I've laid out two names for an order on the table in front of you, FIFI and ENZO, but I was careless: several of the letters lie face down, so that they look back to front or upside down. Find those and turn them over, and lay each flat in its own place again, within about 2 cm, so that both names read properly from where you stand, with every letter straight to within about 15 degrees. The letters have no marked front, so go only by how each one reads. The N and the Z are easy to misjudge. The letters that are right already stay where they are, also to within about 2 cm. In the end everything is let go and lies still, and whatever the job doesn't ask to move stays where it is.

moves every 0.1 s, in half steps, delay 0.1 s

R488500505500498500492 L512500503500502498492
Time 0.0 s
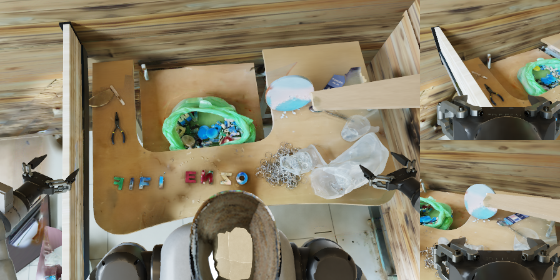C571 R618761331468559574592502539103e616730190 L395759325530558576593500463104e402730184

R479498511500496500492 L524500504498504496492
R471498514500494498494e520458505 L530500506498506496494e486456499
R471498514500494498500e522444503 L530500506498506496500e484442499
R482502505 L518506501
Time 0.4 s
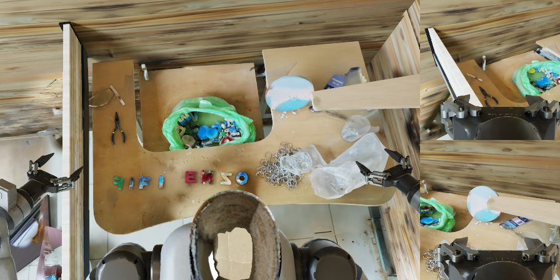C571 R614761333466558574591502541096e618727191 L399759326534557575592497460096e401727184

R482500505498496500492 L516502503498502500492
R477500510500496498492e514460505 L518502505498504498492e486456503
R469500512500494498494e518450507 L524502504498506496494e482442505
R468504508498494498500 L520506501496506496500
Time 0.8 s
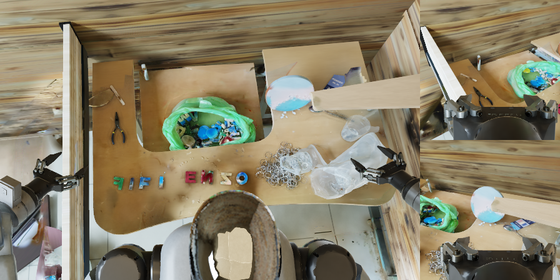C571 R610761335464559572590501543090e621720192 L403759327537558573591495458090e398719184

R471500510500494498500 L520504503496504496500
R471500510500494498500e515466513 L520502505498504496500e485462511
R474500508e517458513 L518502505498504498500e487452509
R474504506498496498492 L518506501496504498492
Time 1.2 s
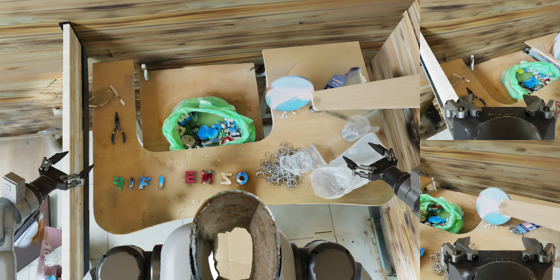C571 R604761337463560571589500546089e624715194 L407760328540558571589492456089e396713186

R470504506498494500492 L520502503498506498492
R468502508500494500493 L518502505498506498494e487474513
R470504508500496500500e513468515 L518504505498504496500e487470513
R466504506500496500500e515462517 L516506503496504496500
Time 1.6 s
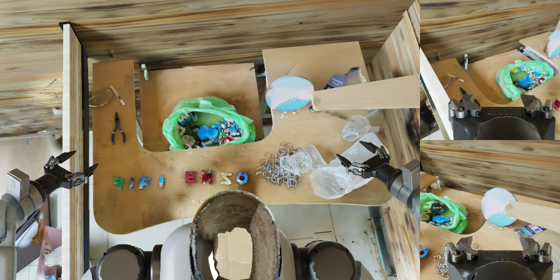C571 R599761339461560570587500549081e626711197 L411760328544559568587489453081e393708188

R468506504498494498500 L518504503
R468504506498494498500 L518502503498504498500
R472502508 L518502503498504496500
R470504506500496498492e511484515 L520504503498504496492
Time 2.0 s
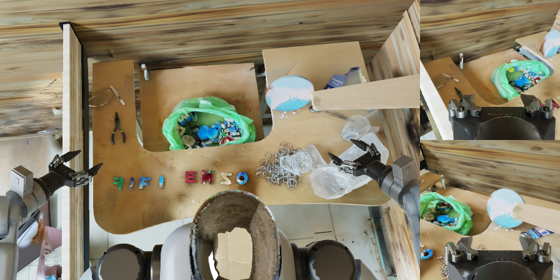C571 R593763340459561568586500552081e629707200 L414761329547559566586487451081e392706190

R470506504500494500492e513482517 L518506503498504496492
R468506504500494500494 L518504503498506496494
R470506506500496498500 L518504503498506496500
R466508502500494498500 L516506503498504496500
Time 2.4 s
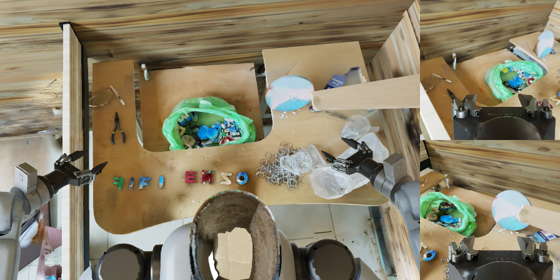C571 R588764341458561567584499554074e631705203 L418762330550558564584484448074e390706192

R466508502498494500500 L518506503496504496500
R468508504498494500500 L518504503e489490515
R472506504 L514504503498502498500
R472508502500496500492 L518504503498504496492
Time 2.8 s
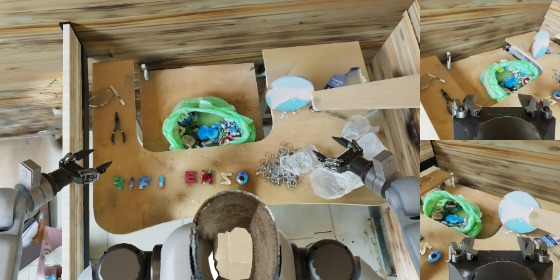C571 R582765342456562565582499557074e633705206 L421763330553559561583481447074e388705195

R470508500500496500492 L518504505498506496492
R468508500500494498494 L516504503498504496494
R468508500 L516506503498504496500
R468510502500496500500 L518506503
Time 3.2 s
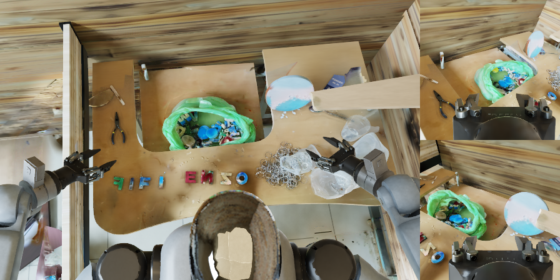C571 R577767342454563563581499559066e635705209 L425763331556558559580478444066e386705197

R468510500498494500500 L518506505498504496500
R468510500498494500500 L520504503496506496500
R472508500 L516504503496504496500
R472510498500496500500 L514504503498504498500
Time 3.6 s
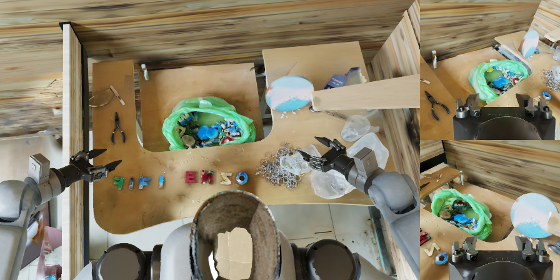C571 R571768343453563562579499562066e637705214 L429764331560558556578475442066e383705200

R470512498500494498500 L514506503498504498500
R470512498500494498500 L516506503498504496500
R470512498 L516506503
R470512498498496500500 L516506505498504496500
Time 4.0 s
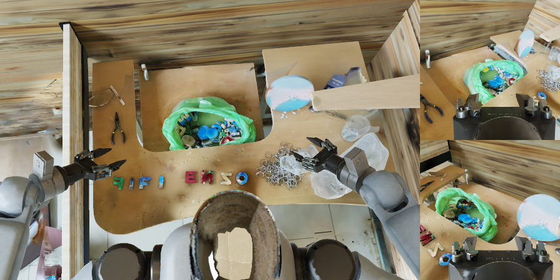C571 R566771343452564560577498564066e639705218 L432765332562557554576473441066e382705203

R468512496498494500500 L520506503498506496500
R470512498500494500500 L518506503498504496500
R472512498500494500500 L514504503498502496500
R474512498 L514504505498504498500
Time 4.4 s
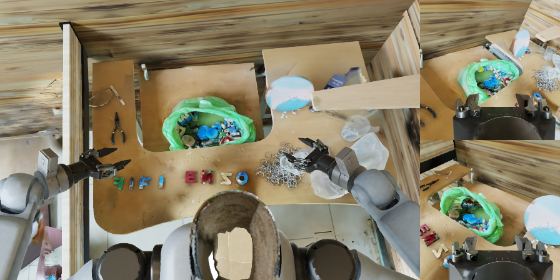C571 R560773343450564558575498567066e641706223 L435766332565556551573470439066e380706206

R474512496498496498500 L516506505498504498500
R470512494498494498500 L516508503498504496500
R470514496 L516508503498504496500
R470514496500496500500 L516506503498504496500
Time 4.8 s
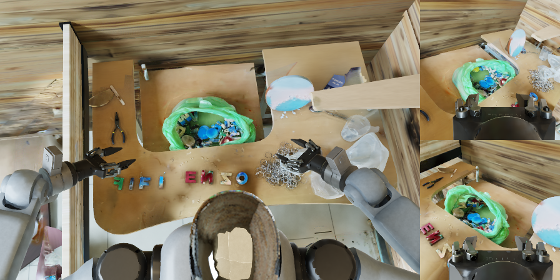C571 R555775343449565556573498569066e643706228 L439767333568556548571468437066e378706209

R470514494498494500500 L516504505498504496500
R472514494498494500500 L516506505496504496500
R476514496 L514506503
R474514496500496500500 L514508503498504498500
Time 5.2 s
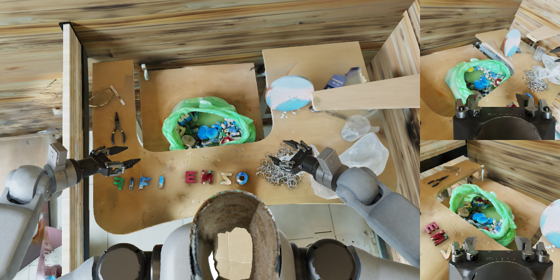C571 R550778342447565554571498571066e645706234 L442768334570555545568465436066e376706213

R472514494500494498500 L516506503498504496500
R472514494500494498500 L518506503498504496500
R472514494 L516506503498504496500
R472516494498496500500 L516506505
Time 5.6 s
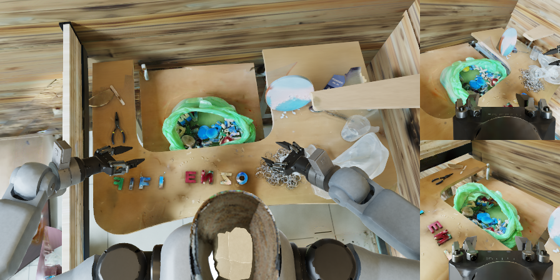C571 R545781342446566553568497573066e646706241 L446769334573554542566463435066e375706216

R471516492498494500500 L514506505498504496500
R474514494500494500500 L516508503498504496500
R478514495 L514506503498504496500
R478516495498496498500 L514506503498504498500
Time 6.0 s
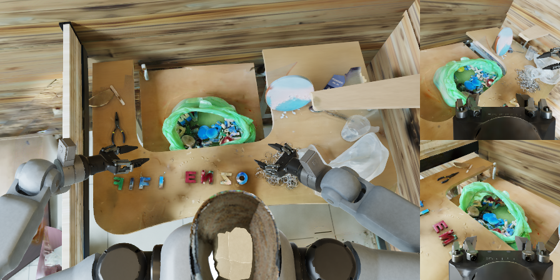C571 R539783340445566551566497575066e647706247 L449770335575553539563460433066e373707220

R476516494 L516506505498504498500
R476518494500496498500 L516508505496504496500
R473518492500494500500 L516508503496504496500
R473518492498494500500 L516508503498504496500e495510518
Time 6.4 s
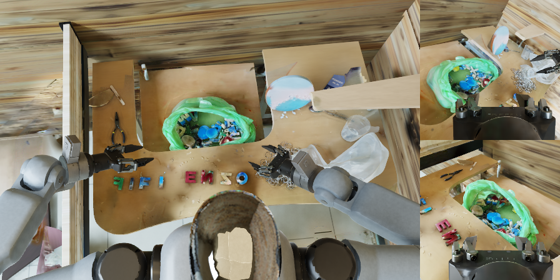C571 R534787339444567549564497577066e647707255 L453772336577552536560458432066e372707224

R478518495 L516506503
R476518496498496498500 L516504505498504496500
R478516493 L516504505
R480516493500494500500 L514506505498504496500
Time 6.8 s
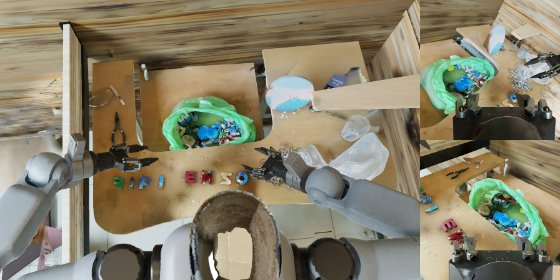C571 R529790338443567547561497579066e647708263 L456773336580551533557455432066e370708228

R477518491 L516508505498504496500
R478520493498494498500e491492549 L518508505498506496500
R478520493498494498500e489490553 L518508505498504496500
R480516499 L518508505498504496500
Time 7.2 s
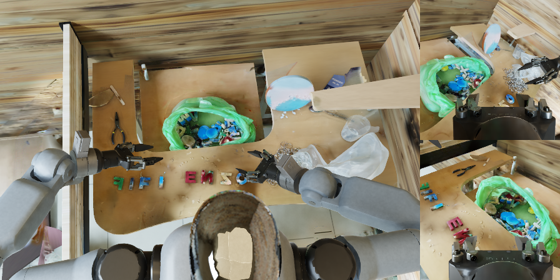C571 R524793337441568544558498581066e645708270 L460774337582549530554452430066e369708234

R478518495500496498500 L518510505496504496500
R479516491 L516508505498504496500
R482518493500494498500 L518510505498504496500
R480520493498492498500 L522512505496506496500
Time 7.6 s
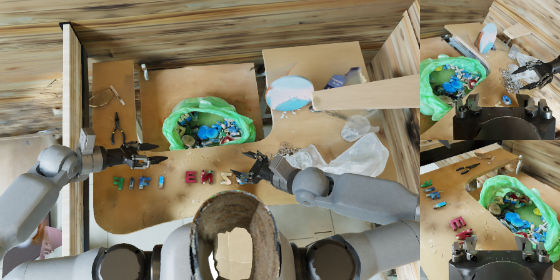C571 R520796336441568542556497583066e643708279 L464775338584547526550450430066e368709239

R480520495498492498500 L524512504496508496500
R480520493498494500500 L524510504496506494500
R478520493500494500500 L524512506496506494500
R480522493500492498500e481496545 L524512504496506494500
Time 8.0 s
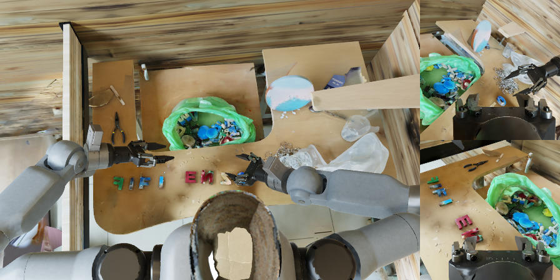C571 R516800335439569539551497586066e641709286 L469777339587545521545446429066e368709247

R480522493500492498500e479492545 L524512506496508494500
R482520495500492496500 L524514504496508494500
R484518495498492498500 L520512507496506494500
R486518497498490498500 L520512505495508492500
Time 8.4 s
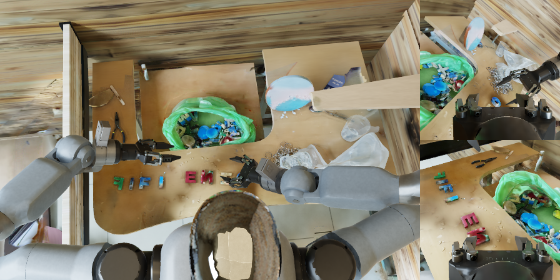C571 R511804333438570535546497589066e637709294 L474780339590542515539442428066e368710256

R486520497500490498500 L520510507495510492500
R486520495500490498500 L518512507494508494500e508494556
R490514495498494498500 L512510505496504496500e507490540
R492512499498494498500e484490525 L510506505498506494500
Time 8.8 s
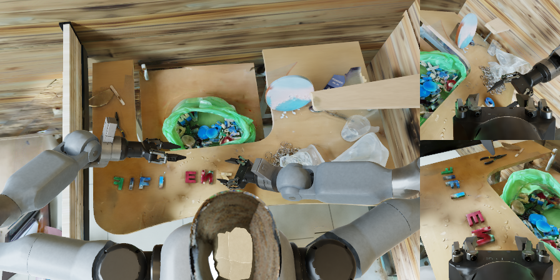C571 R509807332436571530540497592066e634709299 L479782340592537508532438428066e369710265

R492514497500492498500e484488527 L512506505495508492500
R492514499500490496500 L512510505496510494500
R494510498500492498500 L508508505496506496500
R494508500500492498500 L506506506496506494500
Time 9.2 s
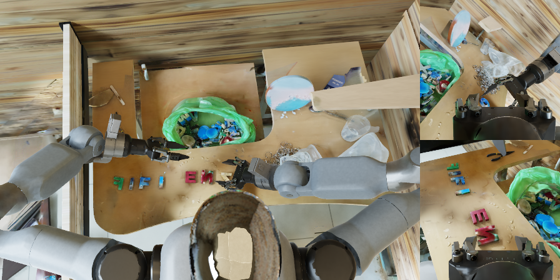C571 R507810331436572526535497594066e631708304 L481782340594533502524435428066e371710273

R494510498498492498500 L508506503496508494500
R494512498500492498500 L508508505496508494500
R496510500500492498500 L506506504496506494500
R498510498498492498500 L506508504496506494500
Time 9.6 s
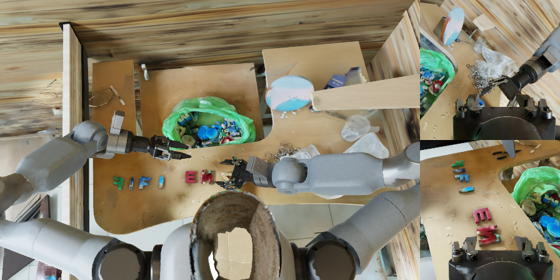C571 R505812330435573522529498596066e629708306 L483783341596529495517431429066e373711280

R498508500500492498500 L506506504496508494500e517494541
R498508500500490498500 L506506504496508494500e519494545
R496508500500492498500 L502506506498506496500
R498508504500492498500 L504506506496508494500
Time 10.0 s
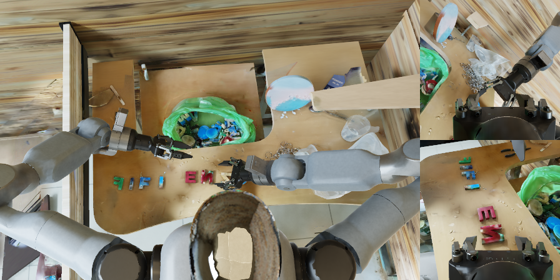C571 R505813330435574517523498597066e628707308 L485784341596524489510429431066e376711287

R498508498498488496500 L506506504493510490500
R498508502500490496500 L506506506495510492500
R498508504500488496500 L504506506493510492500
R500510500498484496500 L506504506493512488500e536508554
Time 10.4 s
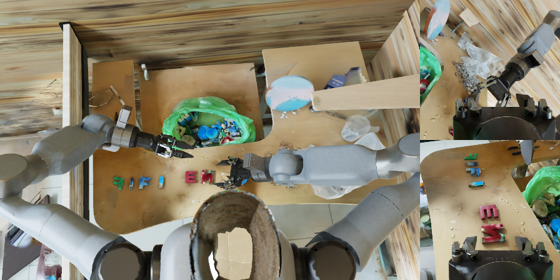C571 R504815329435576511516499599066e626706311 L487785341597518481501425433066e380714294

R502508506500486498500 L504508506493512490500e535506552
R502508506500490498500 L500510506494510494500
R502506502 L499504508
L498506502
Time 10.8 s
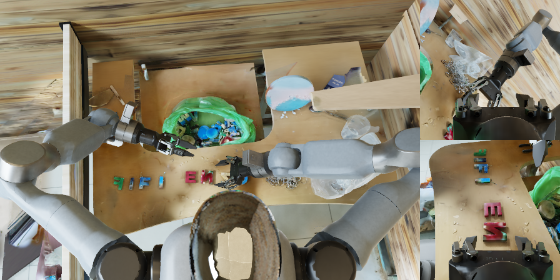C571 R504816330436577505507500600066e624705313 L488785341596510473491423437066e385716302

hold
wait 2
R492504501
R486508501
R484508501
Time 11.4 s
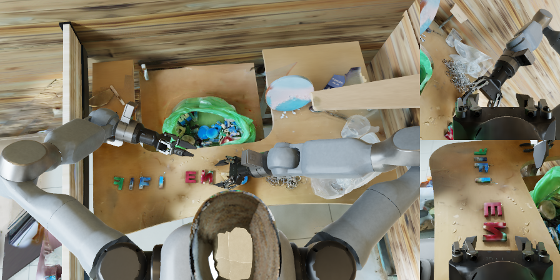C571 R503817330436577504506500600066e623705314 L488786341596510473491422438066e386716303

R490504503
R494506502
R494508502
R492510501
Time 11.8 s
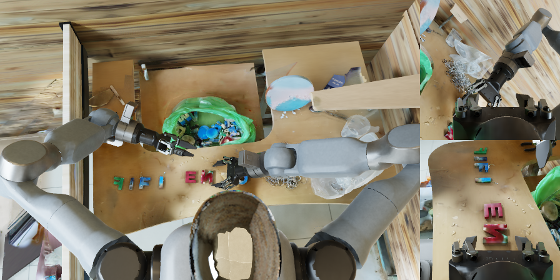C571 R501818330436577504506500600066e621707316 L488786341596510473491422438066e386716303

R492506503
R494506502
R496506502
R496508500
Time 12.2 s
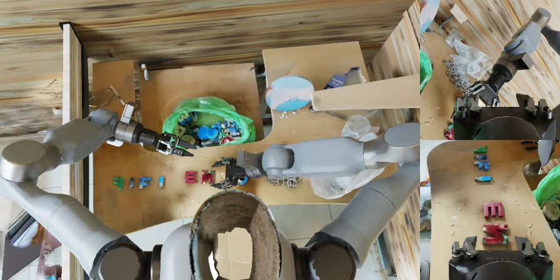C571 R501820330436577504506500600066e620708317 L488786341596510473491422438066e386716303

R498508502
R498508502
R498508502
R498508500
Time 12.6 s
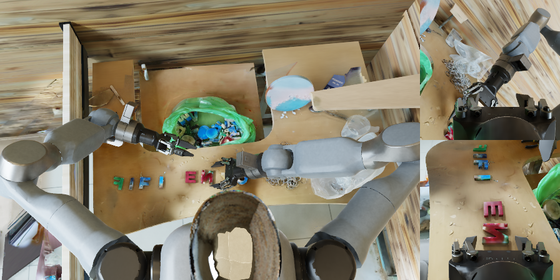C571 R500822330436577504507500600066e619709318 L488786341596510473491422438066e386716303

R500508500
R500508500
R500510500
R500508500e491496509
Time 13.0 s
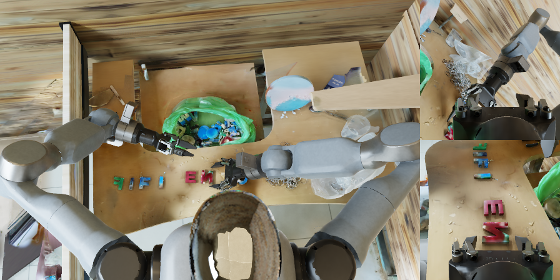C571 R500823330436577505506500600066e618709318 L488786341596510473491422438066e386716303

R500506500500498500468e491492509
R500502502500498500468
R500500502500500500477
R500500500500500500487
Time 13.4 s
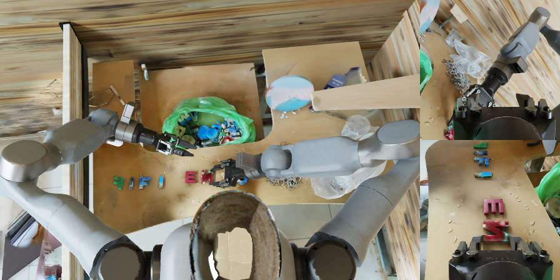C571 R500824330436577504506500600048e617709319 L488786341596510473491422438066e386716303

R500500500500500500487
R500500500500500500487
R500490500506496502490
R500480502512494503490
R498472502520486505490
R498472500528480506490
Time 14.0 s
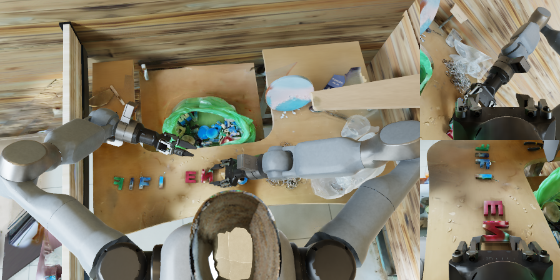C571 R500822330435576506502493600048e618708318 L488786341596510473491422438066e386716303

R498472502533478508490
R500474500533478508490
R498474502533480508490
R498474502531480508490
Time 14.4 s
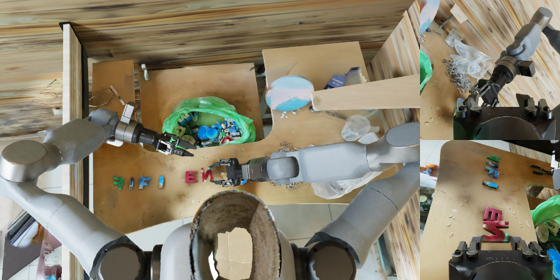C571 R500816331430570513487469594048e621705316 L488786341596510473491422438066e386716303

R498474502531478508490
R501474508533478508490
R501474508531478508490
R501474508531480508490
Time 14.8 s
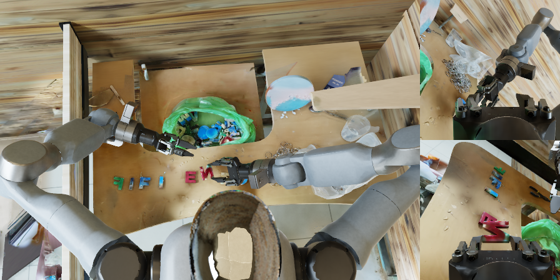C571 R499811332423562517475447581048e623703314 L488786341596510473491422438066e386716303

R501476512533480508490e515502483
R501478510533480508490e515504485
R499476512533480508490
R499476512533478508490
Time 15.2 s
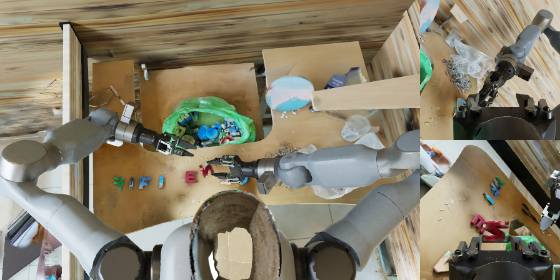C571 R499806334417553518467428561048e625703311 L488786341596510473491422438066e386716303

R501478514533480508490
R503480516532480506490
R501480514532480506490
R499478518533480508490
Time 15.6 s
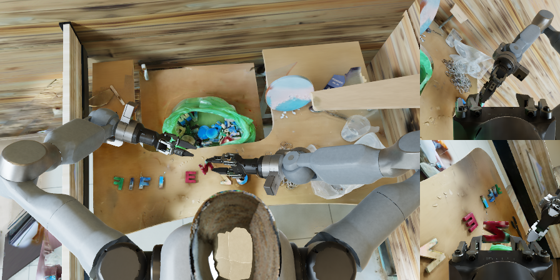C571 R499801335412544516463414536048e626702311 L488786341596510473491422438066e386716303

R501478514531478508490
R501480514532478506490
R501478516532480506490e502504498
R499478516533480508490e502506500
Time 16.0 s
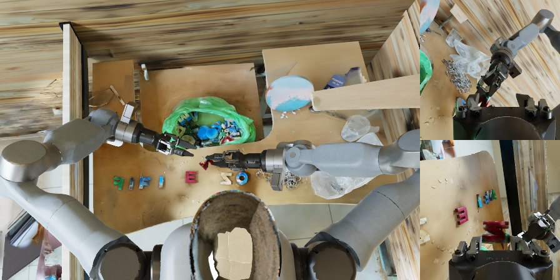C571 R498796337407536510464407509048e625702311 L488786341596510473491422438066e386716303

R499476518533480508490
R499478516533480508490
R499476518535478508490
R499476518535478508490
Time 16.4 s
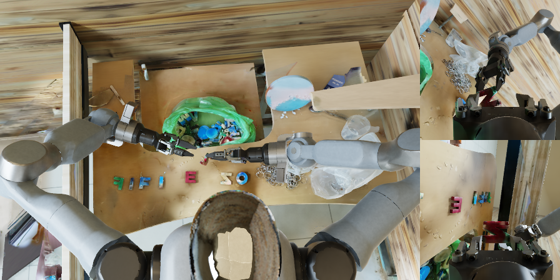C571 R498792339404529503471406482048e625702312 L488786341596510473491422438066e386716303

R499476518535480508490
R499476516533480508490
R499474514533480508490
R499474516535480508490
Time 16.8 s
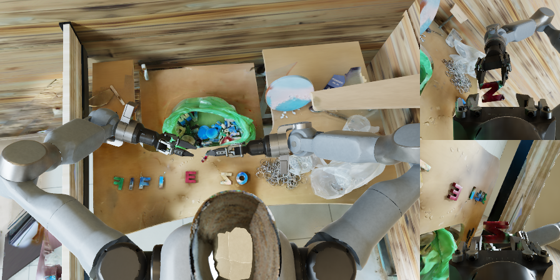C571 R498787341403524494481412456048e622702314 L488786341596510473491422438066e386716303

R499474514528482506490
R499474512522486505490
R499482510512494503490
R498492506
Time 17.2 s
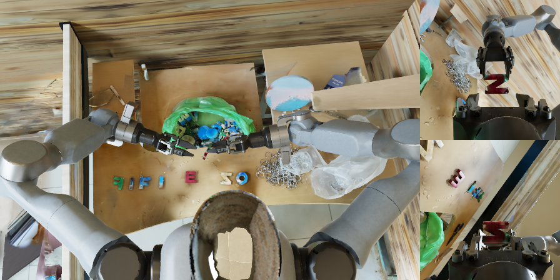C571 R498782343403522487490421439048e621700316 L488786341596510473491422438066e386716303

hold
hold
L508498501
L514498501
L514498499
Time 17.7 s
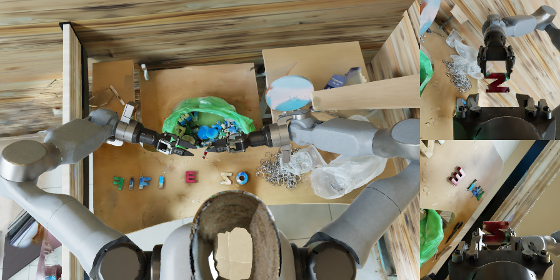C571 R498782343403522487491422438048e621700316 L488785342596510473491423437066e386716303

L514500495
L514500497e509490513
L516500495e511488515
L510500495
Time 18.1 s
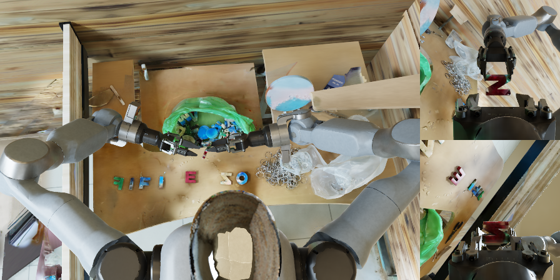C571 R498782344403521487491422438048e621700316 L491785342596510473491422438066e387715304

L508500495
L510500497
L512500497
L512500495
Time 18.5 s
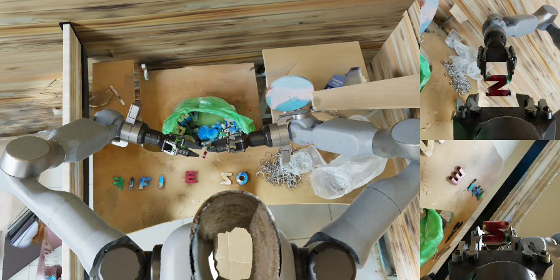C571 R498782344403521487491422438048e621700316 L492785341596510473491422438066e388715305

L512500495
L512500495e509492511
L510500495e509490511
L510502495
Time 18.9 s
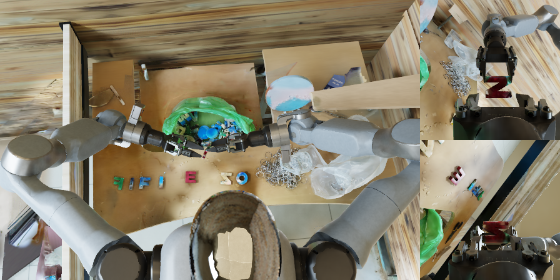C571 R498782344403521487491422438048e621700316 L494785341596510473491422438066e388714306

L510500497
L510500495
L510500495
L508500497500502500469
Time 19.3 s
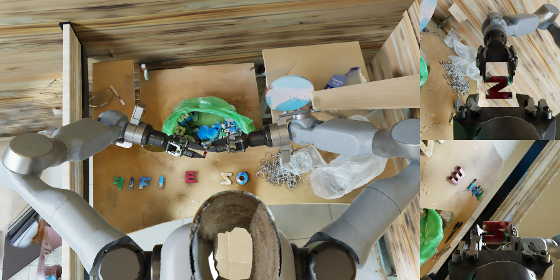C571 R498782344403521487491422438048e621700316 L495786340596510473491422438066e389714307

L506500498500502500469
L502500498500500500478
L502502500500500500488
L502502500500500500488
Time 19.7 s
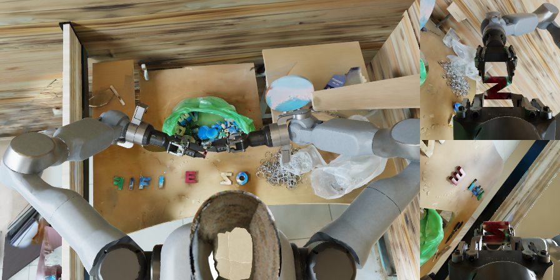C571 R498782344403521487491422438048e621700316 L496786340596510472490422438048e389714307

L500502500500500500488
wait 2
R500500498500498500518
R500500498500498500518
R502500500500500500515
R504502502502500498505
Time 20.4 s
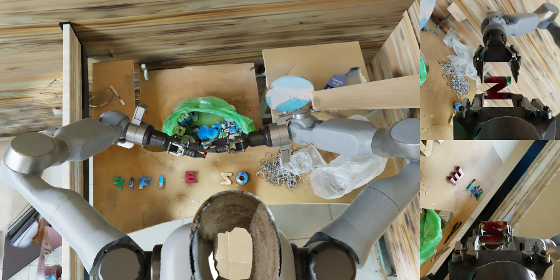C571 R497781343403521486492422438062e620700316 L496786340596510473490422438048e389714308

R514500503 L498498500
R524496502 L494498500
R528496504 L492498503
R528496504498502500500 L488506501504502506490
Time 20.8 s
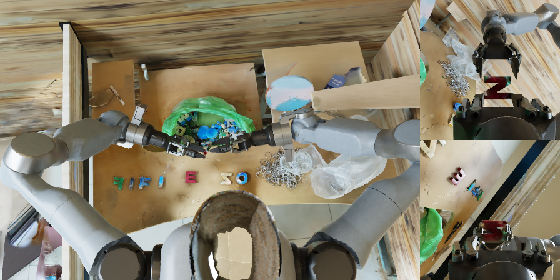C571 R500781344403522486491422438064e622699314 L496786340596510472490422438048e389714308

R530496504496504500500 L484514499507504510490
R532498502496504500500 L484514499509504511490
R520498501 L488510501507502508490
R520498499496504500500 L492510499509502509490
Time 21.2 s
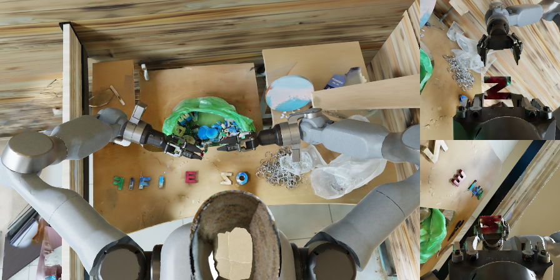C571 R506780344403521488491421440064e625699311 L493788340594517470493425434048e389711307

R526498496494506500500 L493520492513506515490
R532498494494508500500 L495518490515508517490
R520498495 L498508494509504509490
R520498493496504500500 L499508492509504509490
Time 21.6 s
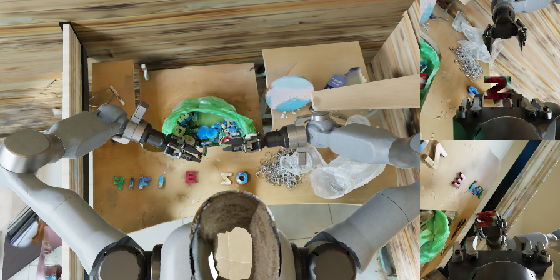C571 R510779344402520491488419442064e628698307 L492792339591529469498431428048e389708307

R523498488494504500500 L497520490511506515490
R529498486492506503500 L501516490515508517490
R519498491496504502500 L501510492509506511490
R519500489496504500496 L503510488509506513490
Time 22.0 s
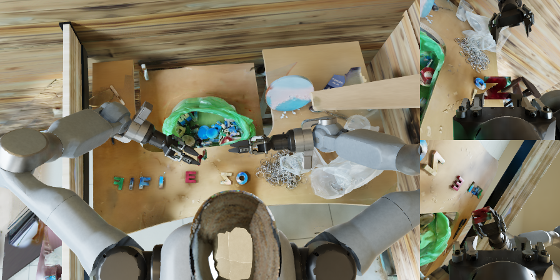C571 R515778342402519494487417446064e632698302 L491796338586541469502437423048e389704307

R521498485494506500500 L501522488515508519490
R523502484492506501500 L505516486515508517490
R521502485492506501500 L507518486515510519490
R519500485492508501500 L505524484515510521490
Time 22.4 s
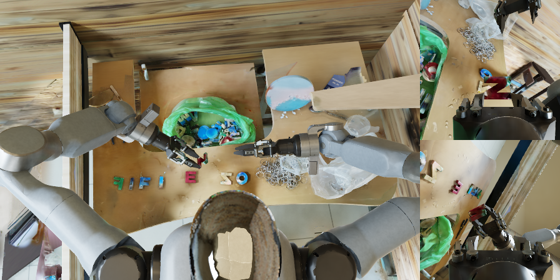C571 R519778340402518497486415450061e635698297 L491800336578554470505445416048e389700307

R515500487494508500500 L507516486513508517490
R511500487494506502500 L505520484513508517490
R513500487492506503500 L505524486517510521490
R511502487492506501500 L507518486515510517490
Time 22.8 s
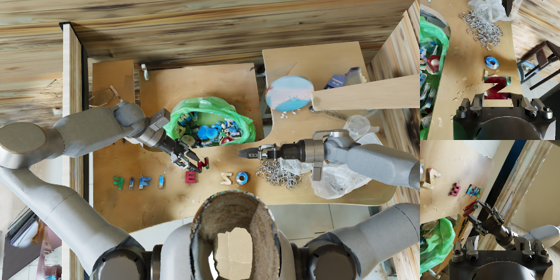C571 R522778337401517501484412454061e638699292 L492805335568568472508456410048e391695308

R509502489494508500500 L507516486513510517490
R507500489494508502500 L503524488515510521490
R507502489492506503500 L505520488513510517490
R505502492492506501500 L505520486513508517490
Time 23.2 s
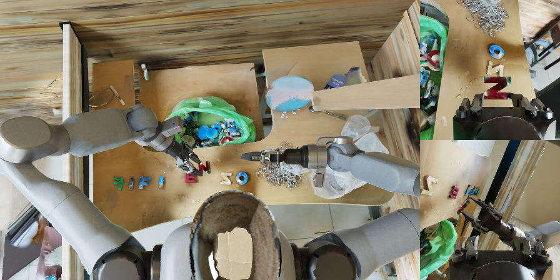C571 R523778335401516505483410459061e640700287 L493810333556580477507468406048e394691310

R506502494494506500500 L503522490515508519490
R506500494494506500500 L505518486513510517490
R504502496 L503510490507506510490
R504502494496504500500 L502510494509506509490
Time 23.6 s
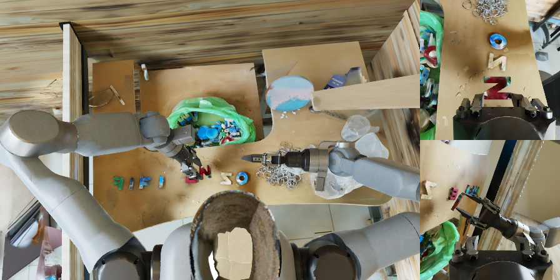C571 R524778334402516508482408464061e641700284 L493814332545588482505477403048e399689314

R504502496494506500500 L500514498513506515490
R504502494494506502500 L503514492513508517490e546468527
R502500496496504502500 L505508492509506511490e546466523
R504502496496504500500 L500510494511506511490
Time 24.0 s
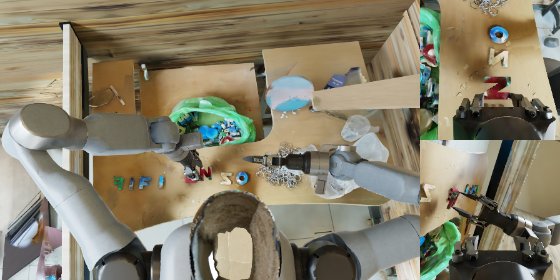C571 R525778334402515511482407467061e642701281 L493817331535593488503486401048e405686318

R504502496 L498512496513506515490
R502502496496504500500 L501510492511508515490e558468524
R502502496 L504506494509508511490e564460522
R502502496 L496508498509506511490
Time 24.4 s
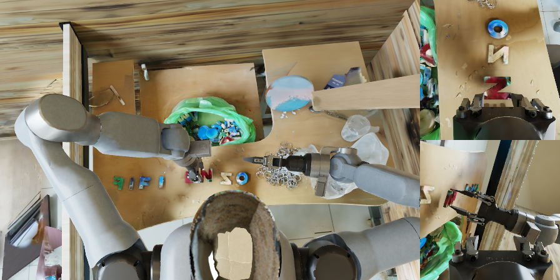C571 R525778333402515513481407470061e643701280 L494819331526597495500494400048e413681322

L498508498507504512490
L500508496507504510490e553476515
L502506496507504508490e557470512
L496506496504504506490
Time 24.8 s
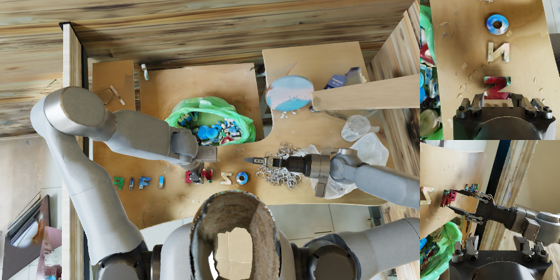C571 R526778333402515514481406470061e643701279 L494821331519598499497500400048e423677325

L498508498
L500508498
L500508498e516496505
L500510500e518494505
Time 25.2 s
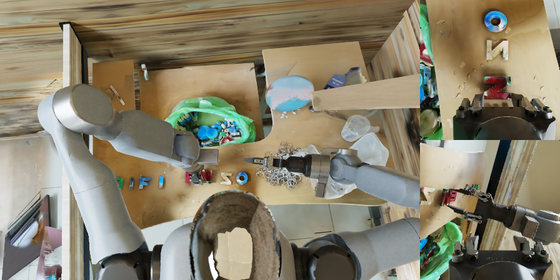C571 R526778333402515514481406470061e643701279 L493822331517599500496501400048e427675326

L498508502
L498506502
L500504500498498500519
L500504500500498500519
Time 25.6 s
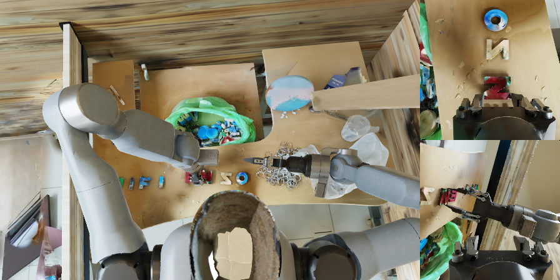C571 R526778333402515514481406470061e643701279 L493824331517599500496501400049e429675326

L500502500500500500515
L500500496500500500505
hold
hold
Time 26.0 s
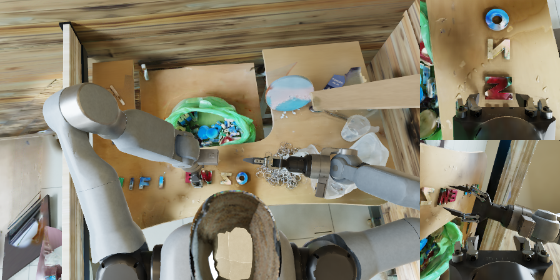C571 R526778333402515514481406470061e643701279 L493824331517599501497501400065e429675327

hold
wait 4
L500488500
L500476500
L500474502
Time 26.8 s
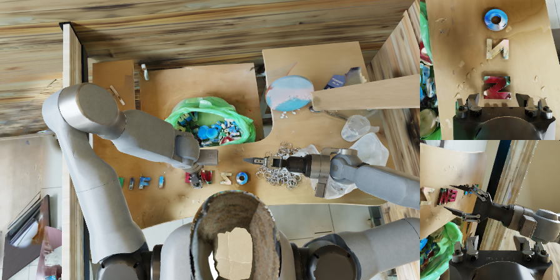C571 R526778333402515514481406470061e643701279 L493823331517599501497501400065e429675326

L510478499498502498500
L518480499
L524480502500500496500
L524480502
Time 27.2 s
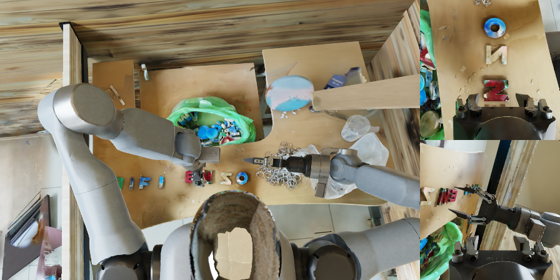C571 R526778333402515514481406470061e643701279 L495818331518598500496500400065e428671324

L516486499e516486497
L520494499500502498500e518492501
L524500498500502496500
L532500500500500494500
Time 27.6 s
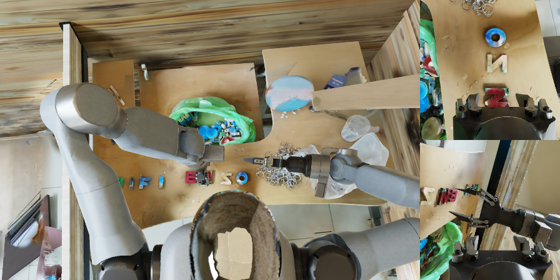C571 R526778333402515514481406470061e643701279 L499816331520598500496501400065e430670324

L528500500
L528502500502502494500
L526504500502502494500
L524506498500502494500
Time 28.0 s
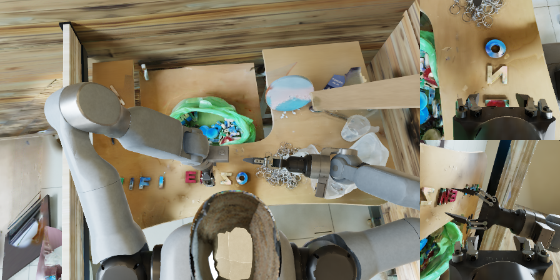C571 R526778333402515514481406470061e643701279 L505816331523597500496501400065e431671325

L518504501
L516506501500500496495
L518508501500500494495
L518510499500500494500e488526507
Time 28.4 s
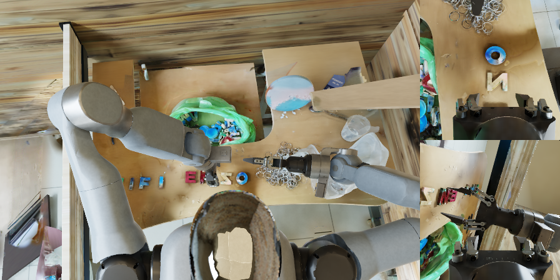C571 R526778333402515514481406470061e643701279 L508817331527596500495501400063e432673327

L512508501e488522505
L510508501500500496500
L510508503500502494500
L508510501500500494500
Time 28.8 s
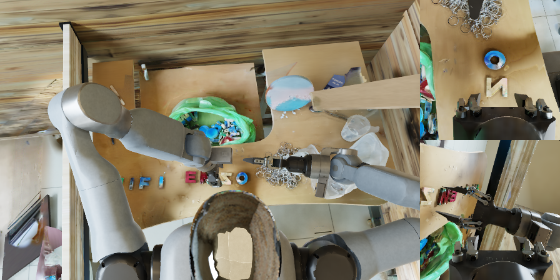C571 R526778333402515514481406470061e643701279 L511818330530596499495501400061e430677328

L504510502
L504510502500500496500
L504510502e484522501
L500510500500500496500e480522501
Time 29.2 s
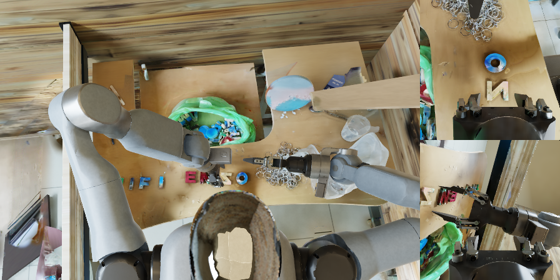C571 R526778333402515514481406470061e643701279 L512820330532595499495501400061e429679328

L502508500
L502508502
L500510502
L500510502
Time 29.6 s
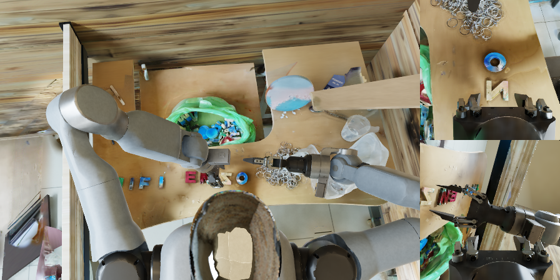C571 R526778333402515514481406470061e643701279 L512821330534594499495501400061e427682329

L500510502
L502510502
L502510500e494516502
L500510500e492516503
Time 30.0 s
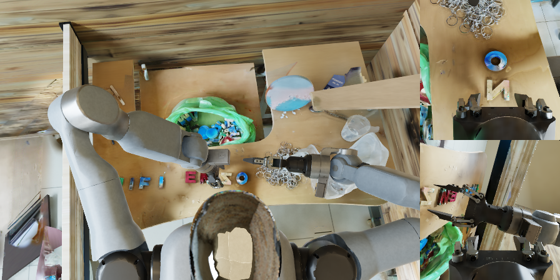C571 R526778333402515514481406470061e643701279 L512823330534594499495501400061e427684329

L500506502500500500467
L500502504500500500467
L500502502500500500476
L500502498498500500489
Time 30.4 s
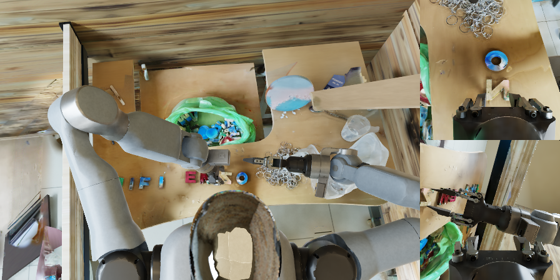C571 R526778333402515514481406470061e643701279 L512824331534594499495501400040e427685329

L500502498498500500489
L500502498500500500489
hold
L500490498496498496490
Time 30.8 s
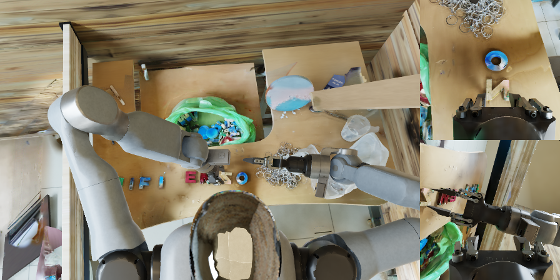C571 R526778333402515514481406470061e643701279 L512824331534594499495501400040e426685329

L500478498489496493490
L500480504494496494490
L503476510489492487490
L504470504479488479490
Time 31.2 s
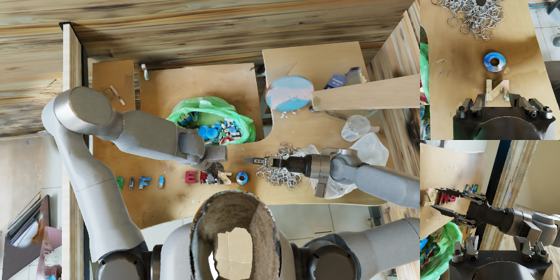C571 R526778333402515514481406470061e643701279 L512821329538592494497495400040e423685328

L499480512485490485490
L501482508485490485490
L504472502477488479490
L499480510485490487490
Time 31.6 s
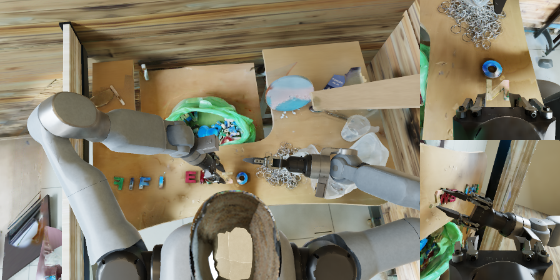C571 R526778333402515514481406470061e643701279 L513816329550585484502480402040e415687325

L501482512485490487490
L504472502477488479490
L499482510485490485490e467524486
L501480510485490485490e471526486
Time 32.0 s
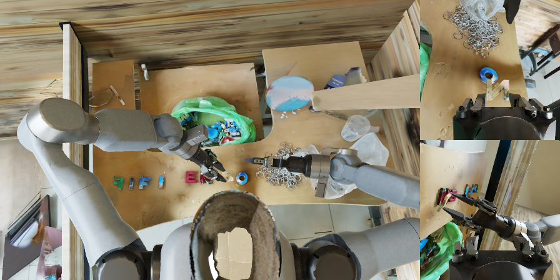C571 R526778333402515514481406470061e643701279 L513812329561576477506466406040e409690322

L506470504477488479490
L501482510485490485490
L501480510485492485490
L504470504479488479490
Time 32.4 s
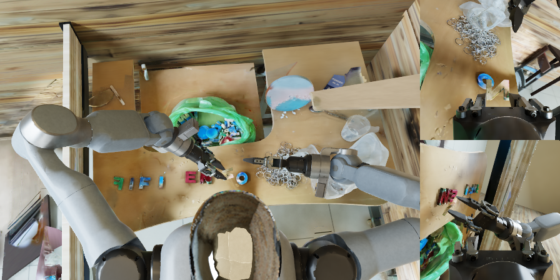C571 R526778333402515514481406470061e643701279 L513808329571565471507453412040e404696320

L501482510485490487490
L500482506485490485490
L504470506479488479490
L498484506483490487490
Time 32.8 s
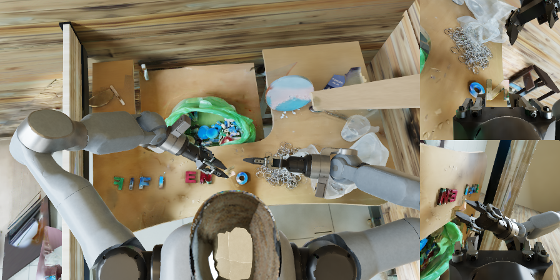C571 R526778333402515514481406470061e643701279 L514803329580551469507440420040e401700318

L503480508485492485490
L504468506479488479490
L498484506483490487490
L500482506483492485490
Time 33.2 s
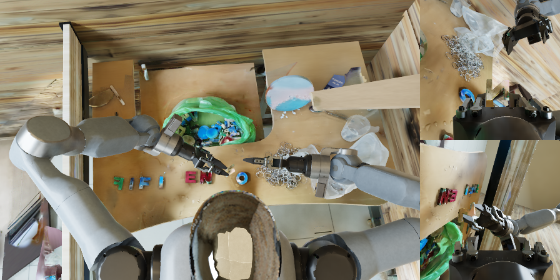C571 R526778333402515514481406470061e643701279 L514799329587537468505429430040e398706316

L504470506479488479490
L498484504485490487490e487528489
L500482504485492487490
L504468506479488479490
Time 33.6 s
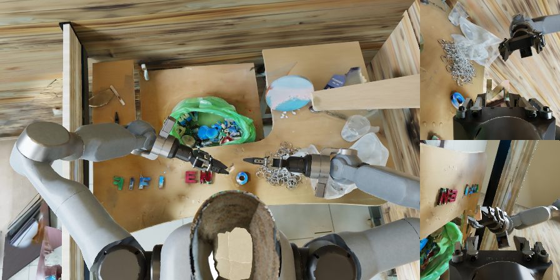C571 R526778333402515514481406470061e643701279 L515795329593523470500420440040e396711315

L500484504483490485490
L498484502483492485490
L502470506479488479490
L500482502483492487490e506508504
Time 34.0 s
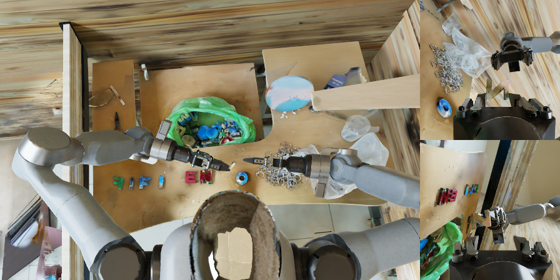C571 R526778333402515514481406470061e643701279 L515790330597506475493413452040e395716313

L500482502483492487490e509506507
L502470506479488481490
L500484500483492487490
L500482498487494489490
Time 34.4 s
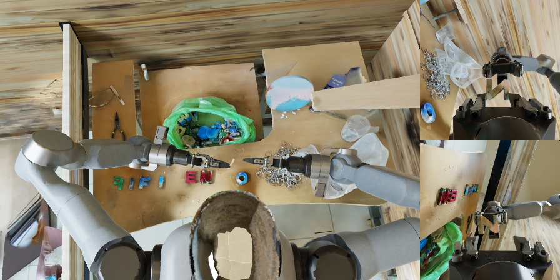C571 R526778333402515514481406470061e643701279 L515786330598493482486408464040e396720313

L502468504487492487490e504502504
L500480498489496491490e506498506
L502494496
L502496502
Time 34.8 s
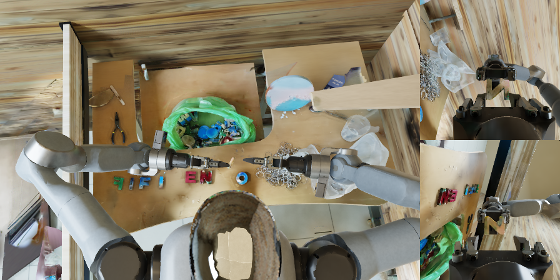C571 R526778333402515514481406470061e643701279 L515783330598485486481406471040e396721313

hold
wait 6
R494502498
R488504497
R486506495
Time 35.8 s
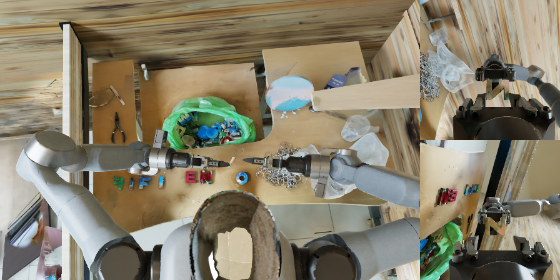C571 R525779333402516514481406470061e643701280 L515782330598485486481406471040e396721313

R486504497498500500500
R486502499
R486500501
R488502501
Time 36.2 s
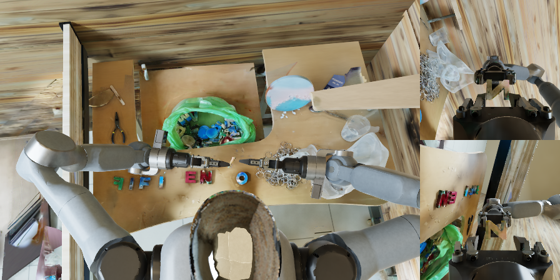C571 R522780332402516514481406471061e642701282 L515782330598485486481406471040e396721313

R490502501
R490502501
R490500503
R492500501498500502500
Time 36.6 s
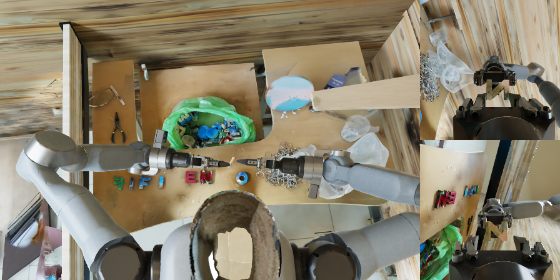C571 R521780332402516514481406471061e641701284 L515782330598485486481406471040e396721313

R492500501
R490502503
R492500505
R492502503
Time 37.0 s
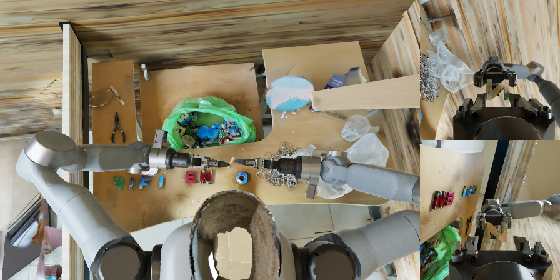C571 R519780332402515513482406472061e640701286 L515782330598485486481406471040e396721313

R492502503
R490500503
R492500503
R494500500500500500466
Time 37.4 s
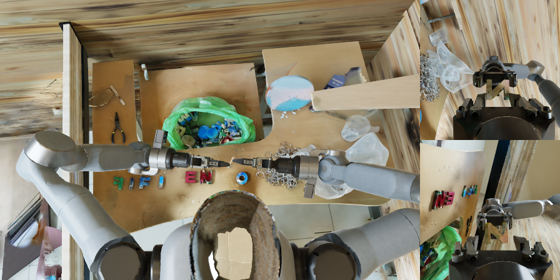C571 R518781333402515514482406472061e640701288 L515782330598485486481406471040e396721313

R496500500500500500466
R498498502500500500475
R498500502500500500488
R498500502500500500488
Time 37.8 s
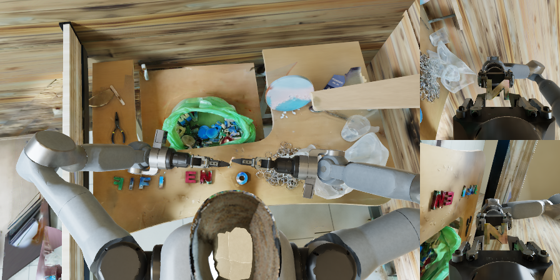C571 R517781333402515514482406472040e640701288 L515782330598485486481406471040e396721313

R498500502500500500488
hold
L502500498500500500520
L500500498500500500520
L500500498500500500516
L498502500502500500505
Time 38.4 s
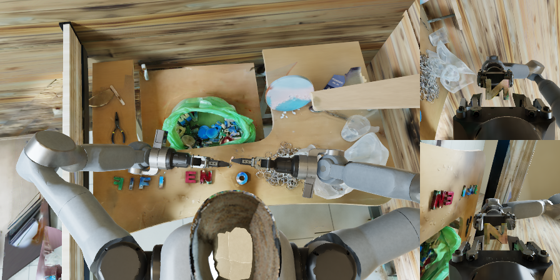C571 R517781333402515513482406472040e640701289 L515782330598484486481406471056e396721313

R504500500 L486504503e504490506
R506500500 L474506506e502488504
R508500499 L474508506
R510504497498504498490 L472508504502500504500
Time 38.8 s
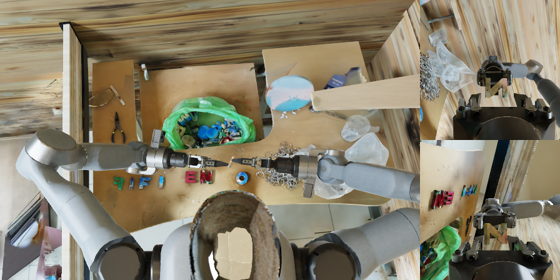C571 R517780333402515514482406472040e640701288 L513782330598484486480406470059e396719314

R510510497494506496490 L468508502505504508500
R508510493490506497490 L466508504505504510500
R508508495490506497490 L468506506507504508500
R508510495490508497490 L468508502507506510500
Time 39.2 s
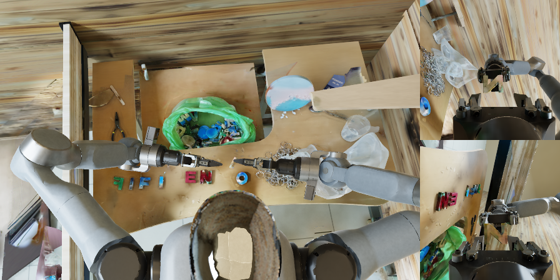C571 R519782333403518517479405477040e641701285 L507783330598489483484407468059e395716313

R506512496488510497490 L468508502507506512500
R504512494486510495490 L468508504509506511500
R502510494486508495490 L468510502509506511500
R500506496490506497490 L472508502507506510500e485492485
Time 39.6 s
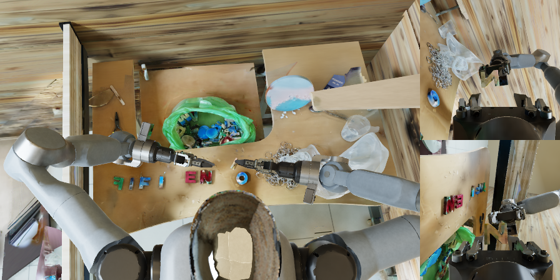C571 R520785333405523522474404488040e642702281 L501785330597497477489407464059e393712311

R502508496490508497490 L472506502507506510500e483494481
R502510496488510497490 L472508502507504510500
R500510494486510497490 L468508502509506509500
R500512494486508495490 L468508502509506511500
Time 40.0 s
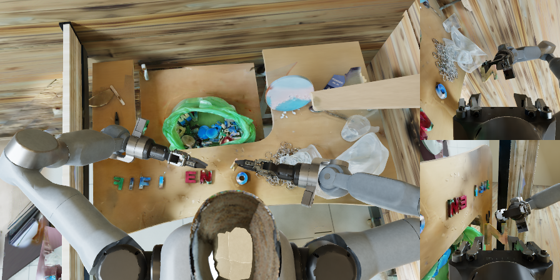C571 R521787332407528526471404497040e643702279 L496786329596505472493409460059e391709309

R500508494490506497490 L472506504507504510500
R498508496490508497490 L474506502507506510500
R498512496488510497490 L470510498507506510500e487494483
R498510494486510497490 L468508502509506511500e483494479
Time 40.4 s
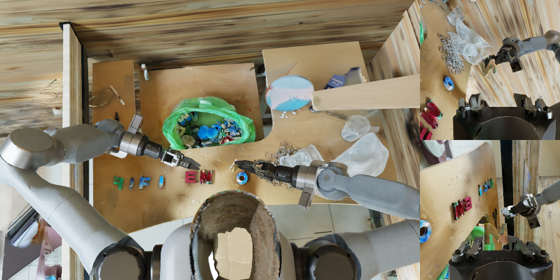C571 R521789332410533529468406507040e644702277 L491787329594513468497411455059e390706308

R500512496486510495490 L468508502509506511500
R498508496490506497490 L476504502507506510500
R498506496490506497490 L474506502507504510500
R498510498488508495490 L470508498507506510500
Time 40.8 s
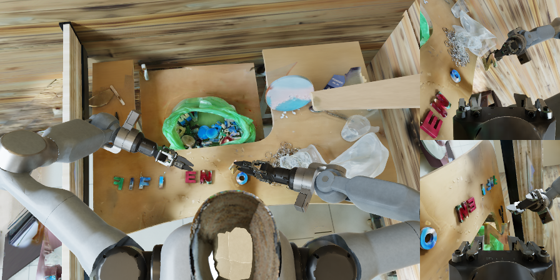C571 R520792332413538531466408518040e644702276 L485789329591522464501413450059e387703305

R496510496488510495490 L468508498507506510500
R496510496488510495490 L468508500509506511500
R496508494490508497490 L472508502507506510500
R496508496490506497490 L476506500507506510500e491494489
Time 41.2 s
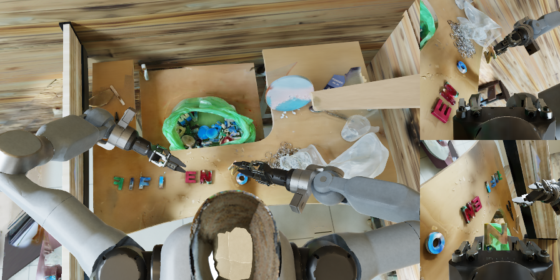C571 R520794332417545533464411529040e644701276 L480790328587530461505416445059e387700304

R496510496488508497490 L472510498507506510500e489494487
R496508498488508497490 L470506500509506509500
R496510496488508497490 L470508498509506511500
R496508498490508497490 L474506500507504510500
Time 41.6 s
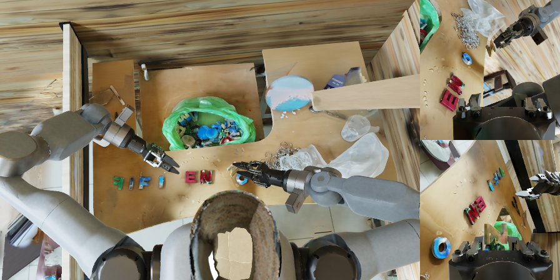C571 R520796331420550534464415539040e643701278 L474792328583538459507420441059e386698302

R496508496490508495490 L476506498505506508500
R496508496490508495490 L472508496507508510500
R494508496488508497490 L470508498509508511500
R496510496488508497490 L470508500509506511500
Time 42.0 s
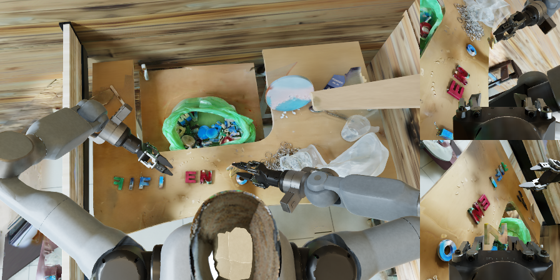C571 R520799331425555535463420548040e642701281 L469793327578546457510423436059e385695301

R496508498490506497490 L476508498507504510500
R496508498490508497490 L476508498507504510500
R496510498488510495490 L472508496507506510500
R494512494488508495490 L470508496507508510500
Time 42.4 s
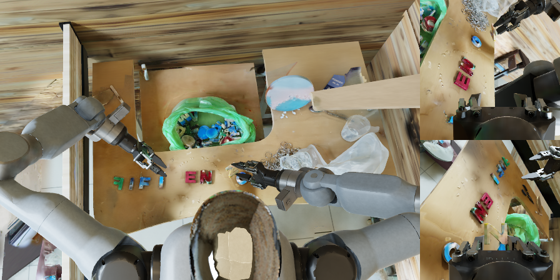C571 R519801331429561535465426557040e641700284 L464795327572554456512428432059e385692299

R494510496488508495490 L470510496507508510500
R496508496490506497490 L476506498507506508500
R496506498490506497490 L478506497507506510500
R498510498488510495490 L474510496509506509500
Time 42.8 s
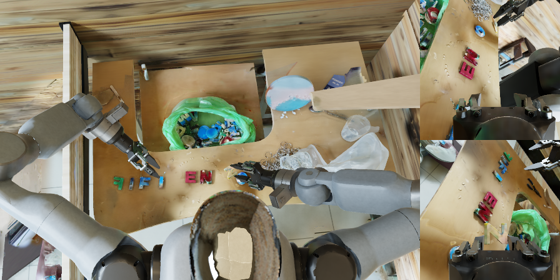C571 R519803331433566534466432565040e639700289 L458796326566560455513432428059e384690298

R496510498488510495490 L472510496509506509500
R494512496488508497490 L470510496507506512500
R496508498490506497490 L476506498507506510500
R498510500490508497490 L478508497507506508500
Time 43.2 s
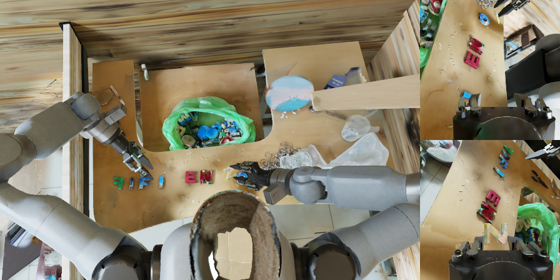C571 R518805330437571532468440573040e637699293 L453798326559568456514437423059e384687296

R498510502490508497490 L474510496507506510500
R498512500488508495490 L472512496507508512500e504480496
R498512502488510495490 L472510496509508511500e506478498
R496508500492508497490 L476508496507506508500
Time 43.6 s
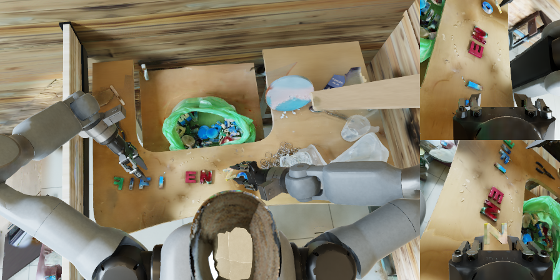C571 R518808330442576529472447580040e635700297 L447800325552574457515443419059e384684295

R498510500492508497490 L478508495507506508500
R498512502488508495490 L474512496507506510500
R498512502488508495490 L474512496509508509500
R498510504490510495490 L472512496509508511500
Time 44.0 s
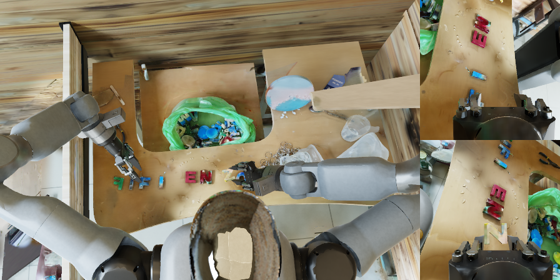C571 R517810330446580526475455586040e633700301 L442802325544579458514448416059e384682294

R498510500490508497490 L478508495507506508500
R496510502490508497490 L478510495507506510500
R500514504486512493490 L474514496509508511500
R498514502486512493490 L476512496509508513500
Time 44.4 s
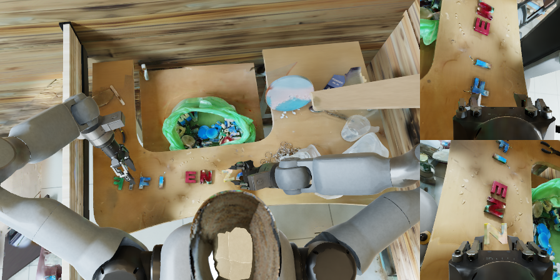C571 R517812329450584522480464591040e630701305 L437804325536585461513454412059e384680292

R498512504488510495490 L478512495507508512500
R498516502486512495490e474490532 L480512493509510511500
R498518504484512493490e468484536 L478514495511510513500
R502516506486512493490 L482512493511510513500
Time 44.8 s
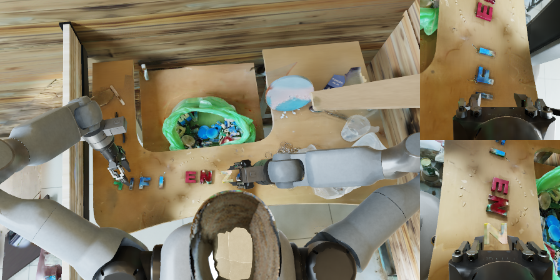C571 R516815329456588516487476596040e626701310 L432807324526590465511461408059e384677291

R502512506490510495490 L488508495507506510500
R500510504488510495490e472482526 L490508495507508512500
R500512502486512493490e462474533 L484510497509510513500
R503512510487512493490 L488510495509510513500
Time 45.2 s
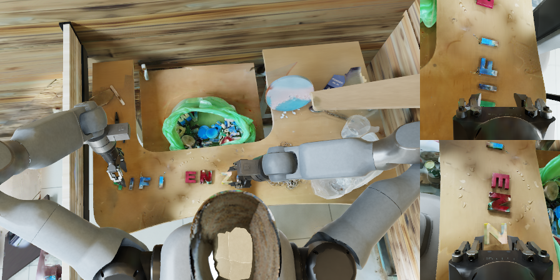C571 R516818328460591510494487599040e621699315 L429809324515594470509468406059e385675290

R502512506490508495490 L490508497507508510500
R500510506490508497490e469476522 L494508494507508512500e517478511
R500508504490508497490e464468524 L490508497509508513500e521474513
R507508510494506494490 L492508495509510513500
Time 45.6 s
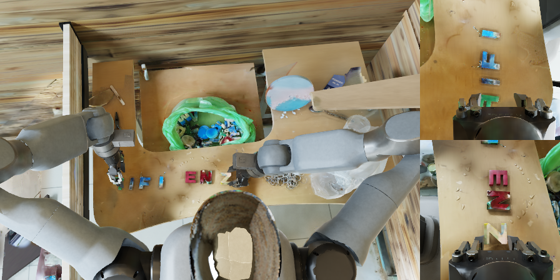C571 R516820328464593504500496600040e615696320 L427810324506597475505475403059e387672291

R505508508494506496490 L492508495507508512500
R502508504e473478516 L496506494507508512500
R500508504e469470516 L494508496509510511500e527476518
R506508506 L496508496509512511500e536470524
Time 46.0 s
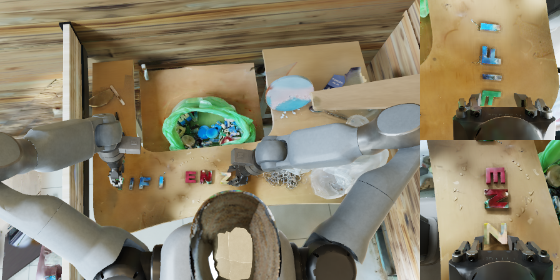C571 R516821329465594501503500600040e610692323 L425812324496598481502482402059e390669293

R506508504 L494506494507510512500
R502506504e481484509 L496506494509510513500
R502508502e475480512 L494508496513512517500
R504506506 L499508492511512515500e553474539
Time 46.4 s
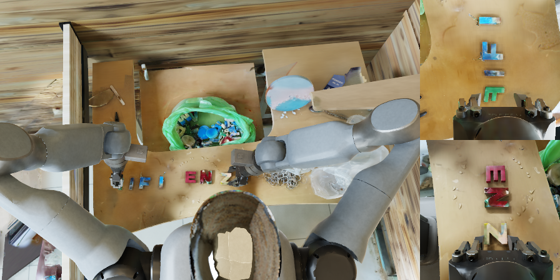C571 R516823329465594501503500600040e607689325 L424813324485598490496489401059e396665297

R504508506 L501508492511514517500e567472550
R502506504 L494508496514516523500
R502506502502500500519e482488507 L499510490511514519500
R502504502502500500519e480484507 L503510490509514515500e588484556
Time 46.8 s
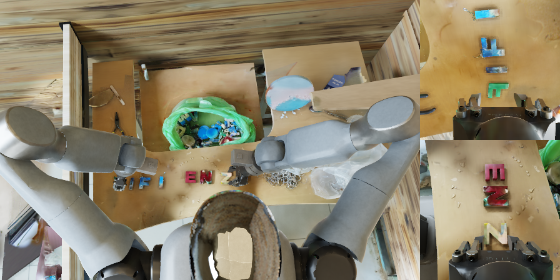C571 R516824329466594501503500600041e605688326 L423814325471596502487498401059e406662305

R502502502500500498516 L497504492505508510500e567484538
R502500502500500498505 L497502492
R502500504 L498502496
hold
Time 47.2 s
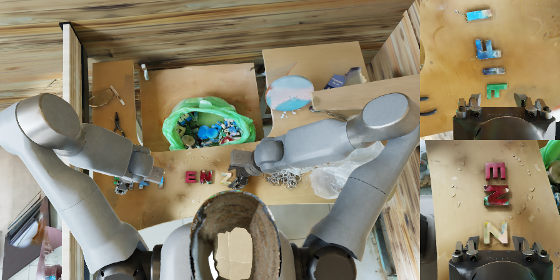C571 R516824329466594501503500600058e602686327 L424815324466594507483501401059e416661312

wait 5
R500490500 L498508502
R500482500 L496514502
R500480496 L496514504e537498520
R500482496 L496512504e552490523
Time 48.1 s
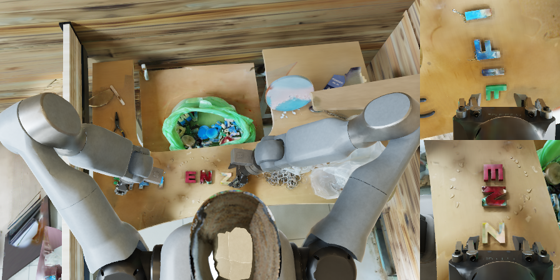C571 R517822330467594502503499600058e602684326 L423817323466594506483500401059e416662313

R498482496 L494508506
R498482498e492476497 L494508504
R498484496e490474497 L498508504e545494517
R500486496 L498506506e557490518
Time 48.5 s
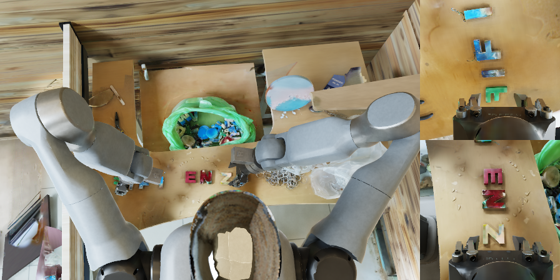C571 R516819330466594502503499600058e602681325 L423819323466594506483500401059e423661316

R500490496 L494502506
R500492496 L496506504
R502490496 L498508502e525502510
R500490496 L498508504e529500510
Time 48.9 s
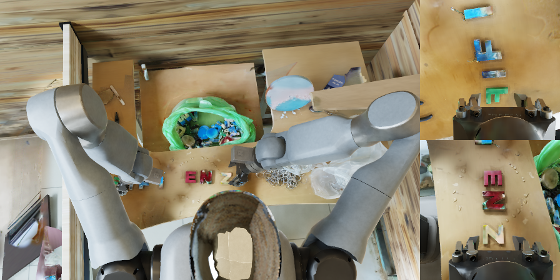C571 R516817330466594502503499600058e602679324 L423820324466594506483500401059e429661318

R500490498e492482497 L496506506500500500500
R500492496e490482499 L498504504
R500496496 L498504502
R500500494 L500508502
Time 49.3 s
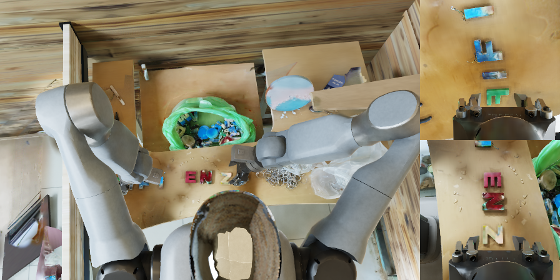C571 R516815330466594502503499600058e601676324 L423821324467594506483500401059e432661320

R500500496 L500508504e513508509
L500508504e515506509
L498508504
L498508502
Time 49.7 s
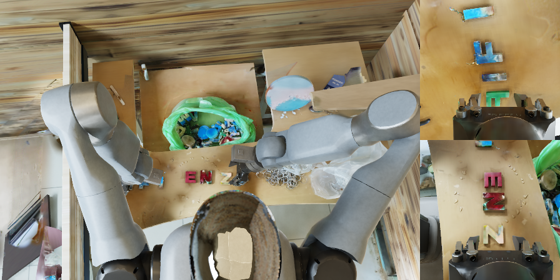C571 R516815330466594502503499600058e601676324 L423823324467594506483500401059e434663321

L498506504
L498504504500500500470
Re492492501 L500502504500500500470
Re492492501 L500500504500500502478
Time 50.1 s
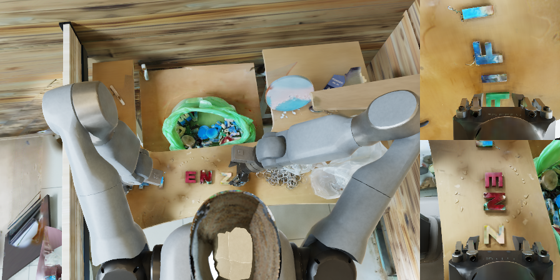C571 R516815329466594502503499600058e601676324 L423824324467594506483500401046e434664322

L500502498500500500489
L500502498500500500489
L500502498500500500489
hold
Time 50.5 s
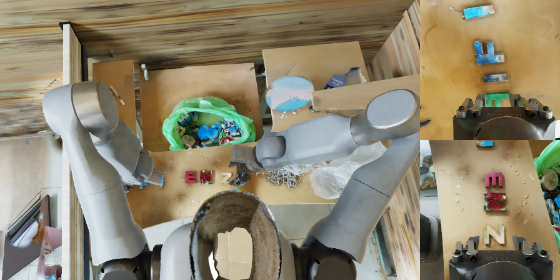C571 R516815329466594502503499600058e600675324 L423824325466594506483501401041e434664322

R498488500504498504500 L500494498498496498490
R494478502507496508500 L502484498498492494490
R494474500507496508500 L500480504500490494490
R490474501511496509495 L502478506497486490490
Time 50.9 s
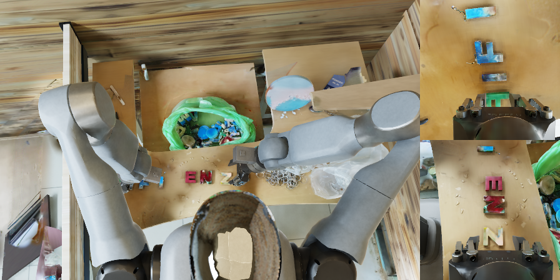C571 R516812330463593504501496600058e602674322 L423822324468595504487500401041e432662320

R486474501513494511495 L504480504495480486490
R486476499511494511500 L501478512497480486490
R484476503513492511495 L501478512497480486490
R482478503513492513500 L503478512497478486490
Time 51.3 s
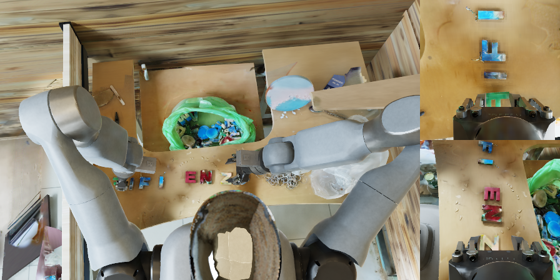C571 R513807330456589510497488599053e606673319 L424819323478597496500496400041e427657314

R482480501511494513500e523508486 L503480512497480486490
R482480503511494511500 L503480512497480486490e458490467
R478480501513492511500 L503480512497478486490
R478480501513494511500 L505480514497478486490
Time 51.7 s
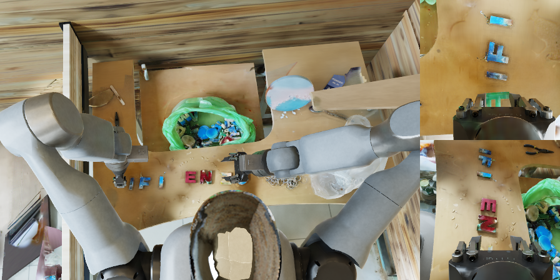C571 R509803331448584516494478597050e610674317 L425815324489599490514492401041e420654308

R480482501511494513493 L505480514497480484490
R478484501513492513493 L505480514497480484490
R480486503513494511495 L503480512497480486490
R478486499511494511500 L505480512497478486490
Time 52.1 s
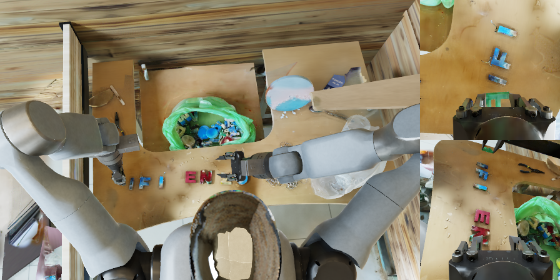C571 R504799333440577521491468594045e612675316 L426811325502599486527486405041e413653303

R478484501511492513500 L507480512497478486490
R478486501511494511500 L505482514497480486490
R478486503513494511500 L505482514497480486490
R476484502513492513500e510524501 L505480514495478486490
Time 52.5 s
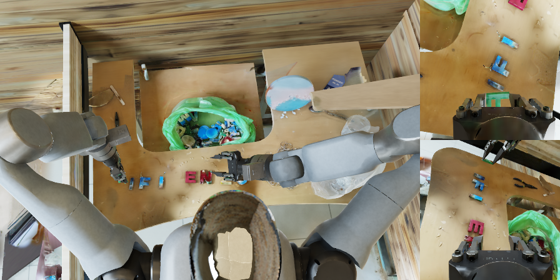C571 R500796333433570524490459590044e613678316 L428808326514598484540479410041e408653298

R478486501511494511500e510524501 L507480512495480486490
R476486506511494511500 L505482514497480486490e464512472
R472484506513492513500 L507482512497478484490e460514471
R476488508513494513500 L507482514497478486490
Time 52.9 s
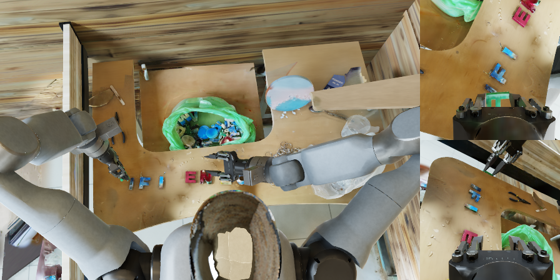C571 R495793334426561526489450586044e614682317 L430804327527595483550471418041e402655294

R476488506513494511500 L505482512495480486490
R474486506513492511500 L507480512495480484490
R474486506513492511500 L505482512497480486490
R476488508513494511500 L505482512497478486490
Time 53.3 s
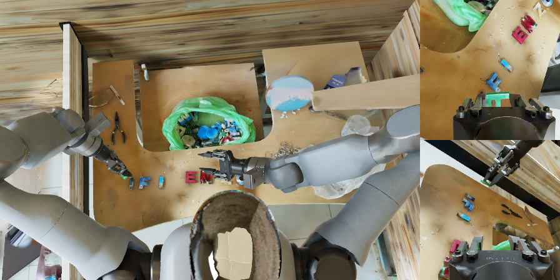C571 R490790335419552528489441580044e613686319 L432801329540590485558462427041e397658290

R474488506513494513500 L507482510495478486490
R474488504511494513500 L505484510495480486490
R474490504511492511500 L507482512495480486490e472516474
R474488506513492511500 L507482510495478486490
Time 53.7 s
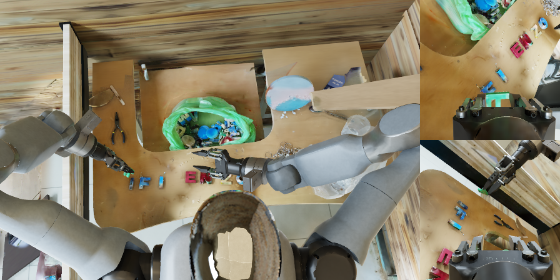C571 R485787335414542528491433574044e612690321 L434798330551585488563454438041e392660286

R476488508513494511500e497530508 L509482511497480486490
R474488506513494511500e497532508 L507482510495480486490
R472488508513494513500 L507482510495478484490
R474490506513492513500 L507482510495480486490
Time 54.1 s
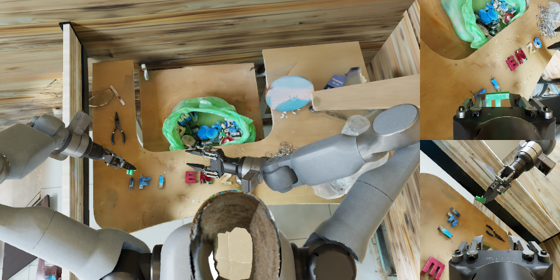C571 R480784336409532527494426567044e610695324 L436794331561579494567445450041e388663281

R476490506513492511500 L507482510495480486490
R474490508513494511500 L509480511495478484490
R474488506513494511500 L507484508495480484490
R474490504513492513500 L507482508495480486490
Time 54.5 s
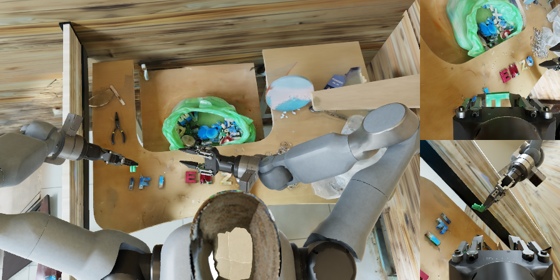C571 R475782337406522525497420559044e607700326 L438791333570572501567436462041e384665277

R472490506513492513500 L509480509495478484490e497498488
R474494508513494511500 L509482507497480486490e500498494
R474490506515492513500 L510482505495478484490
R474490504517490517500 L515476509493472480490
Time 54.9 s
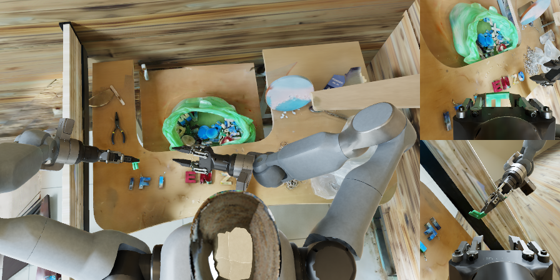C571 R470780337403511521501414551044e603705329 L440787335576564510564427475041e383666274

R484496507511496509500 L508486503495482486490
R486500507511496509500 L508484503495484486490
R482492503517492515500 L513478509495476482490e497498490
R486500503511494509500 L510484503495484486490e502494498
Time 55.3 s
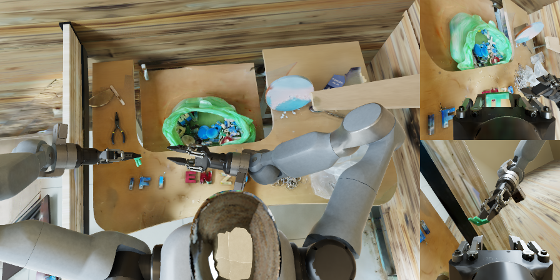C571 R466778337401500516507410543044e600710331 L442784336581555521558420488041e381667270

R490500507511494509500 L510486501495486488490
R488494503513492513500 L509482507495480486490
R490500505513494509500 L508484503495482486490
R492500505511496509500e471508512 L508484503497484486490
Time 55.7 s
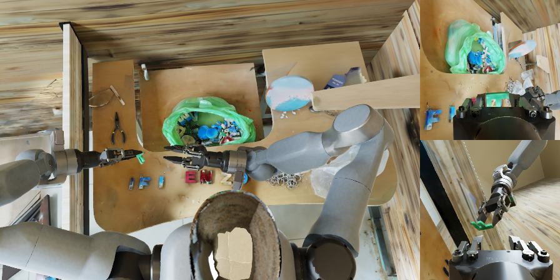C571 R464777337401491511513407535044e596715333 L444781337582548530551414499041e381667269

R492496503511496509500e467506514 L508482505497482488490
R494504500511494507500 L510484503495484488490
R496502502509494507500 L508486501497488490490
R496502502509496507500 L506488504497488490490
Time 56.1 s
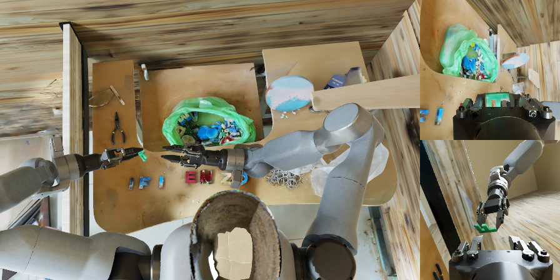C571 R462777337402483506518406529044e591717335 L445778338582542538543410507041e380667266

R494500502509496507500e473504510 L506488504497488490490
R496500502506496506500e473500510 L506488504497490492490
R496502502506496504500 L506488502497490492490
R498502502506498504500 L506488502499492492490
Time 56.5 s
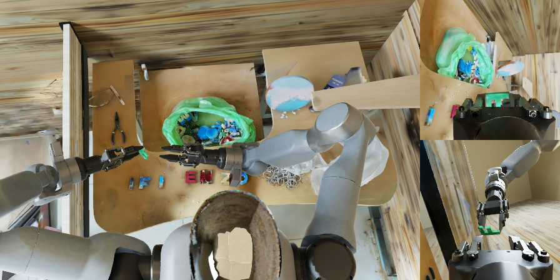C571 R461776337402478502522406525044e587719336 L446776339581538544537408512041e380667265

R496502500506498506500 L504490502499492492490
R498500502504498504500 L502492504500494496490
R498500502504498502500 L504492502500496496490
R498498502504498504500 L504490502500496496490
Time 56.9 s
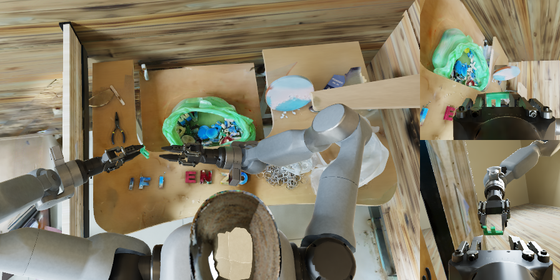C571 R461777337403476500524405522044e585720336 L447775339580535548532407515041e380667264

R496498502 L502490502498494496490
R496500500502498504500 L504488504498494496490
R496498500504498504500 L504488504500496496490
R496498500504498504500 L504490502500496496490
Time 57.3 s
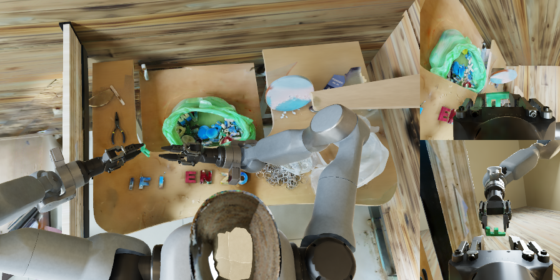C571 R461776337404474498526405520044e584721336 L447773340579534551529406517041e380666264

L502492502e495504482
Re506512496 L502494502e495504484
Re508510495 L502496502
hold
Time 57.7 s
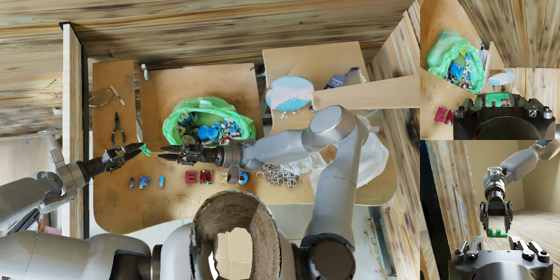C571 R460776337404472497527406519044e584723336 L448772340579533552528406518041e380666262

hold
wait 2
R492498499502498502500
R484498497
R488498497
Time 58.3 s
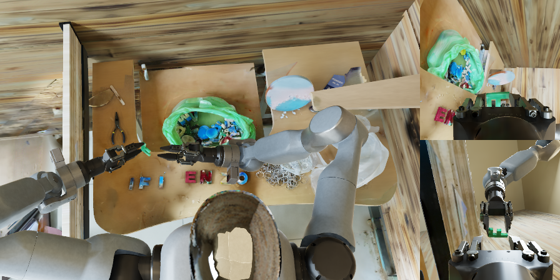C571 R460776337404472497527406519044e584723336 L448772340579533552527405518041e380666262

R490498499
R486498499
R486496499
R488496499
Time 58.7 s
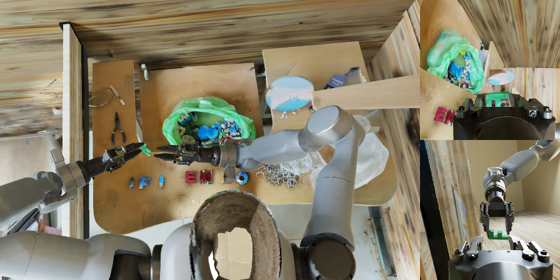C571 R457775337404472496527406519044e582724336 L448772340579533552527405518041e380666262

R488498499
R486496499
R490496499
R492498499
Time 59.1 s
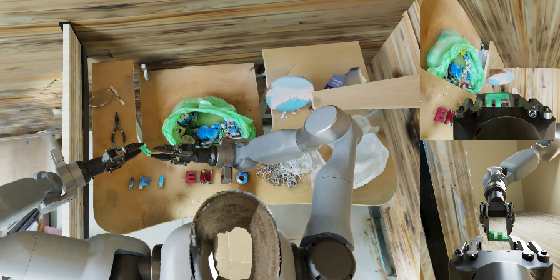C571 R455775337404472496527406519044e581724337 L448772340579533552527405518041e380666262

R490498499502502500500
R490496499
R492498499
R492498499
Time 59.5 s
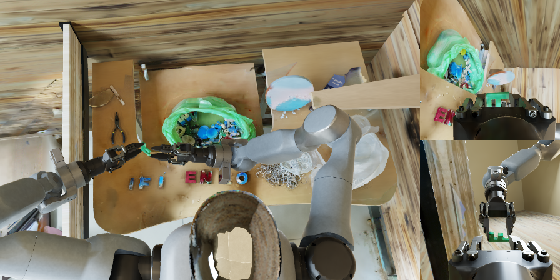C571 R453774337404472497527405518044e580724337 L448772340579533552527405518041e380666262

R490498499
R492498499
R492498501
R490498501
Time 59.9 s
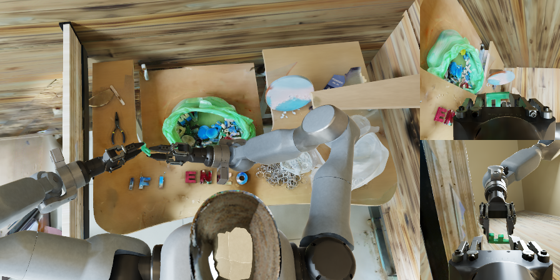C571 R452774337404472497527405518044e580724337 L448772340579533552527405518041e380666262

R490496501
R492498501
R496498500500500502468
R496500500500500502468
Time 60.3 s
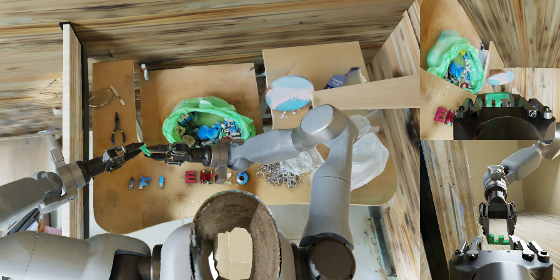C571 R450773337404471497528406518040e579724337 L448772340579533552527405518041e380666262

R498500500500500500477
R498500500500500500488
R498500498500500500488
R498500498500500500488
L500498500500498500520
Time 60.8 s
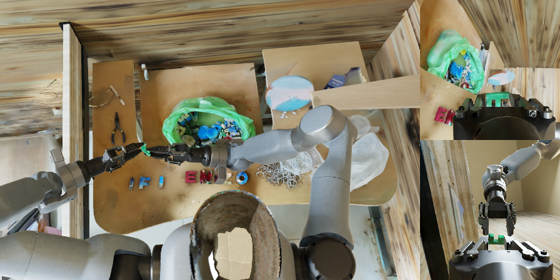C571 R450773337404471497528406518026e578725337 L448772340579533552528406518041e380666262

L500498500500498500520
L498498498500500500516
L494500500500500500505
R504500500 L486498495e499498488
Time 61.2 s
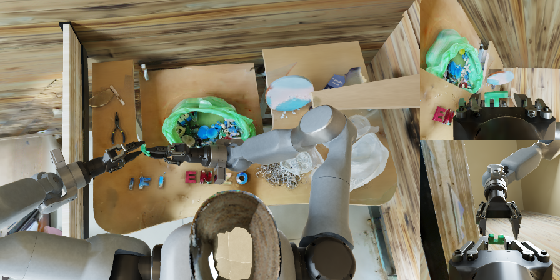C571 R450773337404471497528406518026e578725337 L448771340579532552527405518059e380666261

R508502501 L477494487e503490486
R508502501 L475494490
R504514498506500498490 L482498493500498502515
R500526494512498495490 L488498495500498502515
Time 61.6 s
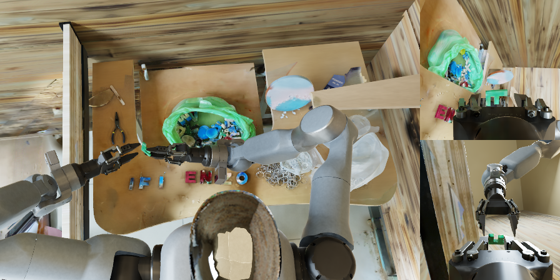C571 R451774336404471497528406517026e579725337 L445770338579532552526405518061e380665260

R498532496516496493490 L490498495500500502511
R500520500510498495490 L494498496
R496520500514498493490 L492498497500498500515
R490524495521496491490 L490498497500498500515
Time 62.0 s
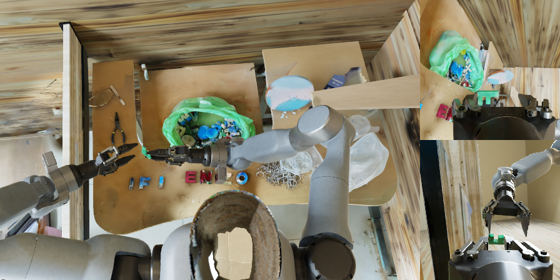C571 R450778335404475492525404509026e577725337 L444770337579532552527405518076e381663259

R486526495525496490490e490496503 L488500495500500502511
R492518499516498495490e498502500 L492500499
R492514501514498495490 L490500499500498500515
R486520497520496493490 L490498497498498500515
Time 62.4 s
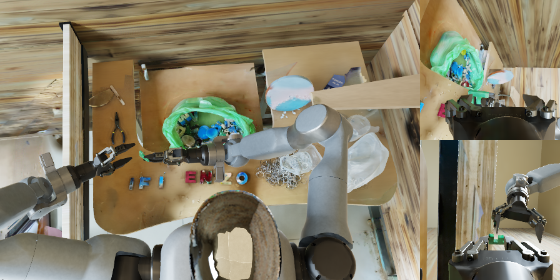C571 R448782334403481487519402497026e575724338 L443769336579532552527405517090e381663259

R484524495523496490490 L488498495498500502511
R490518499516498493490 L492498499
R490516499516496493490 L492500499
R486520495521496491490 L492500497
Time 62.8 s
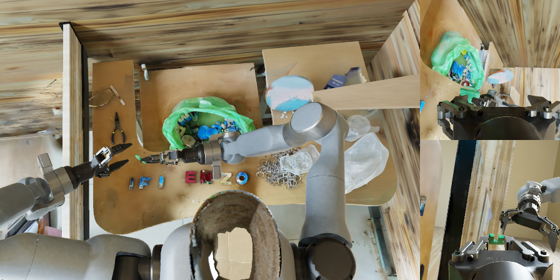C571 R445786333402488483515402484026e572722339 L441769335579532552527405518103e382662259

R484522495525496490490e494494502 L490498497
R492514497516496495490e504504500 L492500499
R488512501514498495490 L492500499
R486520499520498493490 L492500499
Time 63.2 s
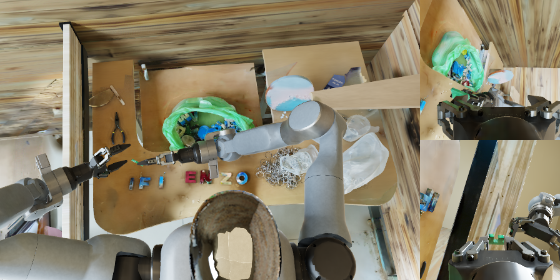C571 R442790332402496479510405471026e570721339 L440768335579532552527405518103e382661259

R482520495523496490490 L492500499
R490516497516496493490 L492500499
R490514497516496495490e504504500 L494500498
R486522495522496493490e504506500 L494500498
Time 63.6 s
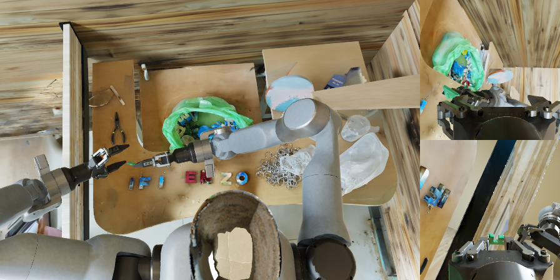C571 R439793330403504476506409459026e567718340 L440768334579532552527405518103e383661259

R482518499524498492490 L492498499
R488508499514498495490 L494500498
R488512495514496493490 L494500500
R486522495521496491490e496500500
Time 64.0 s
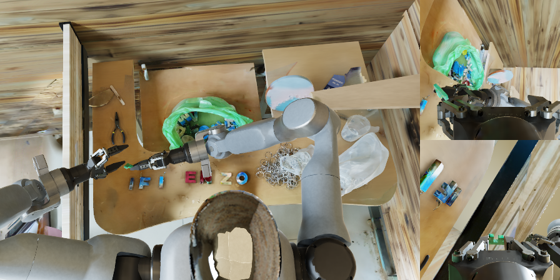C571 R436796330404512476503415447026e566718340 L439768334579532552527405518103e383660259

R482520493523494490490e498502500
R488510499514498495490
R488512497514496495490
R486518495520496493490
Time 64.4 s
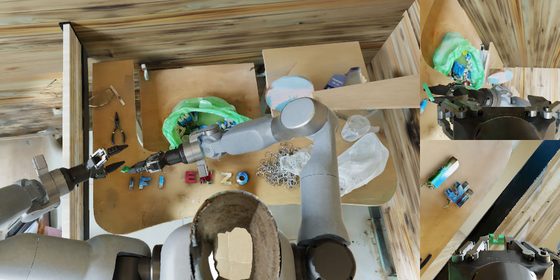C571 R433800329405521475500423437026e564718340 L439768334579533552527405518103e383660259

R482522495523496490490e492500501
R492514495516496493490e508512497
R488510497514498495490
R486520499520496493490
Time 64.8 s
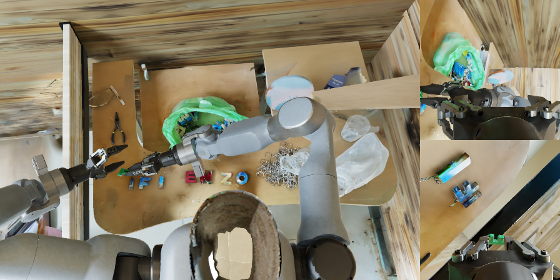C571 R430804328407529476498432427026e562717340 L439768334579533552527406518103e383660259

R481522491524494492490
R492516497516496495490e504512498
R494516496516496493490e510518497
R488520501518498493490
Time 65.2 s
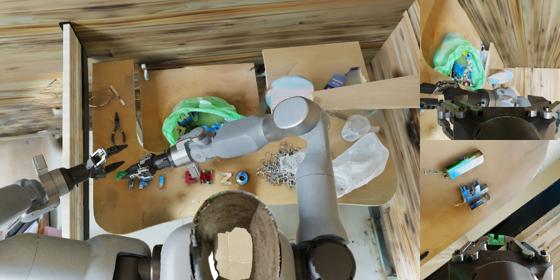C571 R427808327410537478497443418026e559717340 L439768334579533552527406518103e383660259

R481520491522496493490
R490514495516496493490
R494516496516496493490e502512498
R494522500521496491490e504518498
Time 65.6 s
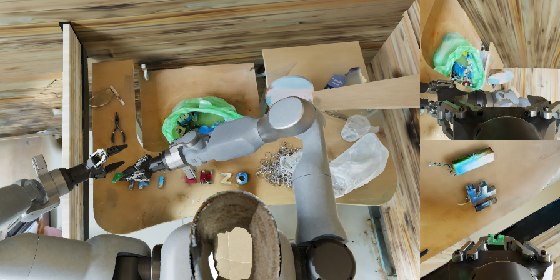C571 R424811326412544481497455411026e556717340 L439768334579533552527406518103e383660259

R490520495520496493490
R492512495514496495490
R496514496516496493490
R498518500519496491490e504516498
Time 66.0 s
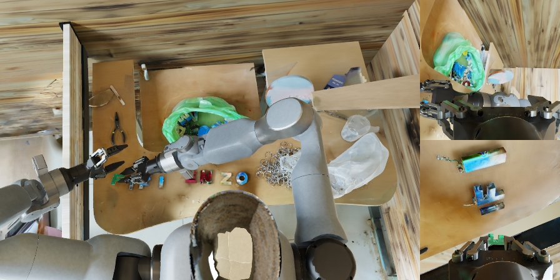C571 R423815326415551485497467406026e555718340 L439768334579533552527406518103e383660259

R492514495520496493490e504524498
R494510496514498495490
R498510498516498495490 Le503498510
R498512498520496493490 Le503498510
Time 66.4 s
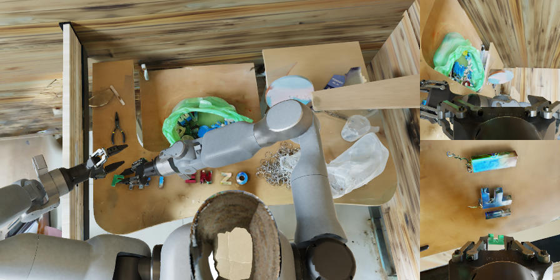C571 R422818326418557490498480402026e555721340 L439768334579533552527406518103e383660259

R498510494518496493490
R498508496514496493490
R500508496512496495490
R498508498512498495490
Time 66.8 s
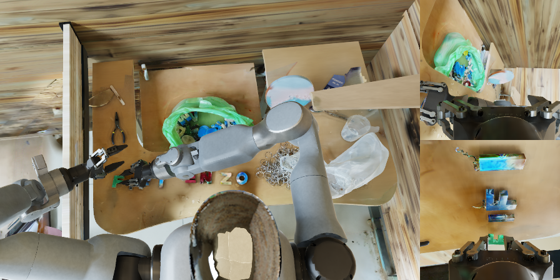C571 R421820326421562495500492400026e555724339 L438768334579533552528406518103e383660260

R500510498512498495490
R498506498510498497490
R500508498
R500508498
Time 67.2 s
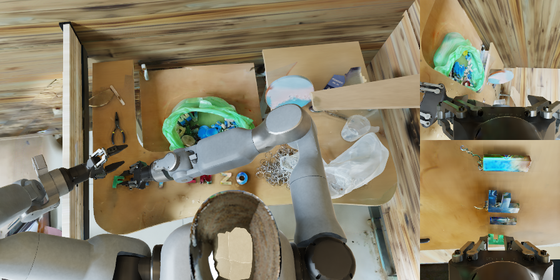C571 R421821326423564499501500400026e555727339 L439768334579533552527406518103e383660260

R502510500
R502510504
R502512502
R502510502
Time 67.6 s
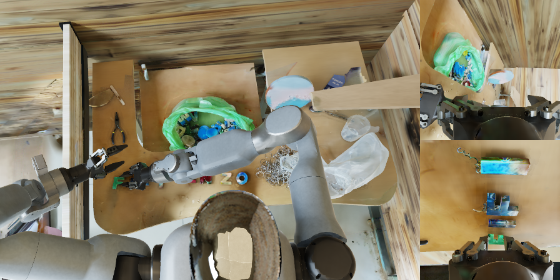C571 R421823326423564499501500400026e555728338 L439768334579533552527406518103e383660260

R502510500
R502508502500500498518
R502506500500500498518
R500502502500500500515
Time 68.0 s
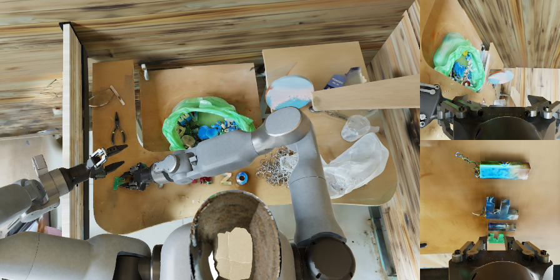C571 R421824325423564499501500400033e555729338 L439768334579533552527406518103e383660260

R502502504500500500505
R502502504
R502502504
R502502504
R502502504
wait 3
R502490500
R502478500
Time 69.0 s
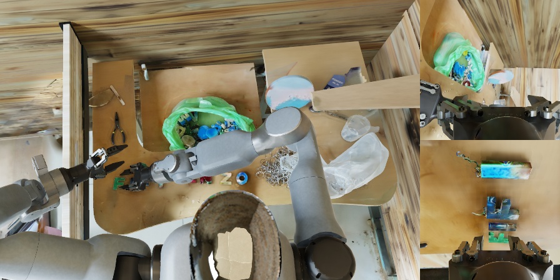C571 R421824326423564499501500400042e555729338 L439768334579533552527406518103e383660260

R498468498
R494476494
R498476494
R500472494
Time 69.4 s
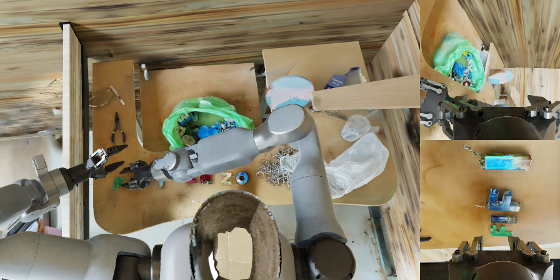C571 R422820326423564499501500400042e556727339 L439768334579533552527406518103e383660260

R500464496
R500470494
R502472494500500502540
R506470494500500502540
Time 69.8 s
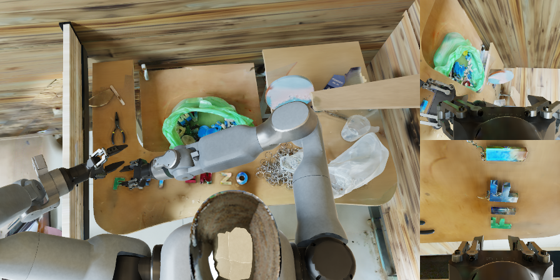C571 R422815326423564500500500400047e558724339 L439768334579533552527406518103e383660260

R508468493500498500540
R504472494500498500532
R506472494498498502520
R512474493498500502511
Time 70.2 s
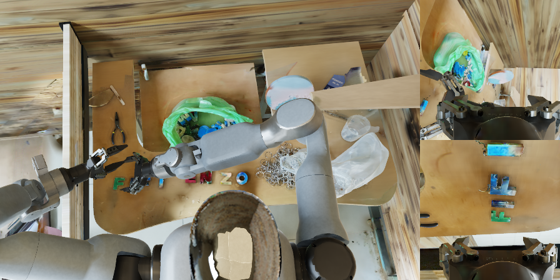C571 R424810326423564500501500400096e560720340 L439768334579533552527406518103e383660260

R516470495
R509474489
R512476493
R516478493
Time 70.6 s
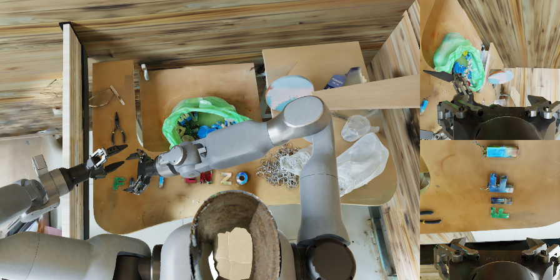C571 R427806326423564500500500400102e564718340 L439768334579533552527406518103e383660260

R510484495
R499490492
R497494492
R498496494
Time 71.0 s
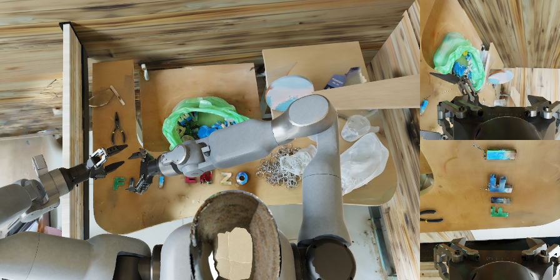C571 R429804326423564500500500400102e566716340 L439768334579533552527406518103e383660260

R498496494
R498496496
R498496496
R498498498
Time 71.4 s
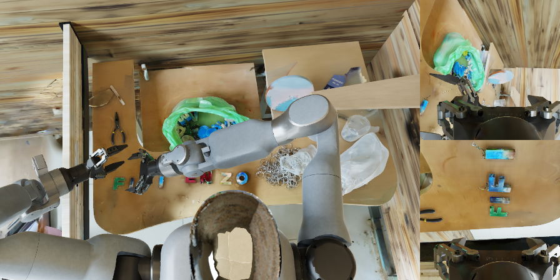C571 R429804326423564499500500400102e566716340 L439768334579533552527406518103e383660260

hold
hold
hold
hold
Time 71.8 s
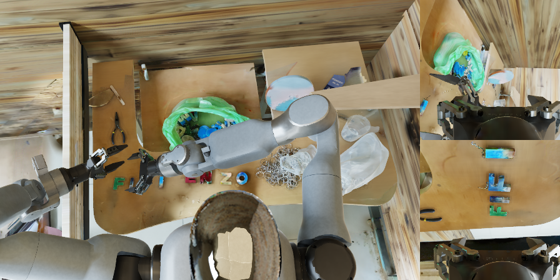C571 R429804326423564499501500400102e566716340 L439768334579533552527406518103e383660260

hold
hold
hold
hold
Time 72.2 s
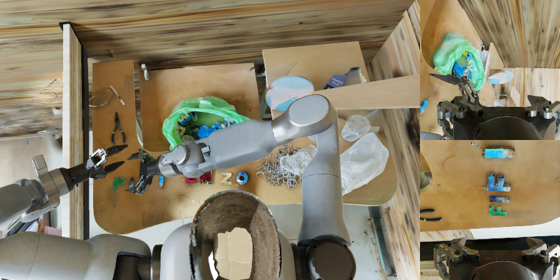C571 R429804326423564499501500400102e566716340 L439768334579533552527406518103e383660260

hold
hold
hold
hold
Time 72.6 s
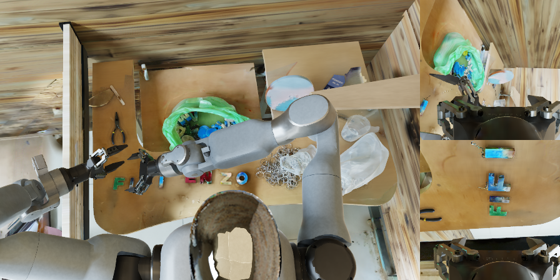C571 R429804326423564499501500400102e566716340 L439768334579533552527406518103e383660260

done
